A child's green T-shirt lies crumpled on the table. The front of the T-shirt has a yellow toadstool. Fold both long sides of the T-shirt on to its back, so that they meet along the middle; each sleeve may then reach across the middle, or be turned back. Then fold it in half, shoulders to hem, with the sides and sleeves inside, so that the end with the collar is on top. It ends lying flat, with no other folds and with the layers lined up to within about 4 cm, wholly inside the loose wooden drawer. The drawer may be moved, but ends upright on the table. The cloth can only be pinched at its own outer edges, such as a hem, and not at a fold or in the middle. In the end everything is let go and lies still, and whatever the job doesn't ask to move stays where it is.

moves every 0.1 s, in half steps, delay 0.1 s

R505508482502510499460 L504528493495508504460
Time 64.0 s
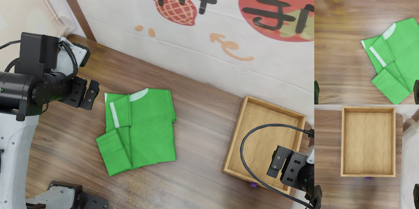C572 R585662270513588546596501470098 L451663317517589541592500461098

R510516464504518499460 L508556485488516510460
R515512456507524496463 L511590474484530515460
R515500456510524493481 L516604468483540520477
R511492472510518493491 L518616462481546522488
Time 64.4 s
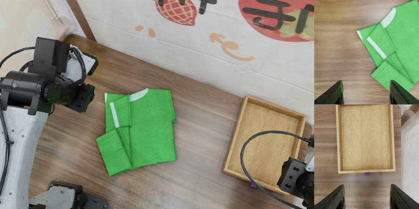C572 R586667264516588545593502463041 L453678314515595527587500451038

R508492485507512496500 L518616462483548521500
R505492496505506496500 L516616462483550520500
R506492498505506496500 L514616463481550520500
R506490498505504496500 L515614466480550518500
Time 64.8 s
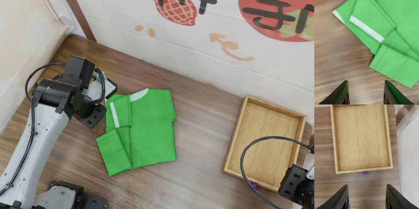C572 R586667262518588545592501460040 L456699307510599511572501431037

R504490499505504496500 L514614469478548519500
R504490499504504499500 L509592474482540516500
R502492499 L507570481487532512500
R502494499 L504536493495520505500
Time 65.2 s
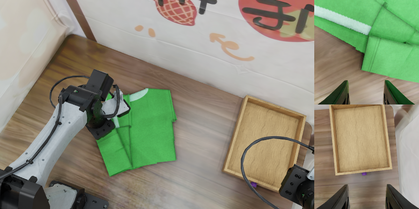C572 R587666262519587546591501459040 L459716302502600497556497417037

R501494502 L504516499499512502500
R501494502 L503504503502506501500
R501494502 L503502503
R501494502 L503502503
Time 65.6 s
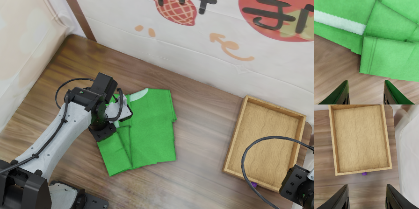C572 R587666262519587546591502458040 L459718301501600496553496415037

R501494502 L503502503
R501494502
R501494502
hold
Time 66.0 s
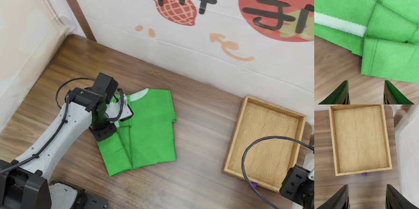C572 R587665262520587546591502458040 L459718302500600497552497415037

hold
hold
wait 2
L504526499
L506552500
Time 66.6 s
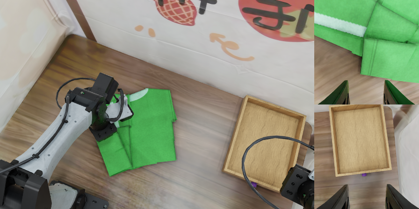C572 R587665262520586546591501458040 L460719302501600499551498414037

L505570495
L502572493
L500552492
L498534492
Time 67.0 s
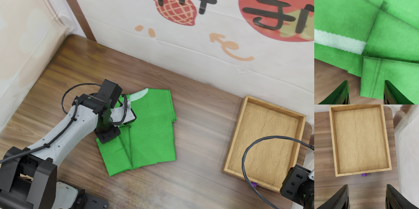C572 R587665262520586546591501458040 L460731302501600497550498413037

L499516498
L500506500
hold
hold
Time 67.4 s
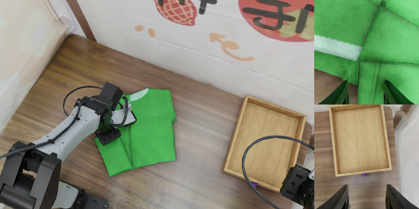C572 R587665262520586546591501458040 L460733302501600497550498413037

hold
hold
hold
hold
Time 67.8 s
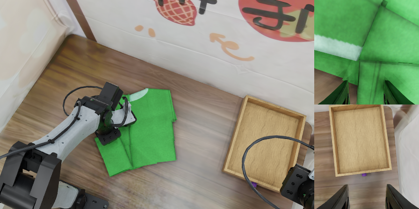C572 R587665262520586546591501458040 L460733302500600497551498414037

hold
L499502498498498501463
L500502500499500498463
L500502500499500498486
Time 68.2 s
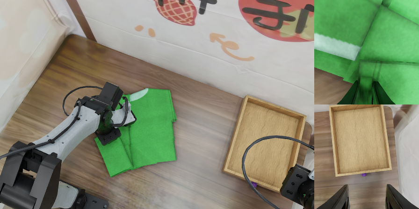C572 R587665262520586546591502458040 L460733302500600497552498414011

L501500498499500498489
L501500498499500498489
L502500499499500498489
hold
hold
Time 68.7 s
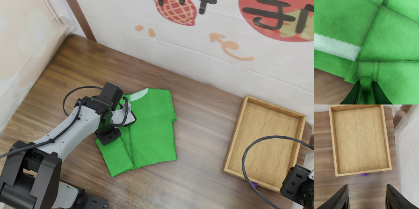C572 R587665262520586546591502458040 L460733302500600497552498414011

hold
hold
hold
hold
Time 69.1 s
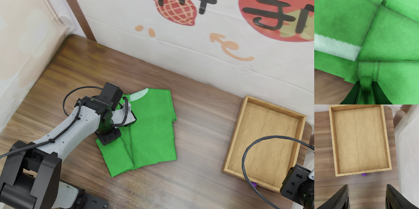C572 R587665262520586546591502458040 L460733302500600497552497414011

hold
hold
hold
hold
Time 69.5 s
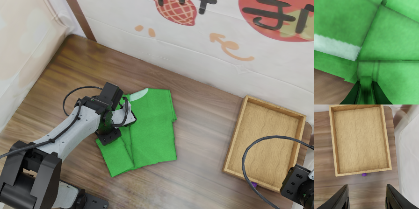C572 R587665262520586546591502458040 L460733302500600497552497414011

hold
hold
hold
hold
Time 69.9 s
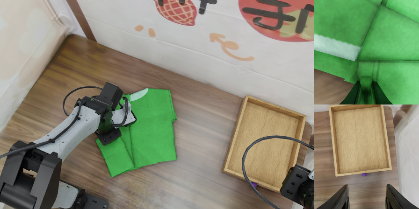C572 R587665262520586546591502458040 L460733302501600497552497414011

hold
L502466499503498497490
L504430499506496492490
L513376501512492484490
L526332519524486474490
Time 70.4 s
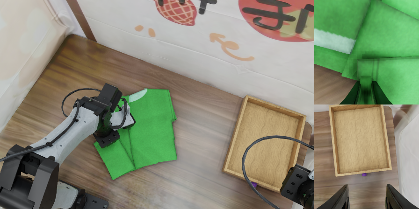C572 R587665262520586546591502458040 L460727297501600493552494415011

L543312519529480465490
L550314509527476457490
L562322493523472448490
L574324481521472442490
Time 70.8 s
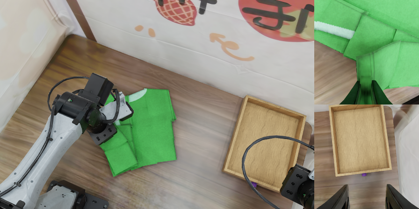C572 R587665262520586546591502458040 L465699298519598506559494419011

L583324470515472437490
L585322463512472434490
L587326456504476432490
L585328449495478433490
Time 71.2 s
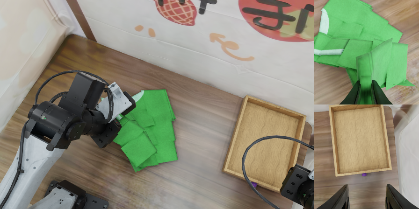C572 R587665262520586546591502458040 L478674294546587518563482425011

L590332443485486432490
L590332437476490430490
L591332434471494429490
L594334436469498430490
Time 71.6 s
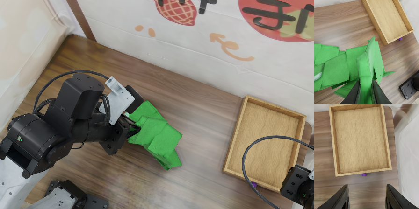C572 R587665262520586546591502458040 L493650286572567516555457428011

L591340434465502435490
L587342433462504440490
L585344434460508447490
L583346433459510451490
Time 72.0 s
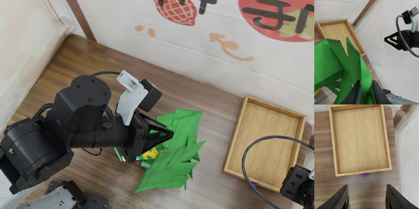C572 R587665262520586546591502458040 L511626277591541504533433433011

L577354436459512460490
L570360440462514463490
L551382454468512470490
L535404461474510476490
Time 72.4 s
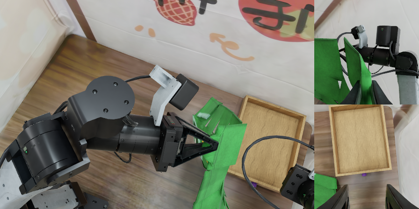C572 R587665262520586546591502458040 L526607269597523491514418444011

L511434474483504484490
L496450480492502488490
L487462489497500490490
L485464490501500489490
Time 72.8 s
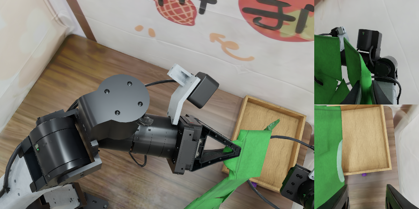C572 R587665262520586546591502458040 L529603267597519487510414450011

L487468491502500491490
L487470491502500491490
L488474493502500491490
L492484494
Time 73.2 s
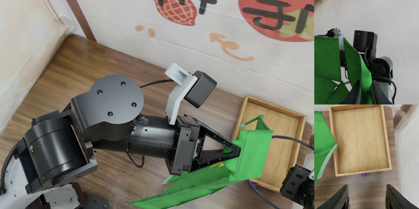C572 R587665262520586546591502458040 L529600266598516487508414450011

L492490494
L493492496
L493492496
L493492496
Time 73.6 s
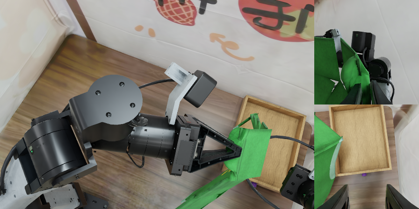C572 R587665262520586546591502458040 L529600266598516487507413451011

L493494498
L495496497
hold
hold
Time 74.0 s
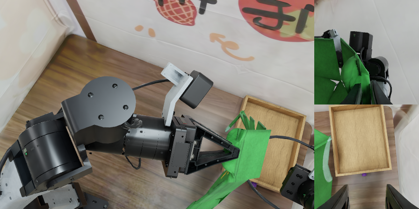C572 R587665262520586546591502458040 L527599265598514487506414450011

L503504503
L503504503
L503504503
L502504501
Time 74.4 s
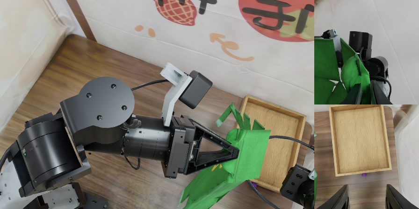C572 R587665262520586546591502458040 L527599265598514487506414450011

L502504501
L503504503
L502504501
L502504501
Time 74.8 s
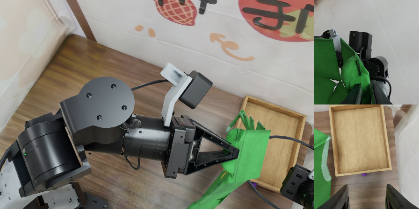C572 R587665262520586546591502458040 L527599265598514487506414450011

L502504501
L503504503
L503504503
L502504501
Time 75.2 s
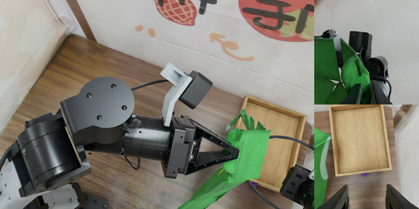C572 R587665262520586546591502458040 L527599265598514487506414450011

L502504501
L502504501
L502504501
L502504501
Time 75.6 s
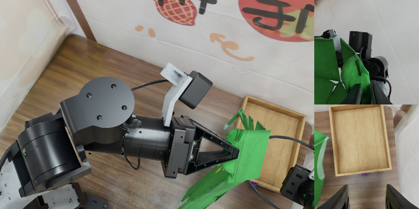C572 R587665262520586546591502458040 L527599265598514487506414450011

L502504501
L502504501
L502502501
hold
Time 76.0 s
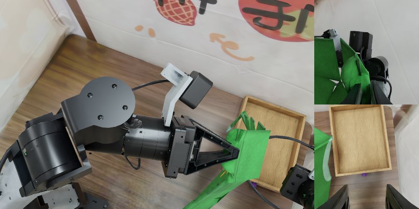C572 R587665262520586546591502458040 L528599265598514487506414450011

hold
hold
hold
hold
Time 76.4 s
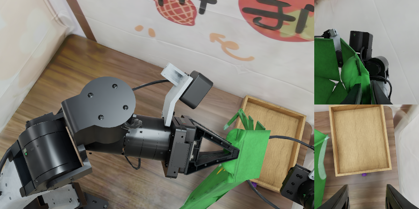C572 R587665262520586546591502458040 L528599265598515487506414450011

hold
hold
hold
hold
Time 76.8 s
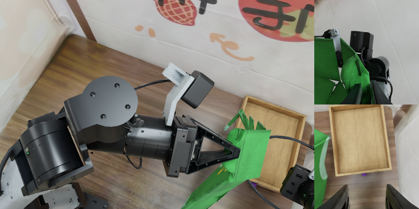C572 R587665262520586546591502458040 L528599265598515487506414450011

hold
hold
hold
hold
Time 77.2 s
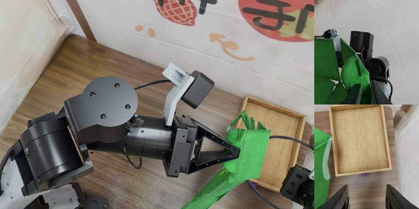C572 R587665262520586546591502458040 L528599265598515487506414450011

hold
hold
hold
hold
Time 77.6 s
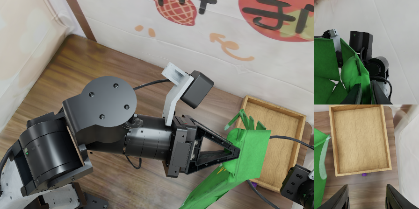C572 R587665262520586546591502458040 L528599265598514487506414450011

hold
hold
hold
hold
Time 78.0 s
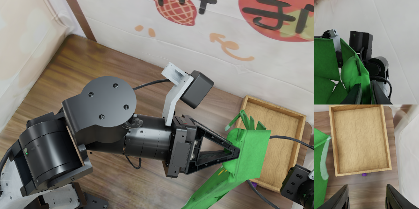C572 R587665262520586546591502458040 L528599265598514487506414450011

hold
hold
L474530518501492510490
L448560536504482522490
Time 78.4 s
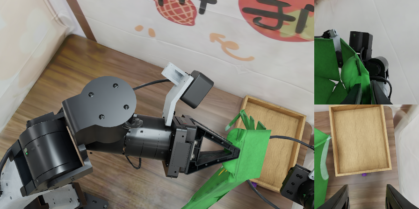C572 R587665262520586546591502458040 L528600266598516487508413451011

L414592556507474531490
L392604566514468534490
L383612571517466539490
L385616572517468545490
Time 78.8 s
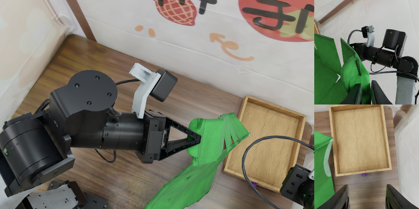C572 R587665262520586546591502458040 L511617275593537503534417456011

L389622578519470551490
L390626581518472557490
L388630580518472562490
L386628581520474563490
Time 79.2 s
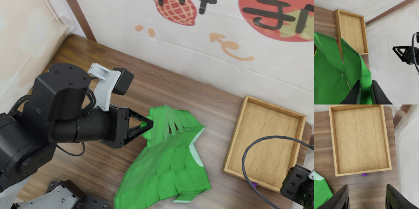C572 R587665262520586546591502458040 L492637287576562520564432464011

L379628578518474563490
L372630576515474566490
L369634573511480561490
L368634571510484555490
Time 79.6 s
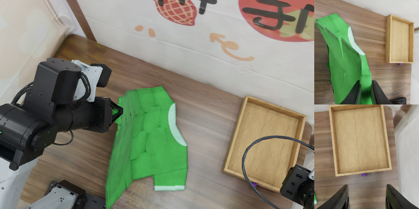C572 R587665262520586546591502458040 L473656299550580533586457474011

L370632570507490548490
L373632565504496545490
L376632560501498541490
L379634557499500542490
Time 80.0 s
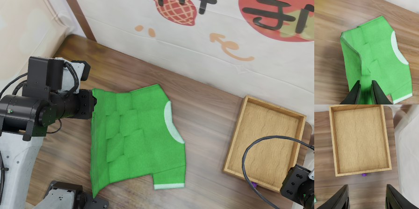C572 R587665262520586546591502458040 L453676312530587540595476482011

L379640556495500539490
L377644552490498536490
L376646548486500531490
L380646545482500526490
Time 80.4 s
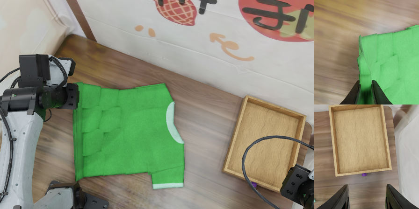C572 R587665262520586546591502458040 L434696325514590541599491486011

L381646542477502521490
L385644541476502517490
L389632540468502511490
L392612543464502506490
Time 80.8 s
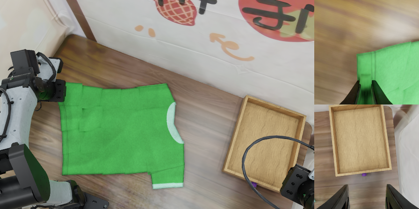C572 R587665262520586546591502458040 L416720334508596529599495489011

L406576543472504504490
L422556533478504502490
L452530514487504504490
L470516504495504504490
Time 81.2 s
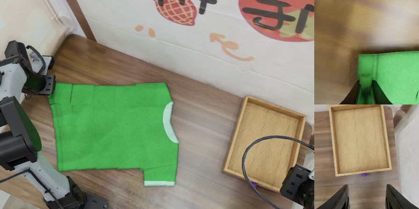C572 R587665262520586546591501458040 L405731342509598516599493490011

L484506494497502503490
L485506492
L487506491
L487508491
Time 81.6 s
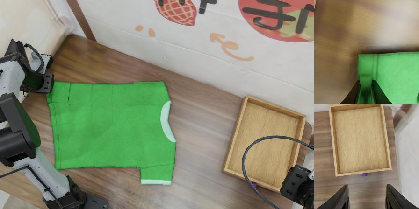C572 R587665262520586546591501458040 L404731342509598516599493489011

L490508493
L492506494
L497504497
hold
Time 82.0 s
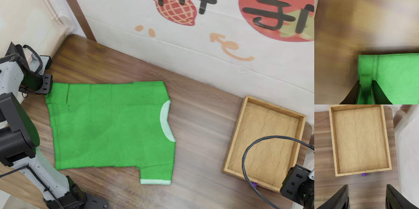C572 R587665262520586546591501458040 L403732341508599515599494489011

hold
hold
hold
hold
R503518497493486496500 L500500500500500500527
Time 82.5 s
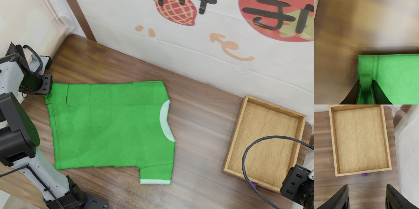C572 R587665262520586546591501458040 L403732341508599514599494489011

R505536496487474491500 L500500500500500500527
R511566495475454486500 L511472488500506500520
R512588492466438483500 L522446475498514501500
R514596492462428482500 L551420452501532504500
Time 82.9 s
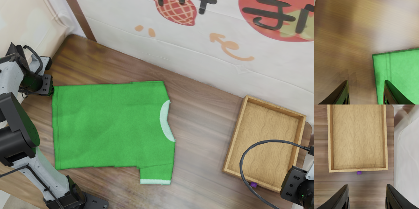C572 R589672262517590541596494473040 L404732337510599509599492488037

R514600492462422482500 L573394444510546505500
R516600489462420484500 L601400423512562507500
R513600488463416486500 L619428408507570504500
R513598488463414488500 L624458396501574504500
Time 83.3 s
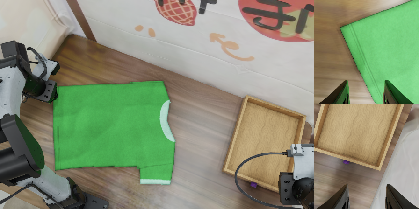C572 R590687263511595529598485512040 L416716327509599510593496463037

R513600488464414490500 L622474390499576502500
R513600486467412493500 L621484391501576504500
R512600484468412497500 L620492389501576504500
R512600482471412500500 L619504387501574504500
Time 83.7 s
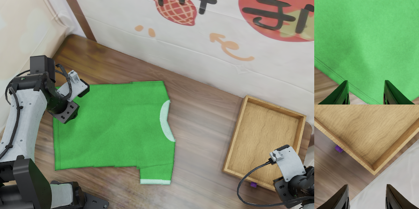C572 R591703263505599516584488553040 L437712310510599505570497429037

R510598485471412502500 L615514386499572504500
R508594483473414506500 L611528387499570504500
R506590484475416507500 L607538386499566504500
R503574482479430506500 L598544391497560505500
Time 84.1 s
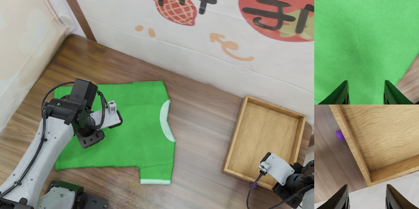C572 R592717263498600503555498583040 L458715292508600500532497405037

R499560482483444505500 L590544401501552502500
R498538484488464503500 L569538422501536502500
R494526487493478504500 L550532436501524502500
R494518487495488504500 L525520464500510500500
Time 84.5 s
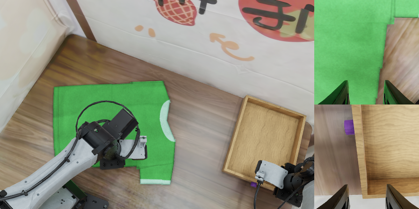C572 R591723262497600498536503593040 L473720279506600498503498400037

R493516490497494503500 L506516477
R493516490497496503500 L496514487
R492516488495498504500 L494514487
R493512490 L494514487
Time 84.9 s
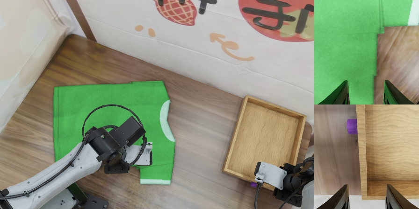C572 R591724261497600497534504594040 L474721278506600499502498400037

R496508495 L494514487
R499504496 L497508490
L500502494
hold
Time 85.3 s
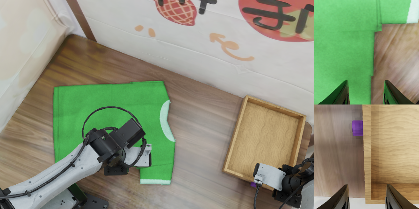C572 R590725260496600496533505594040 L473722277505600497503497400037

hold
hold
hold
hold
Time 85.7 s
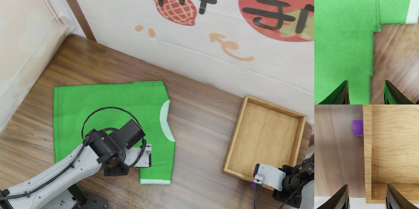C572 R590725260496600496533506594040 L473722277506600498503498400037

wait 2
L519512494
L537524491499504498500
L530542489
L514556490495498505500
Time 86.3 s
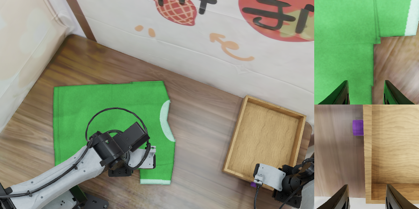C572 R590725260496600496533506594040 L479725277509600500499500400037

L500558492493496506500
L496556493495498505500
L494546493495498505500
L492536494495498505500
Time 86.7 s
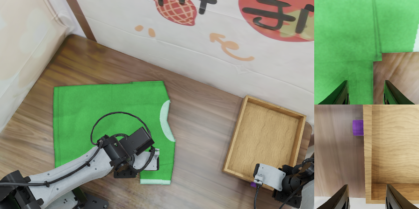C572 R590725260496600496533506594040 L480733276508600500500499400037

L495522495495498505500
L495512495
L495508497
L497506497
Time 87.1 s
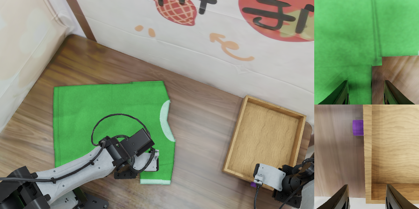C572 R590725260496600496533506594040 L479735276508600499501499400037

L497506497
L497506497
L498506499
hold
L500502500500500500463
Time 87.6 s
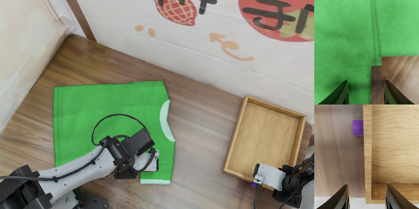C572 R590725260496600496533506594040 L479736275507600498501498400037

L500502500500500500463
L496502495496500501485
L494502500499500502490
L496502499501500502490
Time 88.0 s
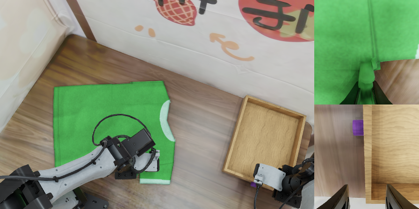C572 R590725260496600496533506594040 L480736275507600498501498400011

L496502499501500502490
L496502499
L496502499
L496502499
L496502499
L495466504
L496430507
L509380533498500494490
L532342568499500484490
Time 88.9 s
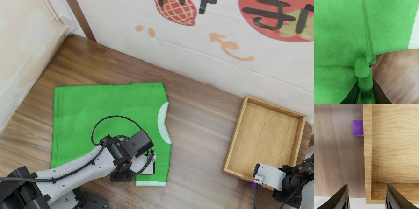C572 R590725260496600496533506594040 L475730273498600492502492400011

L538336595490502480490
L534348603479506479490
L530422620457508479490
L528486634439510476490
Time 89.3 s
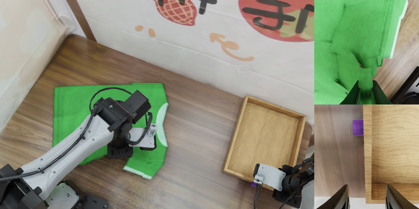C572 R590725260496600496533506594040 L476707289500598478508478403011

L525552616435508471490
L526584592440506463490
L528570561457500458490
L528552548471496458490
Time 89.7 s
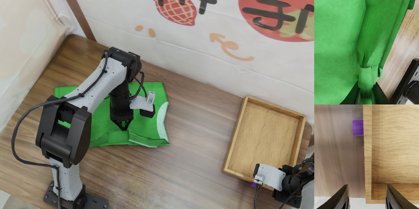C572 R590725260496600496533506594040 L476722304506581441508441420011

L526516532488496466490
L526496524499498473490
L523486521505498480490
L520486519506498484490
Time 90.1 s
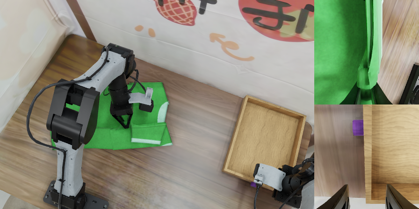C572 R590725260496600496533506594040 L477726306513576436503435424011

L518488518504498486490
L518488518504498486490
L512490513503496489490
L506494507500498494490
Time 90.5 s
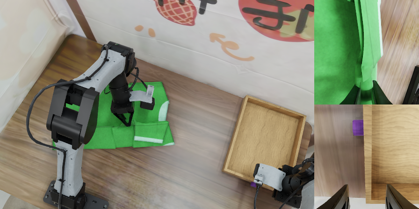C572 R590725260496600495533506594040 L479724308517576437500436423011

L503496503
hold
hold
hold
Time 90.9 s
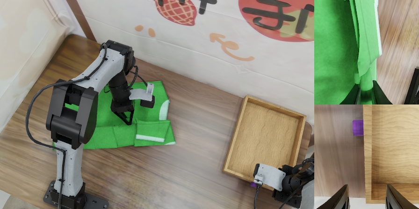C572 R590725260496600495533506594040 L479724308519576438500437423011

hold
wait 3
L500502500501500502527
L500502500500500500527
L500502500500500500519
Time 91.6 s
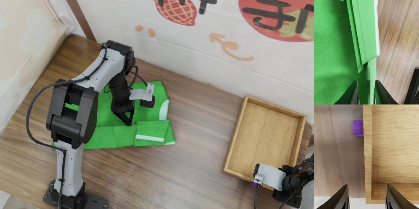C572 R590725260496600495533506594040 L479724308519576437500436423036

hold
hold
hold
L491482527516500499500
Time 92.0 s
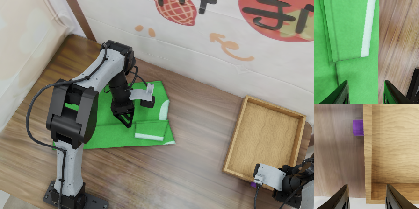C572 R590725260496600495533506594040 L479724308519576437500436423037

L485462556533502499500
L469462609558506506500
L455466648578508517500
L444480662584508526500
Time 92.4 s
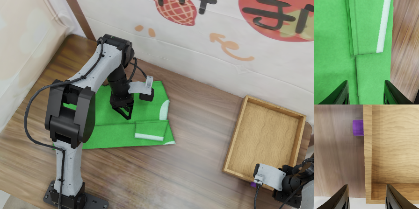C572 R590725260496600495533506594040 L478723322518587454499454411037

L441488656581504535500
L443494622564500534500
L448492596551496531500
L460486555531494522500
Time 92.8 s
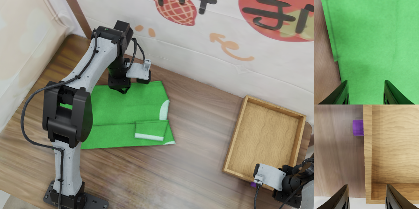C572 R590725260496600495533506594040 L473725343506599488499488401037

L468484528519494515500
L477482515511496509500
L482482511510496505500
L484482509510496505500
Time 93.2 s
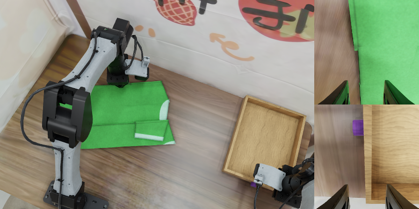C572 R590725260496600495533506594040 L471725346502600492500492400037

L486482508510496505500
L487482506507496504500
L492482500
L496486499
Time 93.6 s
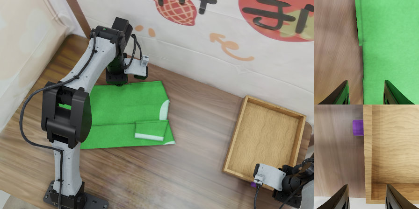C572 R590725260496600495533506594040 L469724347500600496502496400037

L499494498
hold
L501504498
hold
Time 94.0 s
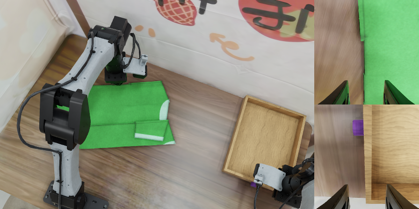C572 R590725260496600495533506594040 L469723347500600497502497400037

hold
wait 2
R500518500 L500526500
R500536500 L498552501500496500500
R498554499 L496570495
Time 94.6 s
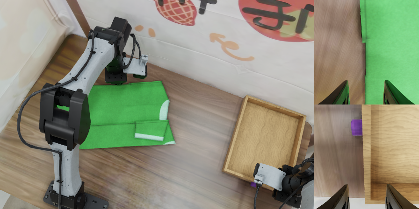C572 R591727261497600496534504594040 L469726348500600499503499400037

R495560495 L495576491494496502500
R495548495 L495566491492498502500
R495534497 L495558491490498503500
R498518499 L495548491490500503500
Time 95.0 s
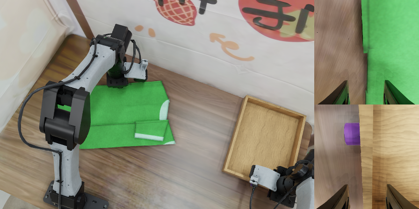C572 R590735260496600496533506594040 L469732348501600501504501400037

R498508499 L495542489490500503500
R498504499 L495536489490500503500
L495534491490500503500
L496532493490500503500
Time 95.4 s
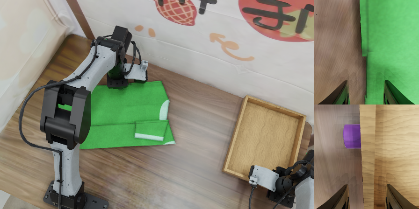C572 R590736260496600495533506594040 L469733348501600500504500400037

L496532493492500502500
L496526495492500502500
L497514497
L499512498
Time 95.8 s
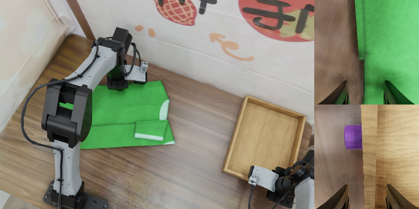C572 R590736260496600495533506594040 L468736347500600498504498400037

L499512498
L499508498
L499506498
L499506498
L499506498
L499506498
L499506498
L499506498
L499506498
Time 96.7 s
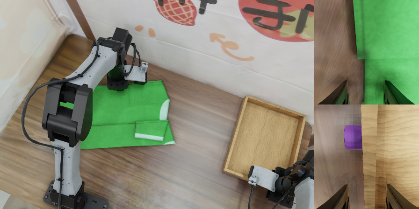C572 R590736260496600495533506594040 L468736347500600497504497400037

L499506498
L499506498
R500500500502500499460 L499506498500500500463
R500500500502500499460 L499506498500500500463
R500500500500500500485 L501506504502500499484
R499500498500500500493 L501508496498500501490
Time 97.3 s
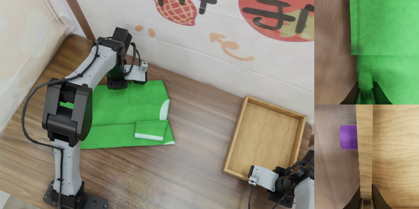C572 R590736260496600496533505594008 L468736348500600497504497400011

R499500498500500500493 L501506496498500501489
R499500498500500500492 L501506496498500501489
L501506496
L501506496
L501506496
L501506496
R487490498500502500492 L502468491
R474480495500506500492 L501432487
R454480492500512500492 L502380472508500500490
R437482491500518500493 L512330476526500497490
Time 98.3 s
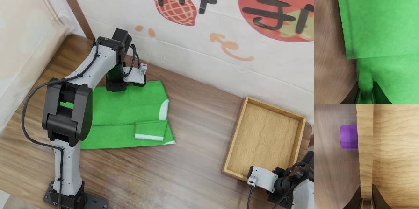C572 R588736259497600496536505593008 L467735343498599489505490401011

R427488492500520500493 L516298456549500496490
R426488494502520499493 L518290430563502496490
R426490494502520499493 L516366404579502500490
R426490494502522499493 L512442395592498501490
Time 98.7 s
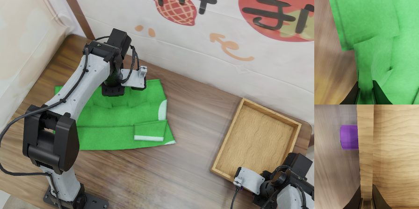C572 R576735257496600496545505589008 L470711333500598517502517402011

R426490496502522499493 L499518394585494507490
R425490499502524499493 L489554412581490508490
R425490501502528499493 L480552445566486506490
R426490502502532499493 L475536463552484506490
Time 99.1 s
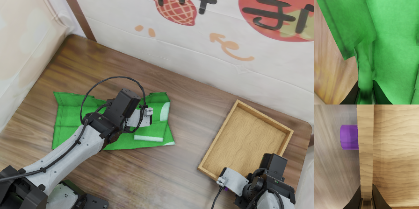C572 R564735255496600496553505584008 L473723315500583556497556417011

R427490508502540499493 L481498493536486502490
R431490513502546499493 L485478500523490500490
R444490516502546499493 L493470504513494496490
R455492517502546499493 L503468503510496493490
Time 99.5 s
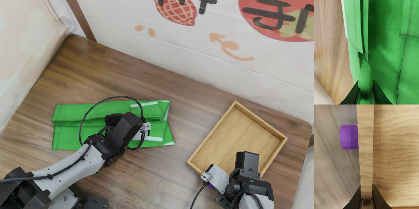C572 R554735256496600496565505576008 L469727314494576565499565424011

R475494513502538499493 L507468504510498493490
R489496512502528499493 L507468504510498493490
R497502511502518499493 L505472505509498493490
R496510509502510499493 L504478505507498496490
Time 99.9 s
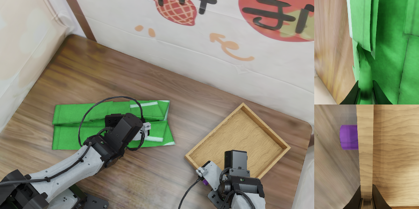C572 R552735256496600497574505567008 L470724314495574567501567426011

R496508507502508499493 L503488503
R497504505 L503492503
R497500505 L501494504
R497500505 L501494504
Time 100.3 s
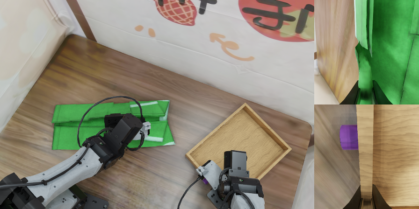C572 R552736257496600498575504566008 L470723314495573568502568427011

R497500503 L503496503
R497500503 L503496503
R497500505 L501496504
L502496501
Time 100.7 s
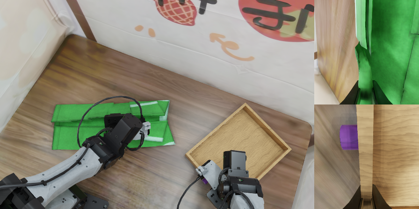C572 R551736257496600498575504566008 L470723314495573568502568427011

L502496501
L503496503
R501498504 L503496503
R501498504 L503496503
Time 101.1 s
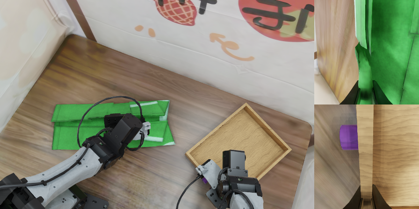C572 R551736258496600498576504565008 L470723314495573568502568427011

R503498503 L503496503
R501498502
hold
hold
hold
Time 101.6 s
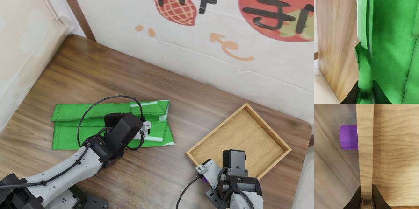C572 R551736258496600498576504564008 L470723314495573568502568427011

hold
R501498502500498500521 L500500500500500500523
R501498502500498500521 L500502500500500500523
R501496504501498502515 L500500500500500500518
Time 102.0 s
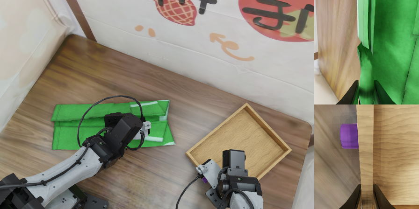C572 R551737257496600497577505563028 L470723314495573568502568427032

R502496506
R500496506504494501500
R500496506502494501500
R495462510502496501500 L482474488495490495500
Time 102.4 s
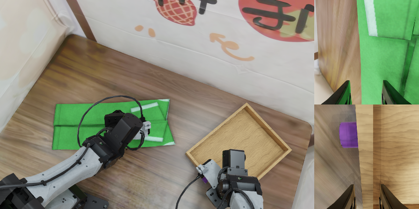C572 R551736257497600497577505563028 L470723314495573568502568427033

R492430515504498501500 L466448476488478493500
R466406556515508500500 L440440486482454480500
R440396588523518500500 L418448505479434469500
R415424616526530503500 L405476510473422464500
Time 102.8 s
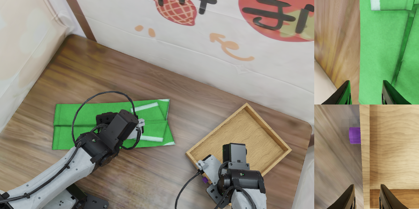C572 R547722264497600501577502564028 L459714311483580557517560422033

R404460623523542506500 L407492508470422461500
R400498622515548510500 L413504508469422459500
R399512627518550513500 L418514505469422457500
R404526623517548516500 L422520504471422456500
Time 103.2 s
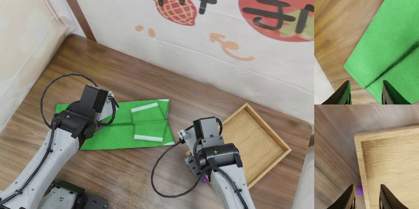C572 R531717287494599514586498551028 L439711314475590535560543432033

R410534613515546516500 L424524505473422456500
R429536585510538514500 L426532504477422455500
R443532564508530512500 L427538506479422454500
R466518535504522507500 L433540505481424456500
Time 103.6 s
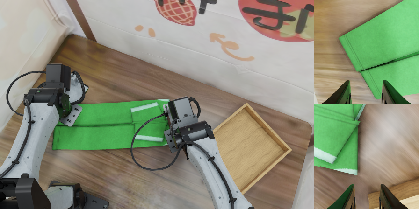C572 R520723302490597523594501535028 L422714315482598512590521462033

R482508518504514505500 L439542505484426457500
R490502507502508501500 L457536504488440464500
R491502507 L471530502489452470500
R491502507 L492520502493470477500
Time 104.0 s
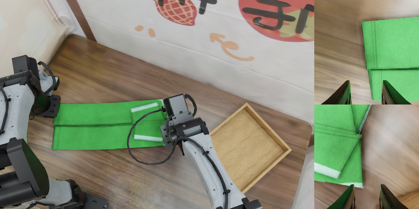C572 R519724304489596524595503530028 L411719316495600501600506494033

R491502507 L502516499497482482500
R493502506 L510512497499492488500
R497504503 L509512495497494488500
L509512493495496491500
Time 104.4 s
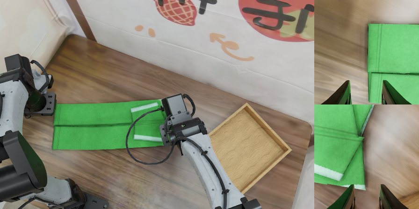C572 R518724304490596525595503530028 L410719316498600501600502500033

L509512493495496491500
L507510496496496493500
L503506497498498494500
L502504499
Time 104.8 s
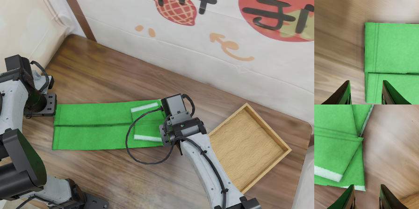C572 R518724305490596525596502529028 L411721316501600500600499501033

hold
hold
hold
hold
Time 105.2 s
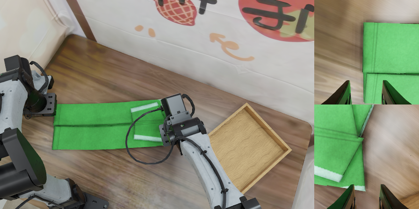C572 R518724305490596525596502529028 L411721316502600500600498502033

R492526502500494500500 L501526504
R485552506500490500500 L500552508498504501500
R489574497496490499500 L501574504
R498590480491490498500 L507586490494504500500
R506580469487492498500 L508568485494504500500
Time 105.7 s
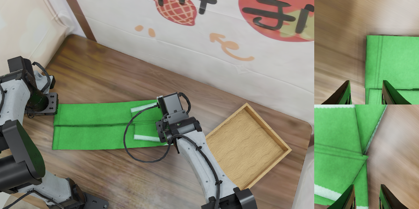C572 R515731310488595530595502532028 L410730318502600501600498502033

R507564467487494498500 L508548485496504499500
R506540471489496497500 L507526488
R506528471491496498500 L507516490
R506524471491496498500 L507512490
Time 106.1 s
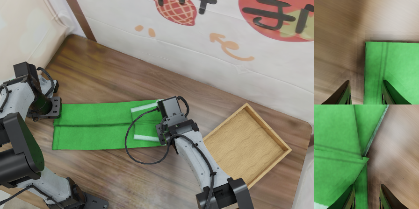C572 R515736309488595529595502533028 L410734318502600500600498502033

R506524471491496498500 L505512490
R506524471491496498500 L505512490
R506524471491496498500 L507512490
R508522471491496498500 L506508492
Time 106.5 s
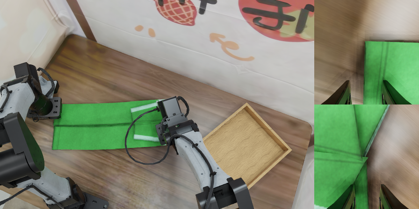C572 R515736309488595529594502533028 L410735317502600500600498502033

R506520471491498498500 L504506493
R507520473489498499500 L504506493
R507520473489498499500 L504506493
R505520476491498498500 L502506493
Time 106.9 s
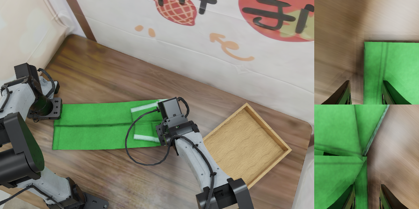C572 R515736309488595529594502533028 L410735317502600500600498501033

R505518476491498498500 L502504493
R506518477491498498500 L502504493
R506518477491498498500 L502504493
R506518477491498498500 L502504493
R506518477491498498500 L502504493
R506518477491498498500 L502504493
R506518477491498498500 L502504493
R506518477491498498500 L502504493
R506518477491498498500 L502506493
R506518477491498498500 L502504493
R506518477491498498472 L502504493496500501466
R506518477491498498472 L502504493496500501466
R513518480492500494489 L496506493497500503487
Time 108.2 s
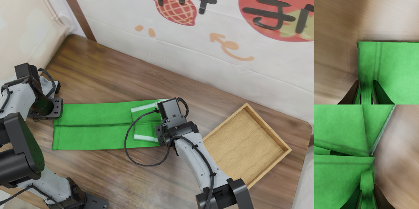C572 R513736308486595528594504535012 L411735317503600500600497500011

R513516482493500496489 L498506494496500501489
R512514484493502496489 L498506494496500501489
R512514484493502496490 L498504494496500501489
R513514486493502496490 L498504494
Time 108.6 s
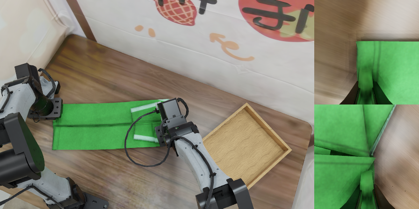C572 R513737308486595528594504535012 L411735317503600500600497500011

R513514486493502496490 L501504496
R513514486493502496490 L501504496
R513514486495502495490 L499504496
R513514486495502495490 L501504496
R512514484493502496490 L499504496
R512514484493502496490 L499504496
R513514486493502496490 L499504496
R513514486493502496490 L501504496
R513514486493502496490 L501504496
R513514486493502496490 L499504496
R513514486493502496490 L499504496
R513514486493502496490 L499504496
R508486485490506493490 L510482493498496501490
R506456486484510488490 L522460490498494501490
R503410495486510479490 L528426488501492502490
R493368525500510477490 L530392498507492502490
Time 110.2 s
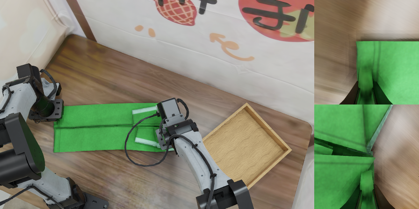C572 R517734299495599511594501534012 L415734312505600491600495501011

R489336557514506477490 L526364519519488507490
R497326563520504476490 L526350534527488509490
R532344560523500471490 L553358526527484509490
R560360556526494468490 L579370513523480508490
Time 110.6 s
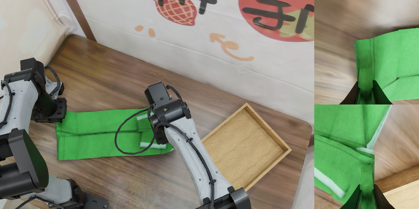C572 R517711302509599509593488535012 L421718309504599490600497503011

R584368553527488463490 L599380503523476508490
R596368552526484461490 L604384499525472507490
R610366552526482461490 L607384496524468505490
R614364549526482459490 L609384494524466505490
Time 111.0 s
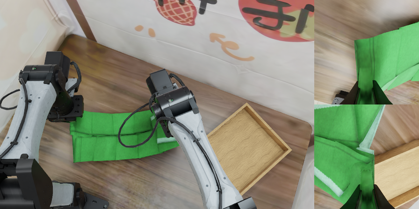C572 R528694306526595516586470542012 L440704305500599489600501507011

R614364542526480459490 L612390491524464504490
R615362538524480462490 L613394487525462499490
R620384528521480471490 L620416482525460493490
R624400519519480480490 L627438478524458489490
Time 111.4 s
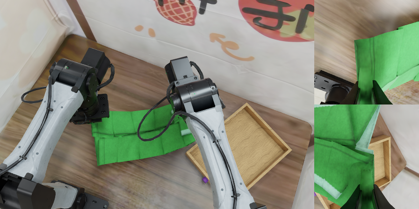C572 R544681311539589522574455549012 L459691301496600494599504515011

R622416511518480489490 L632460468518458484490
R620426497514478492490 L638468465517458480490
R613436495512478497490 L640472464514458477490
R607444494508476500490 L644470467516460475490
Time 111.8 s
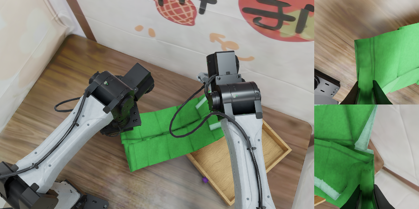C572 R564675314541587528568450553012 L480690294498600500597502526011

R601446496509476502490 L644468467513460473490
R598446499509474504490 L646468465513460473490
R595444498511474503490 L645468463511462472490
R594438502513472502490 L645466463511462472490
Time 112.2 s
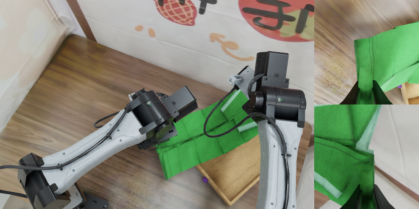C572 R581675313536589528565454561012 L504691287505600505593494537011

R594432508517472501490 L644466465511462472490
R594430515519472501490 L643464468511464474490
R593444519515474500490 L635464470511466474490
R587454519513474501490 L630462473511468474490
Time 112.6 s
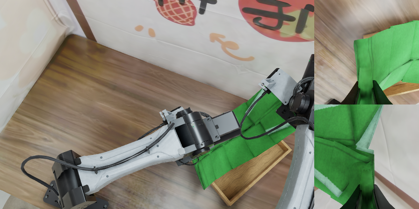C572 R598671312532589533560454566012 L527692279511599510587486548012

R567458516511478501490 L603462481510472476490
R551454512512482499490 L579460486509476479490
R529452513516486498490 L545460496508482483490
R513454511518492497490 L523458502506486484490
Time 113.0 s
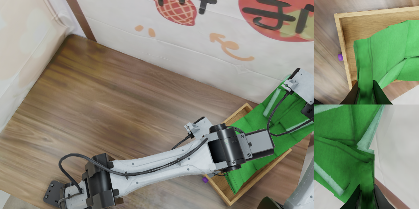C572 R607671313528590533555457572012 L541693275515598515581479555012

R507456509516496498490 L509458504504490486490
R507456509516498498490 L507458504504494486490
R509456508516500498490 L507458502502496487490
R508458506516500498490 L507458502503496489490
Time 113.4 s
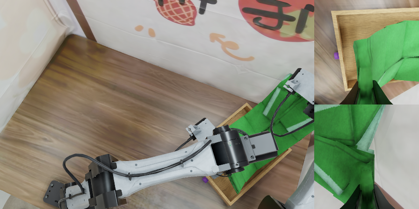C572 R606669314527590535553456572012 L542692276515598516579478557012

R507466502512500499490 L506464500503498489490
R504478501508500498490 L504474501502498491490
R502482501506500498490 L499484498
R500492500 L499484498
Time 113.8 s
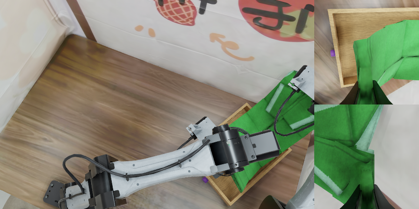C572 R607666314527588539553453570012 L542690276518597517578476558012

R500492500 L499484498
L499486498
L498486499
L498488499
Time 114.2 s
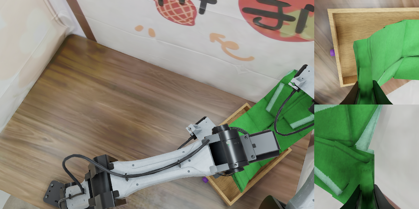C572 R607665314527588540553452570012 L542689276519597517577475558012

L499494498
hold
L502504499
L500504500
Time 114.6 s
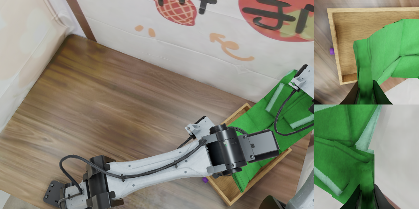C572 R607665314527588540553452570012 L542688276520597517577474558012

L500504500
L502504499
L500504500
L500504500
L500504500
L500504500
R496506495498502501490 L501528498496502507490
R493514490497504503490 L503550497489500513490
R487526483491506507490 L505586495482500524490
R481534476490508509490 L509622493476500534490
R478534473490510509490 L510642493471500537490
R475532472490510509490 L509640495469500536490
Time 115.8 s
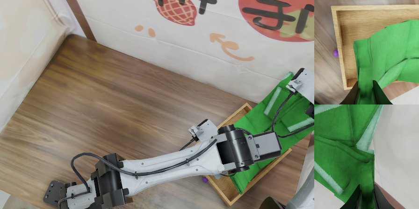C572 R606671311524591534556459572012 L544701274507599510580488559012

R471536473492512509490 L504632501473498529490
R468544470492514509490 L501628504477498523490
R462552467494514508490 L495624505484498515490
R456556469493512506490 L488628508489500512490
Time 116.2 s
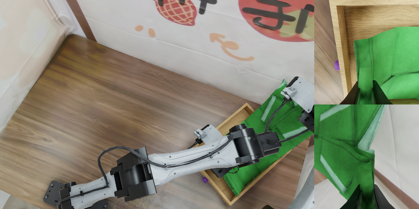C572 R603679307521594529562465570012 L546717274498600500580502560012

R455548473495510504490 L477614507491500513490
R462540477495508504490 L473594508492500515490
R473524487496506501490 L477566507493498512490
R483514490 L481552507495498510490
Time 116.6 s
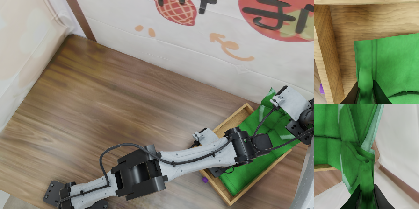C572 R599685303519595526565468569012 L545728275496600498580504559012

R484508496 L483544507495498510490
R486506496 L483540507495498510490
R486506496 L483540507495498510490
R487504498 L483540507495498510490
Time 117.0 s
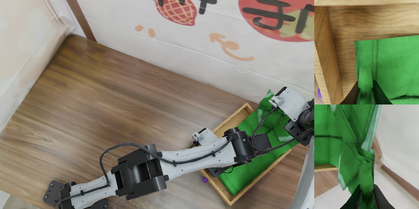C572 R599685303519595525566468568012 L544729275496600498580504560012

R489504497 L485536504495498510490
R494502500 L490524501497500505490
L496508499
hold
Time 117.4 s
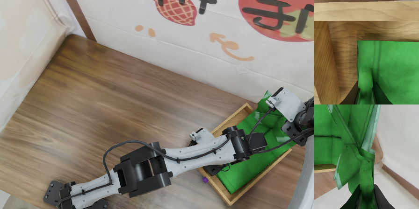C572 R597686303520595525566468568012 L543734275493600495580509560012

hold
hold
hold
hold
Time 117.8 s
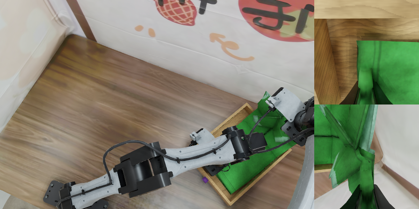C572 R597686303520595525566468568012 L543734275493600495580509560012

hold
hold
hold
hold
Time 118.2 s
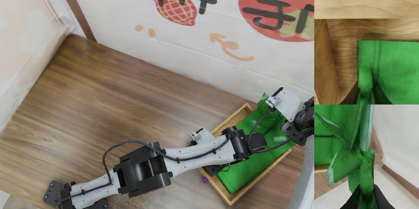C572 R597686303520595525566468568012 L543734275493600495580508560012

hold
hold
hold
hold
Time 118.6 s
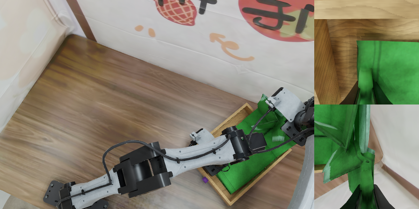C572 R597686303520595525566468568012 L542734275493600495580508560012

hold
hold
hold
hold
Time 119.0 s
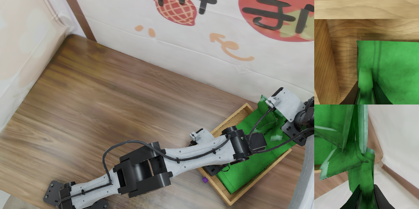C572 R597686303520595525566468568012 L542734275493600495580508560012

hold
hold
hold
hold
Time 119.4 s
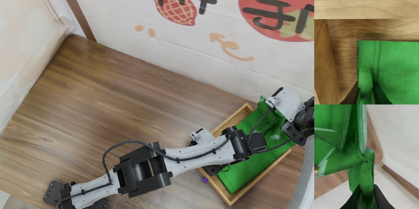C572 R597686303520595525566468568012 L542734275493600495580508560012

hold
hold
hold
hold
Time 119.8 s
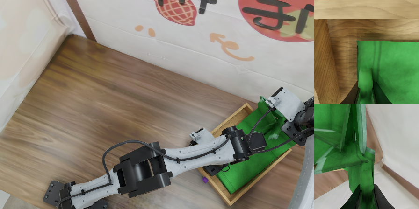C572 R597686303520595525566468568012 L542734275493600495580508560012

hold
hold
hold
hold
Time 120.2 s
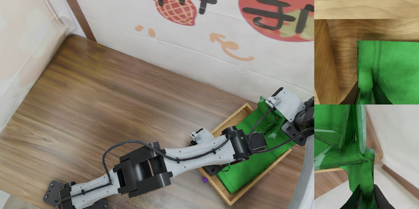C572 R597686303520595525566468568012 L542734275493600495580508560012

hold
hold
hold
hold
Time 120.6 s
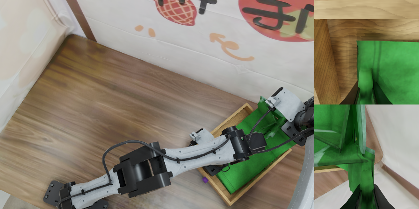C572 R597686303520595525566468568012 L542734275493600495580508560012

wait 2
L502500499500500500514
L502500499500500500513
L502500499500500500511
hold
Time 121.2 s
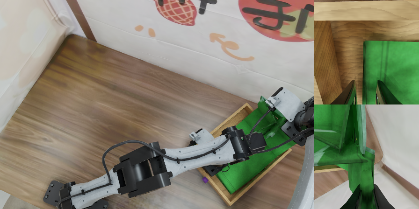C572 R597686303520595525566468568012 L542734275492600495580509560023

hold
hold
L497466505
L491434507499504498500
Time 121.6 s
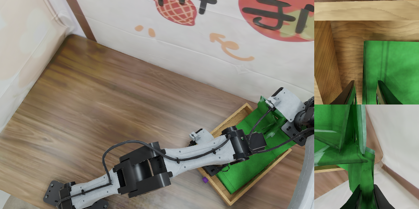C572 R597686303520595525566468568012 L542733275491600495580510560023

R490510478504502499490 L460402526502516487500
R478520459505504496490 L432380545505528474500
R460526424507508494490 L396388559510538470500
R451522408512512490490 L383416563512546470500
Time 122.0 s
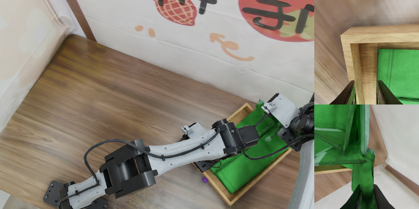C572 R594691297521594526566466568012 L531719280499600497585502553023

R446528399514514490490 L395458547509544481500
R449536400513516488490 L415480531507540490500
R450554406515516487490 L456492515504530493500
R454566411517516487490 L482494503501520496500
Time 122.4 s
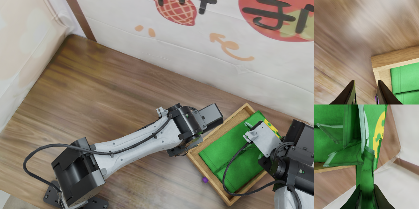C572 R583696281529589534565456562012 L515713287507600501592493538023

R451576423515518487490 L498494501501512496500
R448580434515518485490 L499496498499506496500
R446578465513518488490 L499496498
R447574488514520490490 L499494498
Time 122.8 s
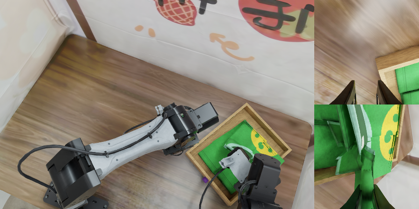C572 R572709271536583542561445557012 L515714288508600501594492533023

R459560501510520493490 L501492498
R470550498507520496490 L502494499
R492530494503520497490
R502514493503516497490
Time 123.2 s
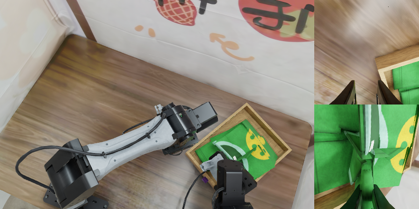C572 R564716272540580545561440552012 L515713288509600502594491533023

R509506495502512499490
R507508496500508500490
R505506496500506500490
R505506496498506501490
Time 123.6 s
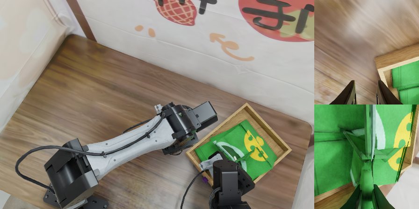C572 R565716272542579544562439549012 L515713288509600501594491533023

R505506496
R503504497
hold
hold
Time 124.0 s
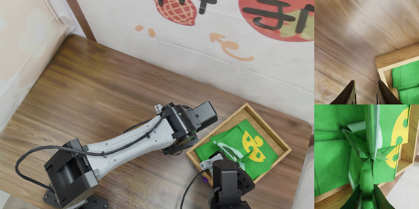C572 R565717271543579543563439548012 L515713288509600501594491533023

hold
hold
hold
hold
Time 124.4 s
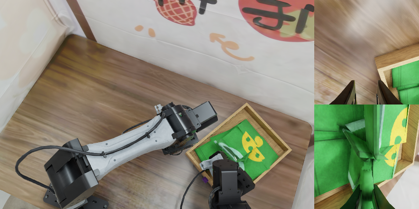C572 R565717271543579543563440548012 L515713288509600501594491533023

hold
hold
hold
R500500500500500500529
R500500500500500500529
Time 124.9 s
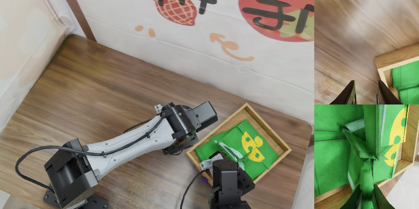C572 R565717271543579543563440548020 L515713288509600501594491533023

R500500500500500500520
hold
hold
hold
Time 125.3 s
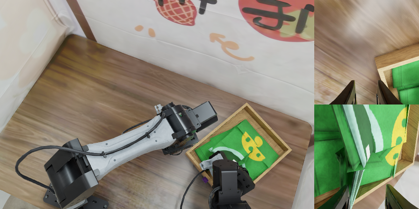C572 R565717271543579543563440548040 L515713288509600501594491533023

R496466495501502502500
R495432489502506506500
R501366504515516515500
R510316526527524523500
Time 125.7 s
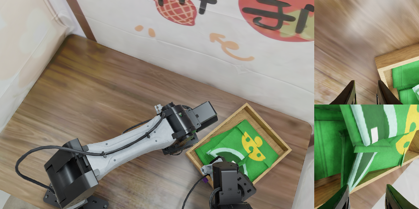C572 R566712266543584534565445552040 L515713288509600501594491533023

R511338530530524525500
R510378528527520523500
R501438516516510518500
R496466516510504514500
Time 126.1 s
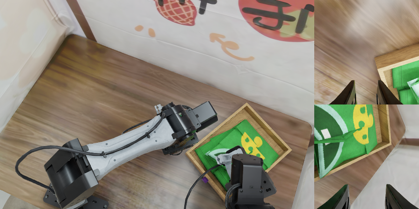C572 R570691268541583538575446537040 L515713288509600501594491533023

R493480512509500510500
R493482512509500508500
R495480512510500505500
R497478511510500505500
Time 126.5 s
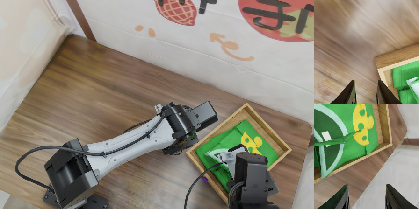C572 R569691268539584538577448537040 L515713288509600501594491533023

R498482509507500504500
R498488507
R497494505
R499496502
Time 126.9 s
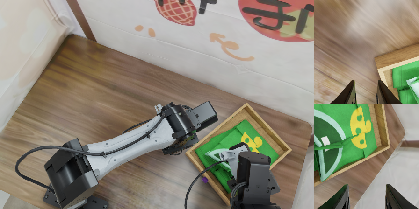C572 R569689269537584540578448536040 L515713288509600501594491533023

hold
hold
hold
hold
R497518497491498511490
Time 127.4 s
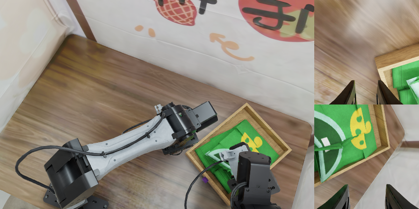C572 R569689269537584540578448536040 L515713288509600501594491533023

R493538491482496524490
R487568485471494544495
R476588482463488559500
R468592482468486570500
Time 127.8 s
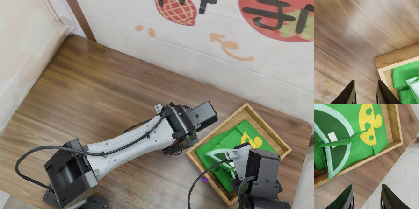C572 R570698267523593528587467537030 L515713288509600501594491533023

R461590486475486574500
R459572489485486565500
R458562485489486555500
R462546484492486538500
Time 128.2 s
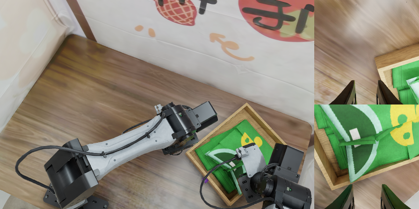C572 R568709266493598520592499539030 L515713288509600501594491533023

R468534482493488525500
R474526482494490514500
R480524481493492510500
R481526478490494509500
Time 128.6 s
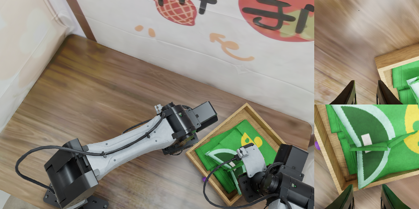C572 R566710267486597520591504542030 L515713288509600501594491533023

R484526480490494509500
R487520485493496506500
R493512491497498505500
R496504495
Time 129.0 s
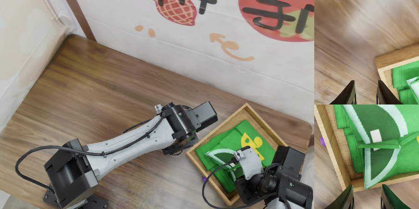C572 R564713264482597516590509543030 L515713288509600501594491533023

hold
hold
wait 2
R501524502
R499548504
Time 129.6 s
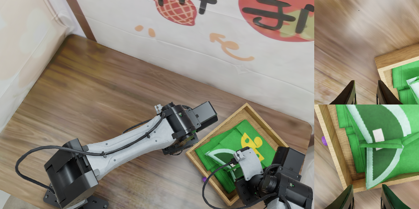C572 R564714264481597516589510544030 L515713288509600501594491533023

R500562506
R499564504
R499550502
R499534502
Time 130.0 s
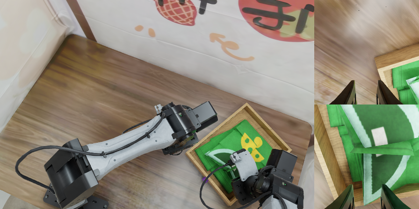C572 R564725264481597516589510544030 L515713288509600501594491533023

R499516504
R500506506
R502502508
R502502508
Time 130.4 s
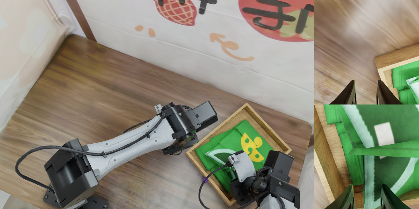C572 R564727264481597516589511543030 L515713288509600501594491533023

R502502508
R502502508
R499502504
hold
hold
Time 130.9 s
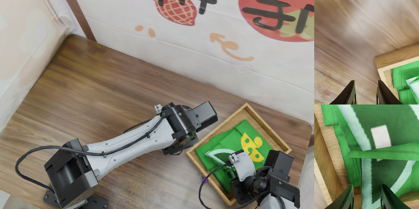C572 R564727264481597516589510544030 L515713288509600501594491533023

R501500502499500498470
R500500500499500498470
R500500500499500498487
R500500500499500498487
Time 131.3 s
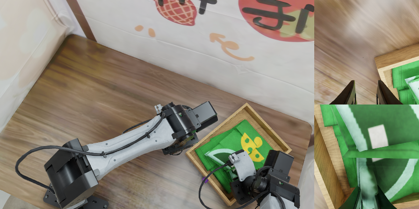C572 R564727265481597517590510543014 L515713288509600501594491533023

R500500500499500498487
hold
hold
hold
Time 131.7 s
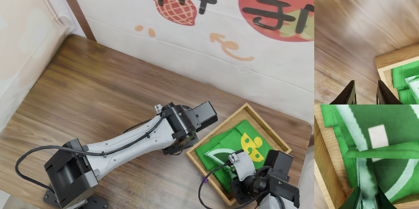C572 R564727265481597516590510543014 L515713288509600501594491533023

hold
hold
R504498499493500496490
R505496496487500489490
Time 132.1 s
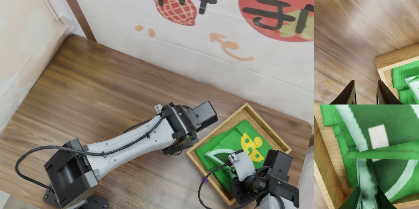C572 R564727264482597516590509543014 L515713288509600501594491533023

R509496493478500481490
R517490495472502475490
R527490499470504469490
R531492499472504466490
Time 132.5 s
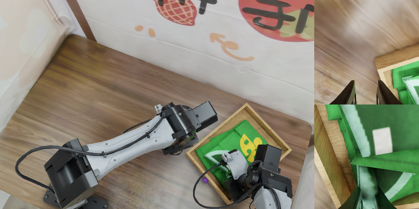C572 R562729263488599502589510545014 L515713288509600501594491533023

R531494499477506469490
R529492500482506474490
R527490501490506480490
R522488504494504485490
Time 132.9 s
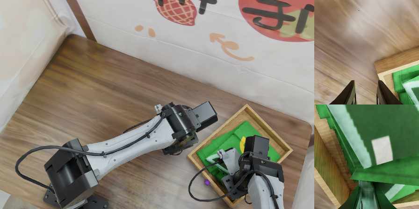C572 R564730261498600491590505544014 L515713288509600501594491533023

R520488505497504490490
R516488506498502492490
R516488506500502492490
R514486506500502494490
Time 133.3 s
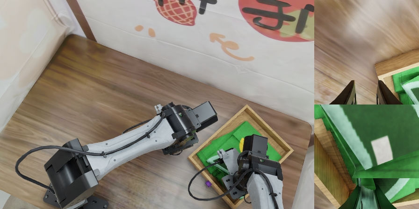C572 R565730261501599490590504543014 L515713288509600501594491533023

R512490505
R509494504
R505498503
hold
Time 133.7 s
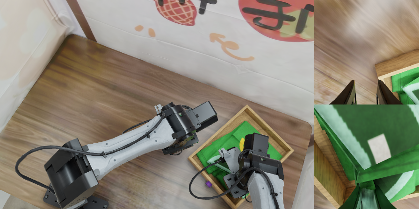C572 R566728262503599490590501543014 L515713288509600501594491533023

hold
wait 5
R502482506512492490490
R505464509524486481490
R515440523540474466490
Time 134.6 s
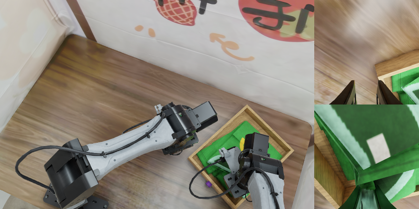C572 R567726263506600493590497544014 L515713288509600501594491533023

R522428533551464454490
R531432537546462449490
R535440536540462449490
R532460526527468457490
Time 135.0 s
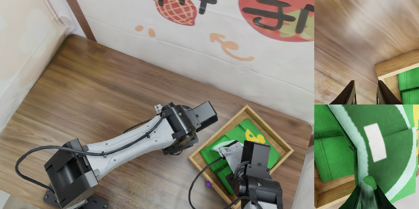C572 R571710274527592529578461549014 L515713288509600501594491533023

R522474512517472464490
R512492499505480476490
R504504493499486484490
R499510490497492490490
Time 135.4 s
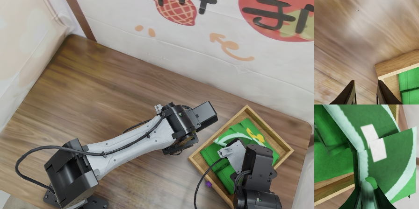C572 R574705277536584540566447552013 L515713288509600501594491533023

R497512490498494494490
R496510493498494494490
R496510493499496496490
R496506495
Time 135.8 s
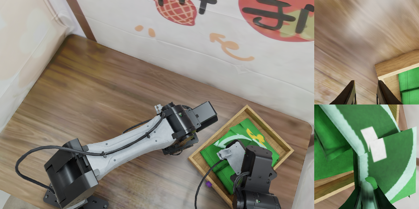C572 R574706276537584540565446554013 L515713288509600501594491533023

R499504496
hold
hold
hold
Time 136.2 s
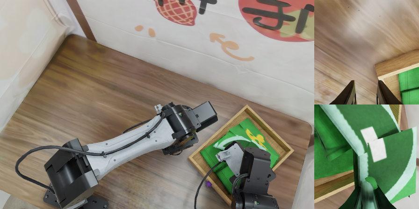C572 R574706276537584540564446554013 L515713288509600501594491533023

hold
R501490510
R504478520
R497472534
R491464548
R476486538
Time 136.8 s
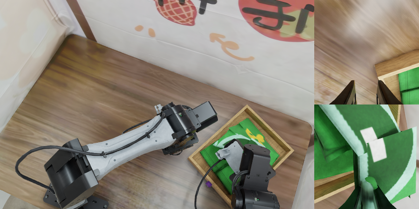C572 R573705279537584540563446556013 L515713288509600501594491533023

R467512524
R467532501502506501490
R474552482501508502490
R496554457498508501490
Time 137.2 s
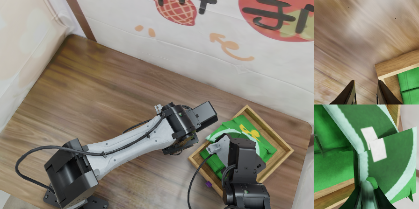C572 R566708281536584541561445557013 L515713288509600501594491533023

R512538449501508502490
R524520447502508501490
R531514449502506501490
R528514459
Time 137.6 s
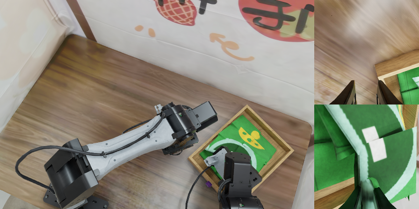C572 R569713272539583541563444554013 L515713288509600501594491533023

R520512467
R510510483
R502506493497498505490
R499506498497498505490
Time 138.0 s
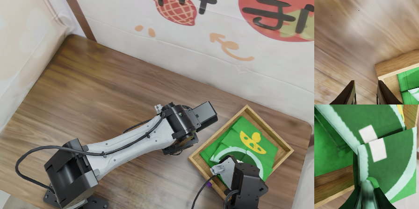C572 R572714268540582541562443555013 L515713288509600501594491533023

R499506498
R499506498
R499504498
R499504498
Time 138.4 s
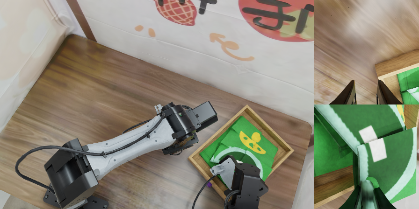C572 R571714268539583541562444555013 L515713288509600501594491533023

hold
hold
hold
hold
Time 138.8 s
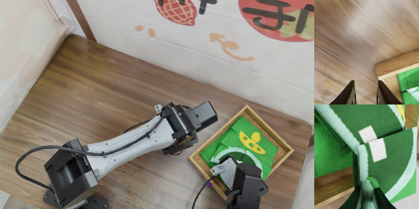C572 R571715268538583541563445555013 L515713288509600501594491533023

hold
hold
hold
hold
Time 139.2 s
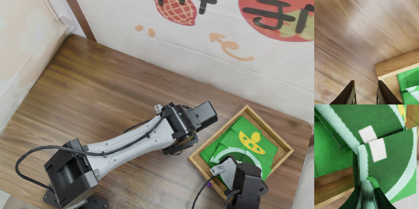C572 R571715268538583540563445555013 L515713288509600501594491533023

hold
hold
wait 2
R501506496494504508490
R500512492487508514490
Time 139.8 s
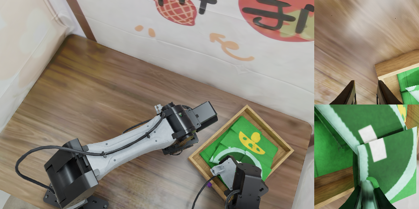C572 R571716267537585538564447556013 L515713288509600501594491533024

R495518489480514524490
R491512496478520531490
R484512501477524536490
R478514504477526536490
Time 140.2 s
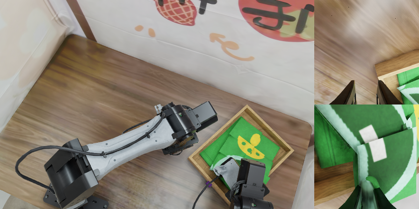C572 R571723261527595516575469559013 L515713288509600501594491533024

R470514513478526533490
R464514519478526533490
R462510527484522530490
R462508534491520527490
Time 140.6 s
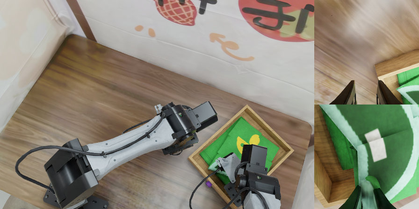C572 R568727261512599497585492552013 L515713288509600501594491533024

R468504532496516522490
R472502527497512520490
R479500521499508513490
R484496517502504508490
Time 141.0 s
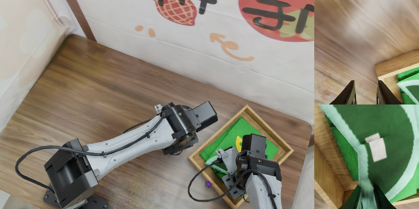C572 R565729263503600492589502546013 L515713288509600501594491533024

R487494514504502505490
R489494513
R491494513
R491494513
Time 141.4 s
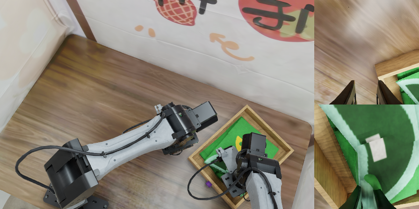C572 R564729264501600492589503545013 L515713288509600501594491533024

R493496510
R493498506
R497500503
hold
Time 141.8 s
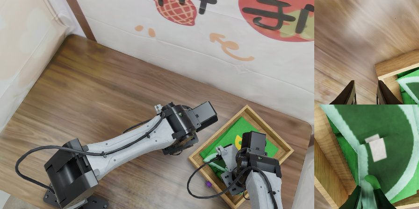C572 R563729265500600493589503545013 L515713288509600501594491533024

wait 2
R501506502504500501490
R502514499505500505490
R503518495505500505490
R504522491505500505490
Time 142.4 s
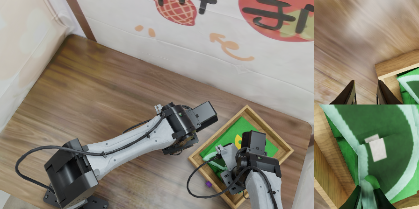C572 R563729267499600496589502546013 L515713288509600501594491533024

R501520483
R503514480
R503510482
R504510484
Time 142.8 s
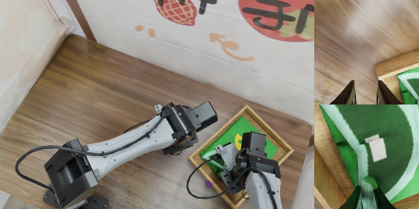C572 R562730267498600497589503546013 L515713288509600501594491533024

R506510484
R506510484
R504506486
R502500493
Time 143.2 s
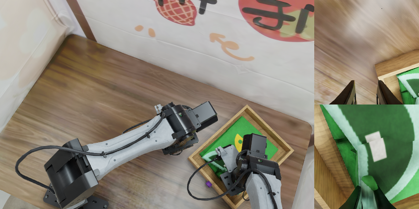C572 R563732265497600496589504545013 L515713288509600501594491533024

hold
hold
hold
R500500500500500500527
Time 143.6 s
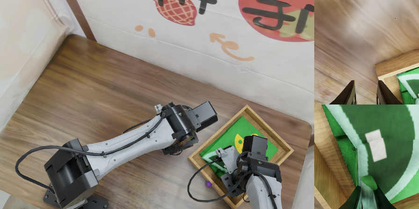C572 R563731265497600497589504546013 L515713288509600501594491533024

R500500500500500500527
R500500500500500500520
hold
hold
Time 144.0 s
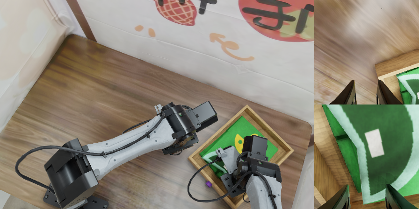C572 R563731265497600497589504546039 L515713288509600501594491533024

hold
R502474501501502502500
R505448503502504501500
R512408511508508500500
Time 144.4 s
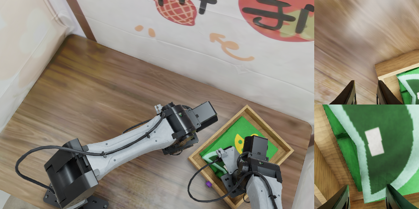C572 R563730262496600494589506545040 L515713288509600501594491533024

R519378530516512498500
R526372534520518496500
R530378533522522498500
R526404526518522499500
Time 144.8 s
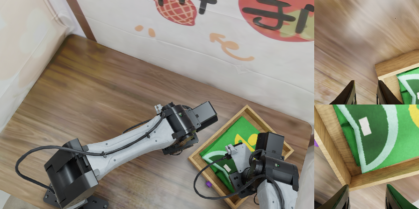C572 R567711265497600501592502539040 L515713288509600501594491533024

R519422522516518499500
R509452516510512499500
R504470513506508500500
R503480510504506501500
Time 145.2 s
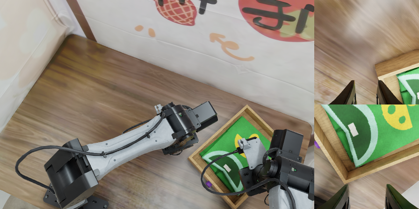C572 R569703266498600507594500534040 L515713288509600501594491533024

R503482510504506499500
R503484510504506499500
R503484510
R502488508
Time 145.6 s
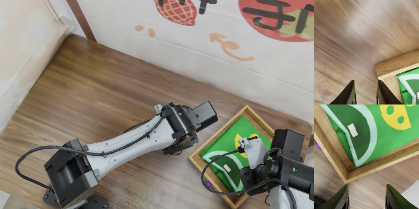C572 R569702267498600508595499532040 L515713288509600501594491533024

R501494504
hold
hold
hold
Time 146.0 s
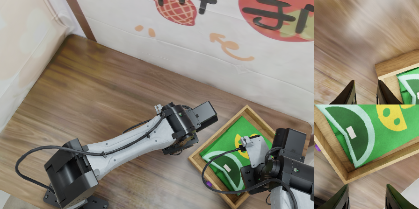C572 R570701267498600509595499531040 L515713288509600501594491533024

hold
hold
hold
hold
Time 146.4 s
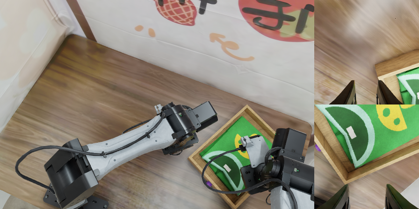C572 R570701267498600509595499531040 L515713288509600501594491533024

hold
hold
hold
hold
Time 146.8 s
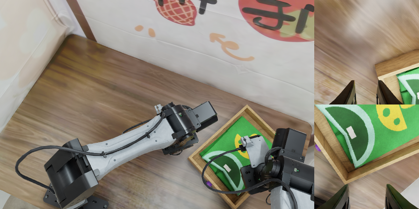C572 R570701267498600509595499531040 L515713288509600501594491533024

hold
hold
hold
hold
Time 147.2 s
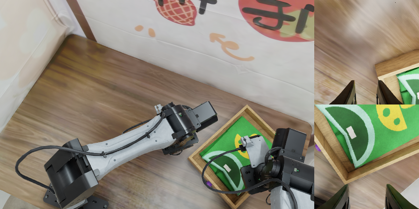C572 R570701267498600509595499531040 L515713288509600501594491533024

done
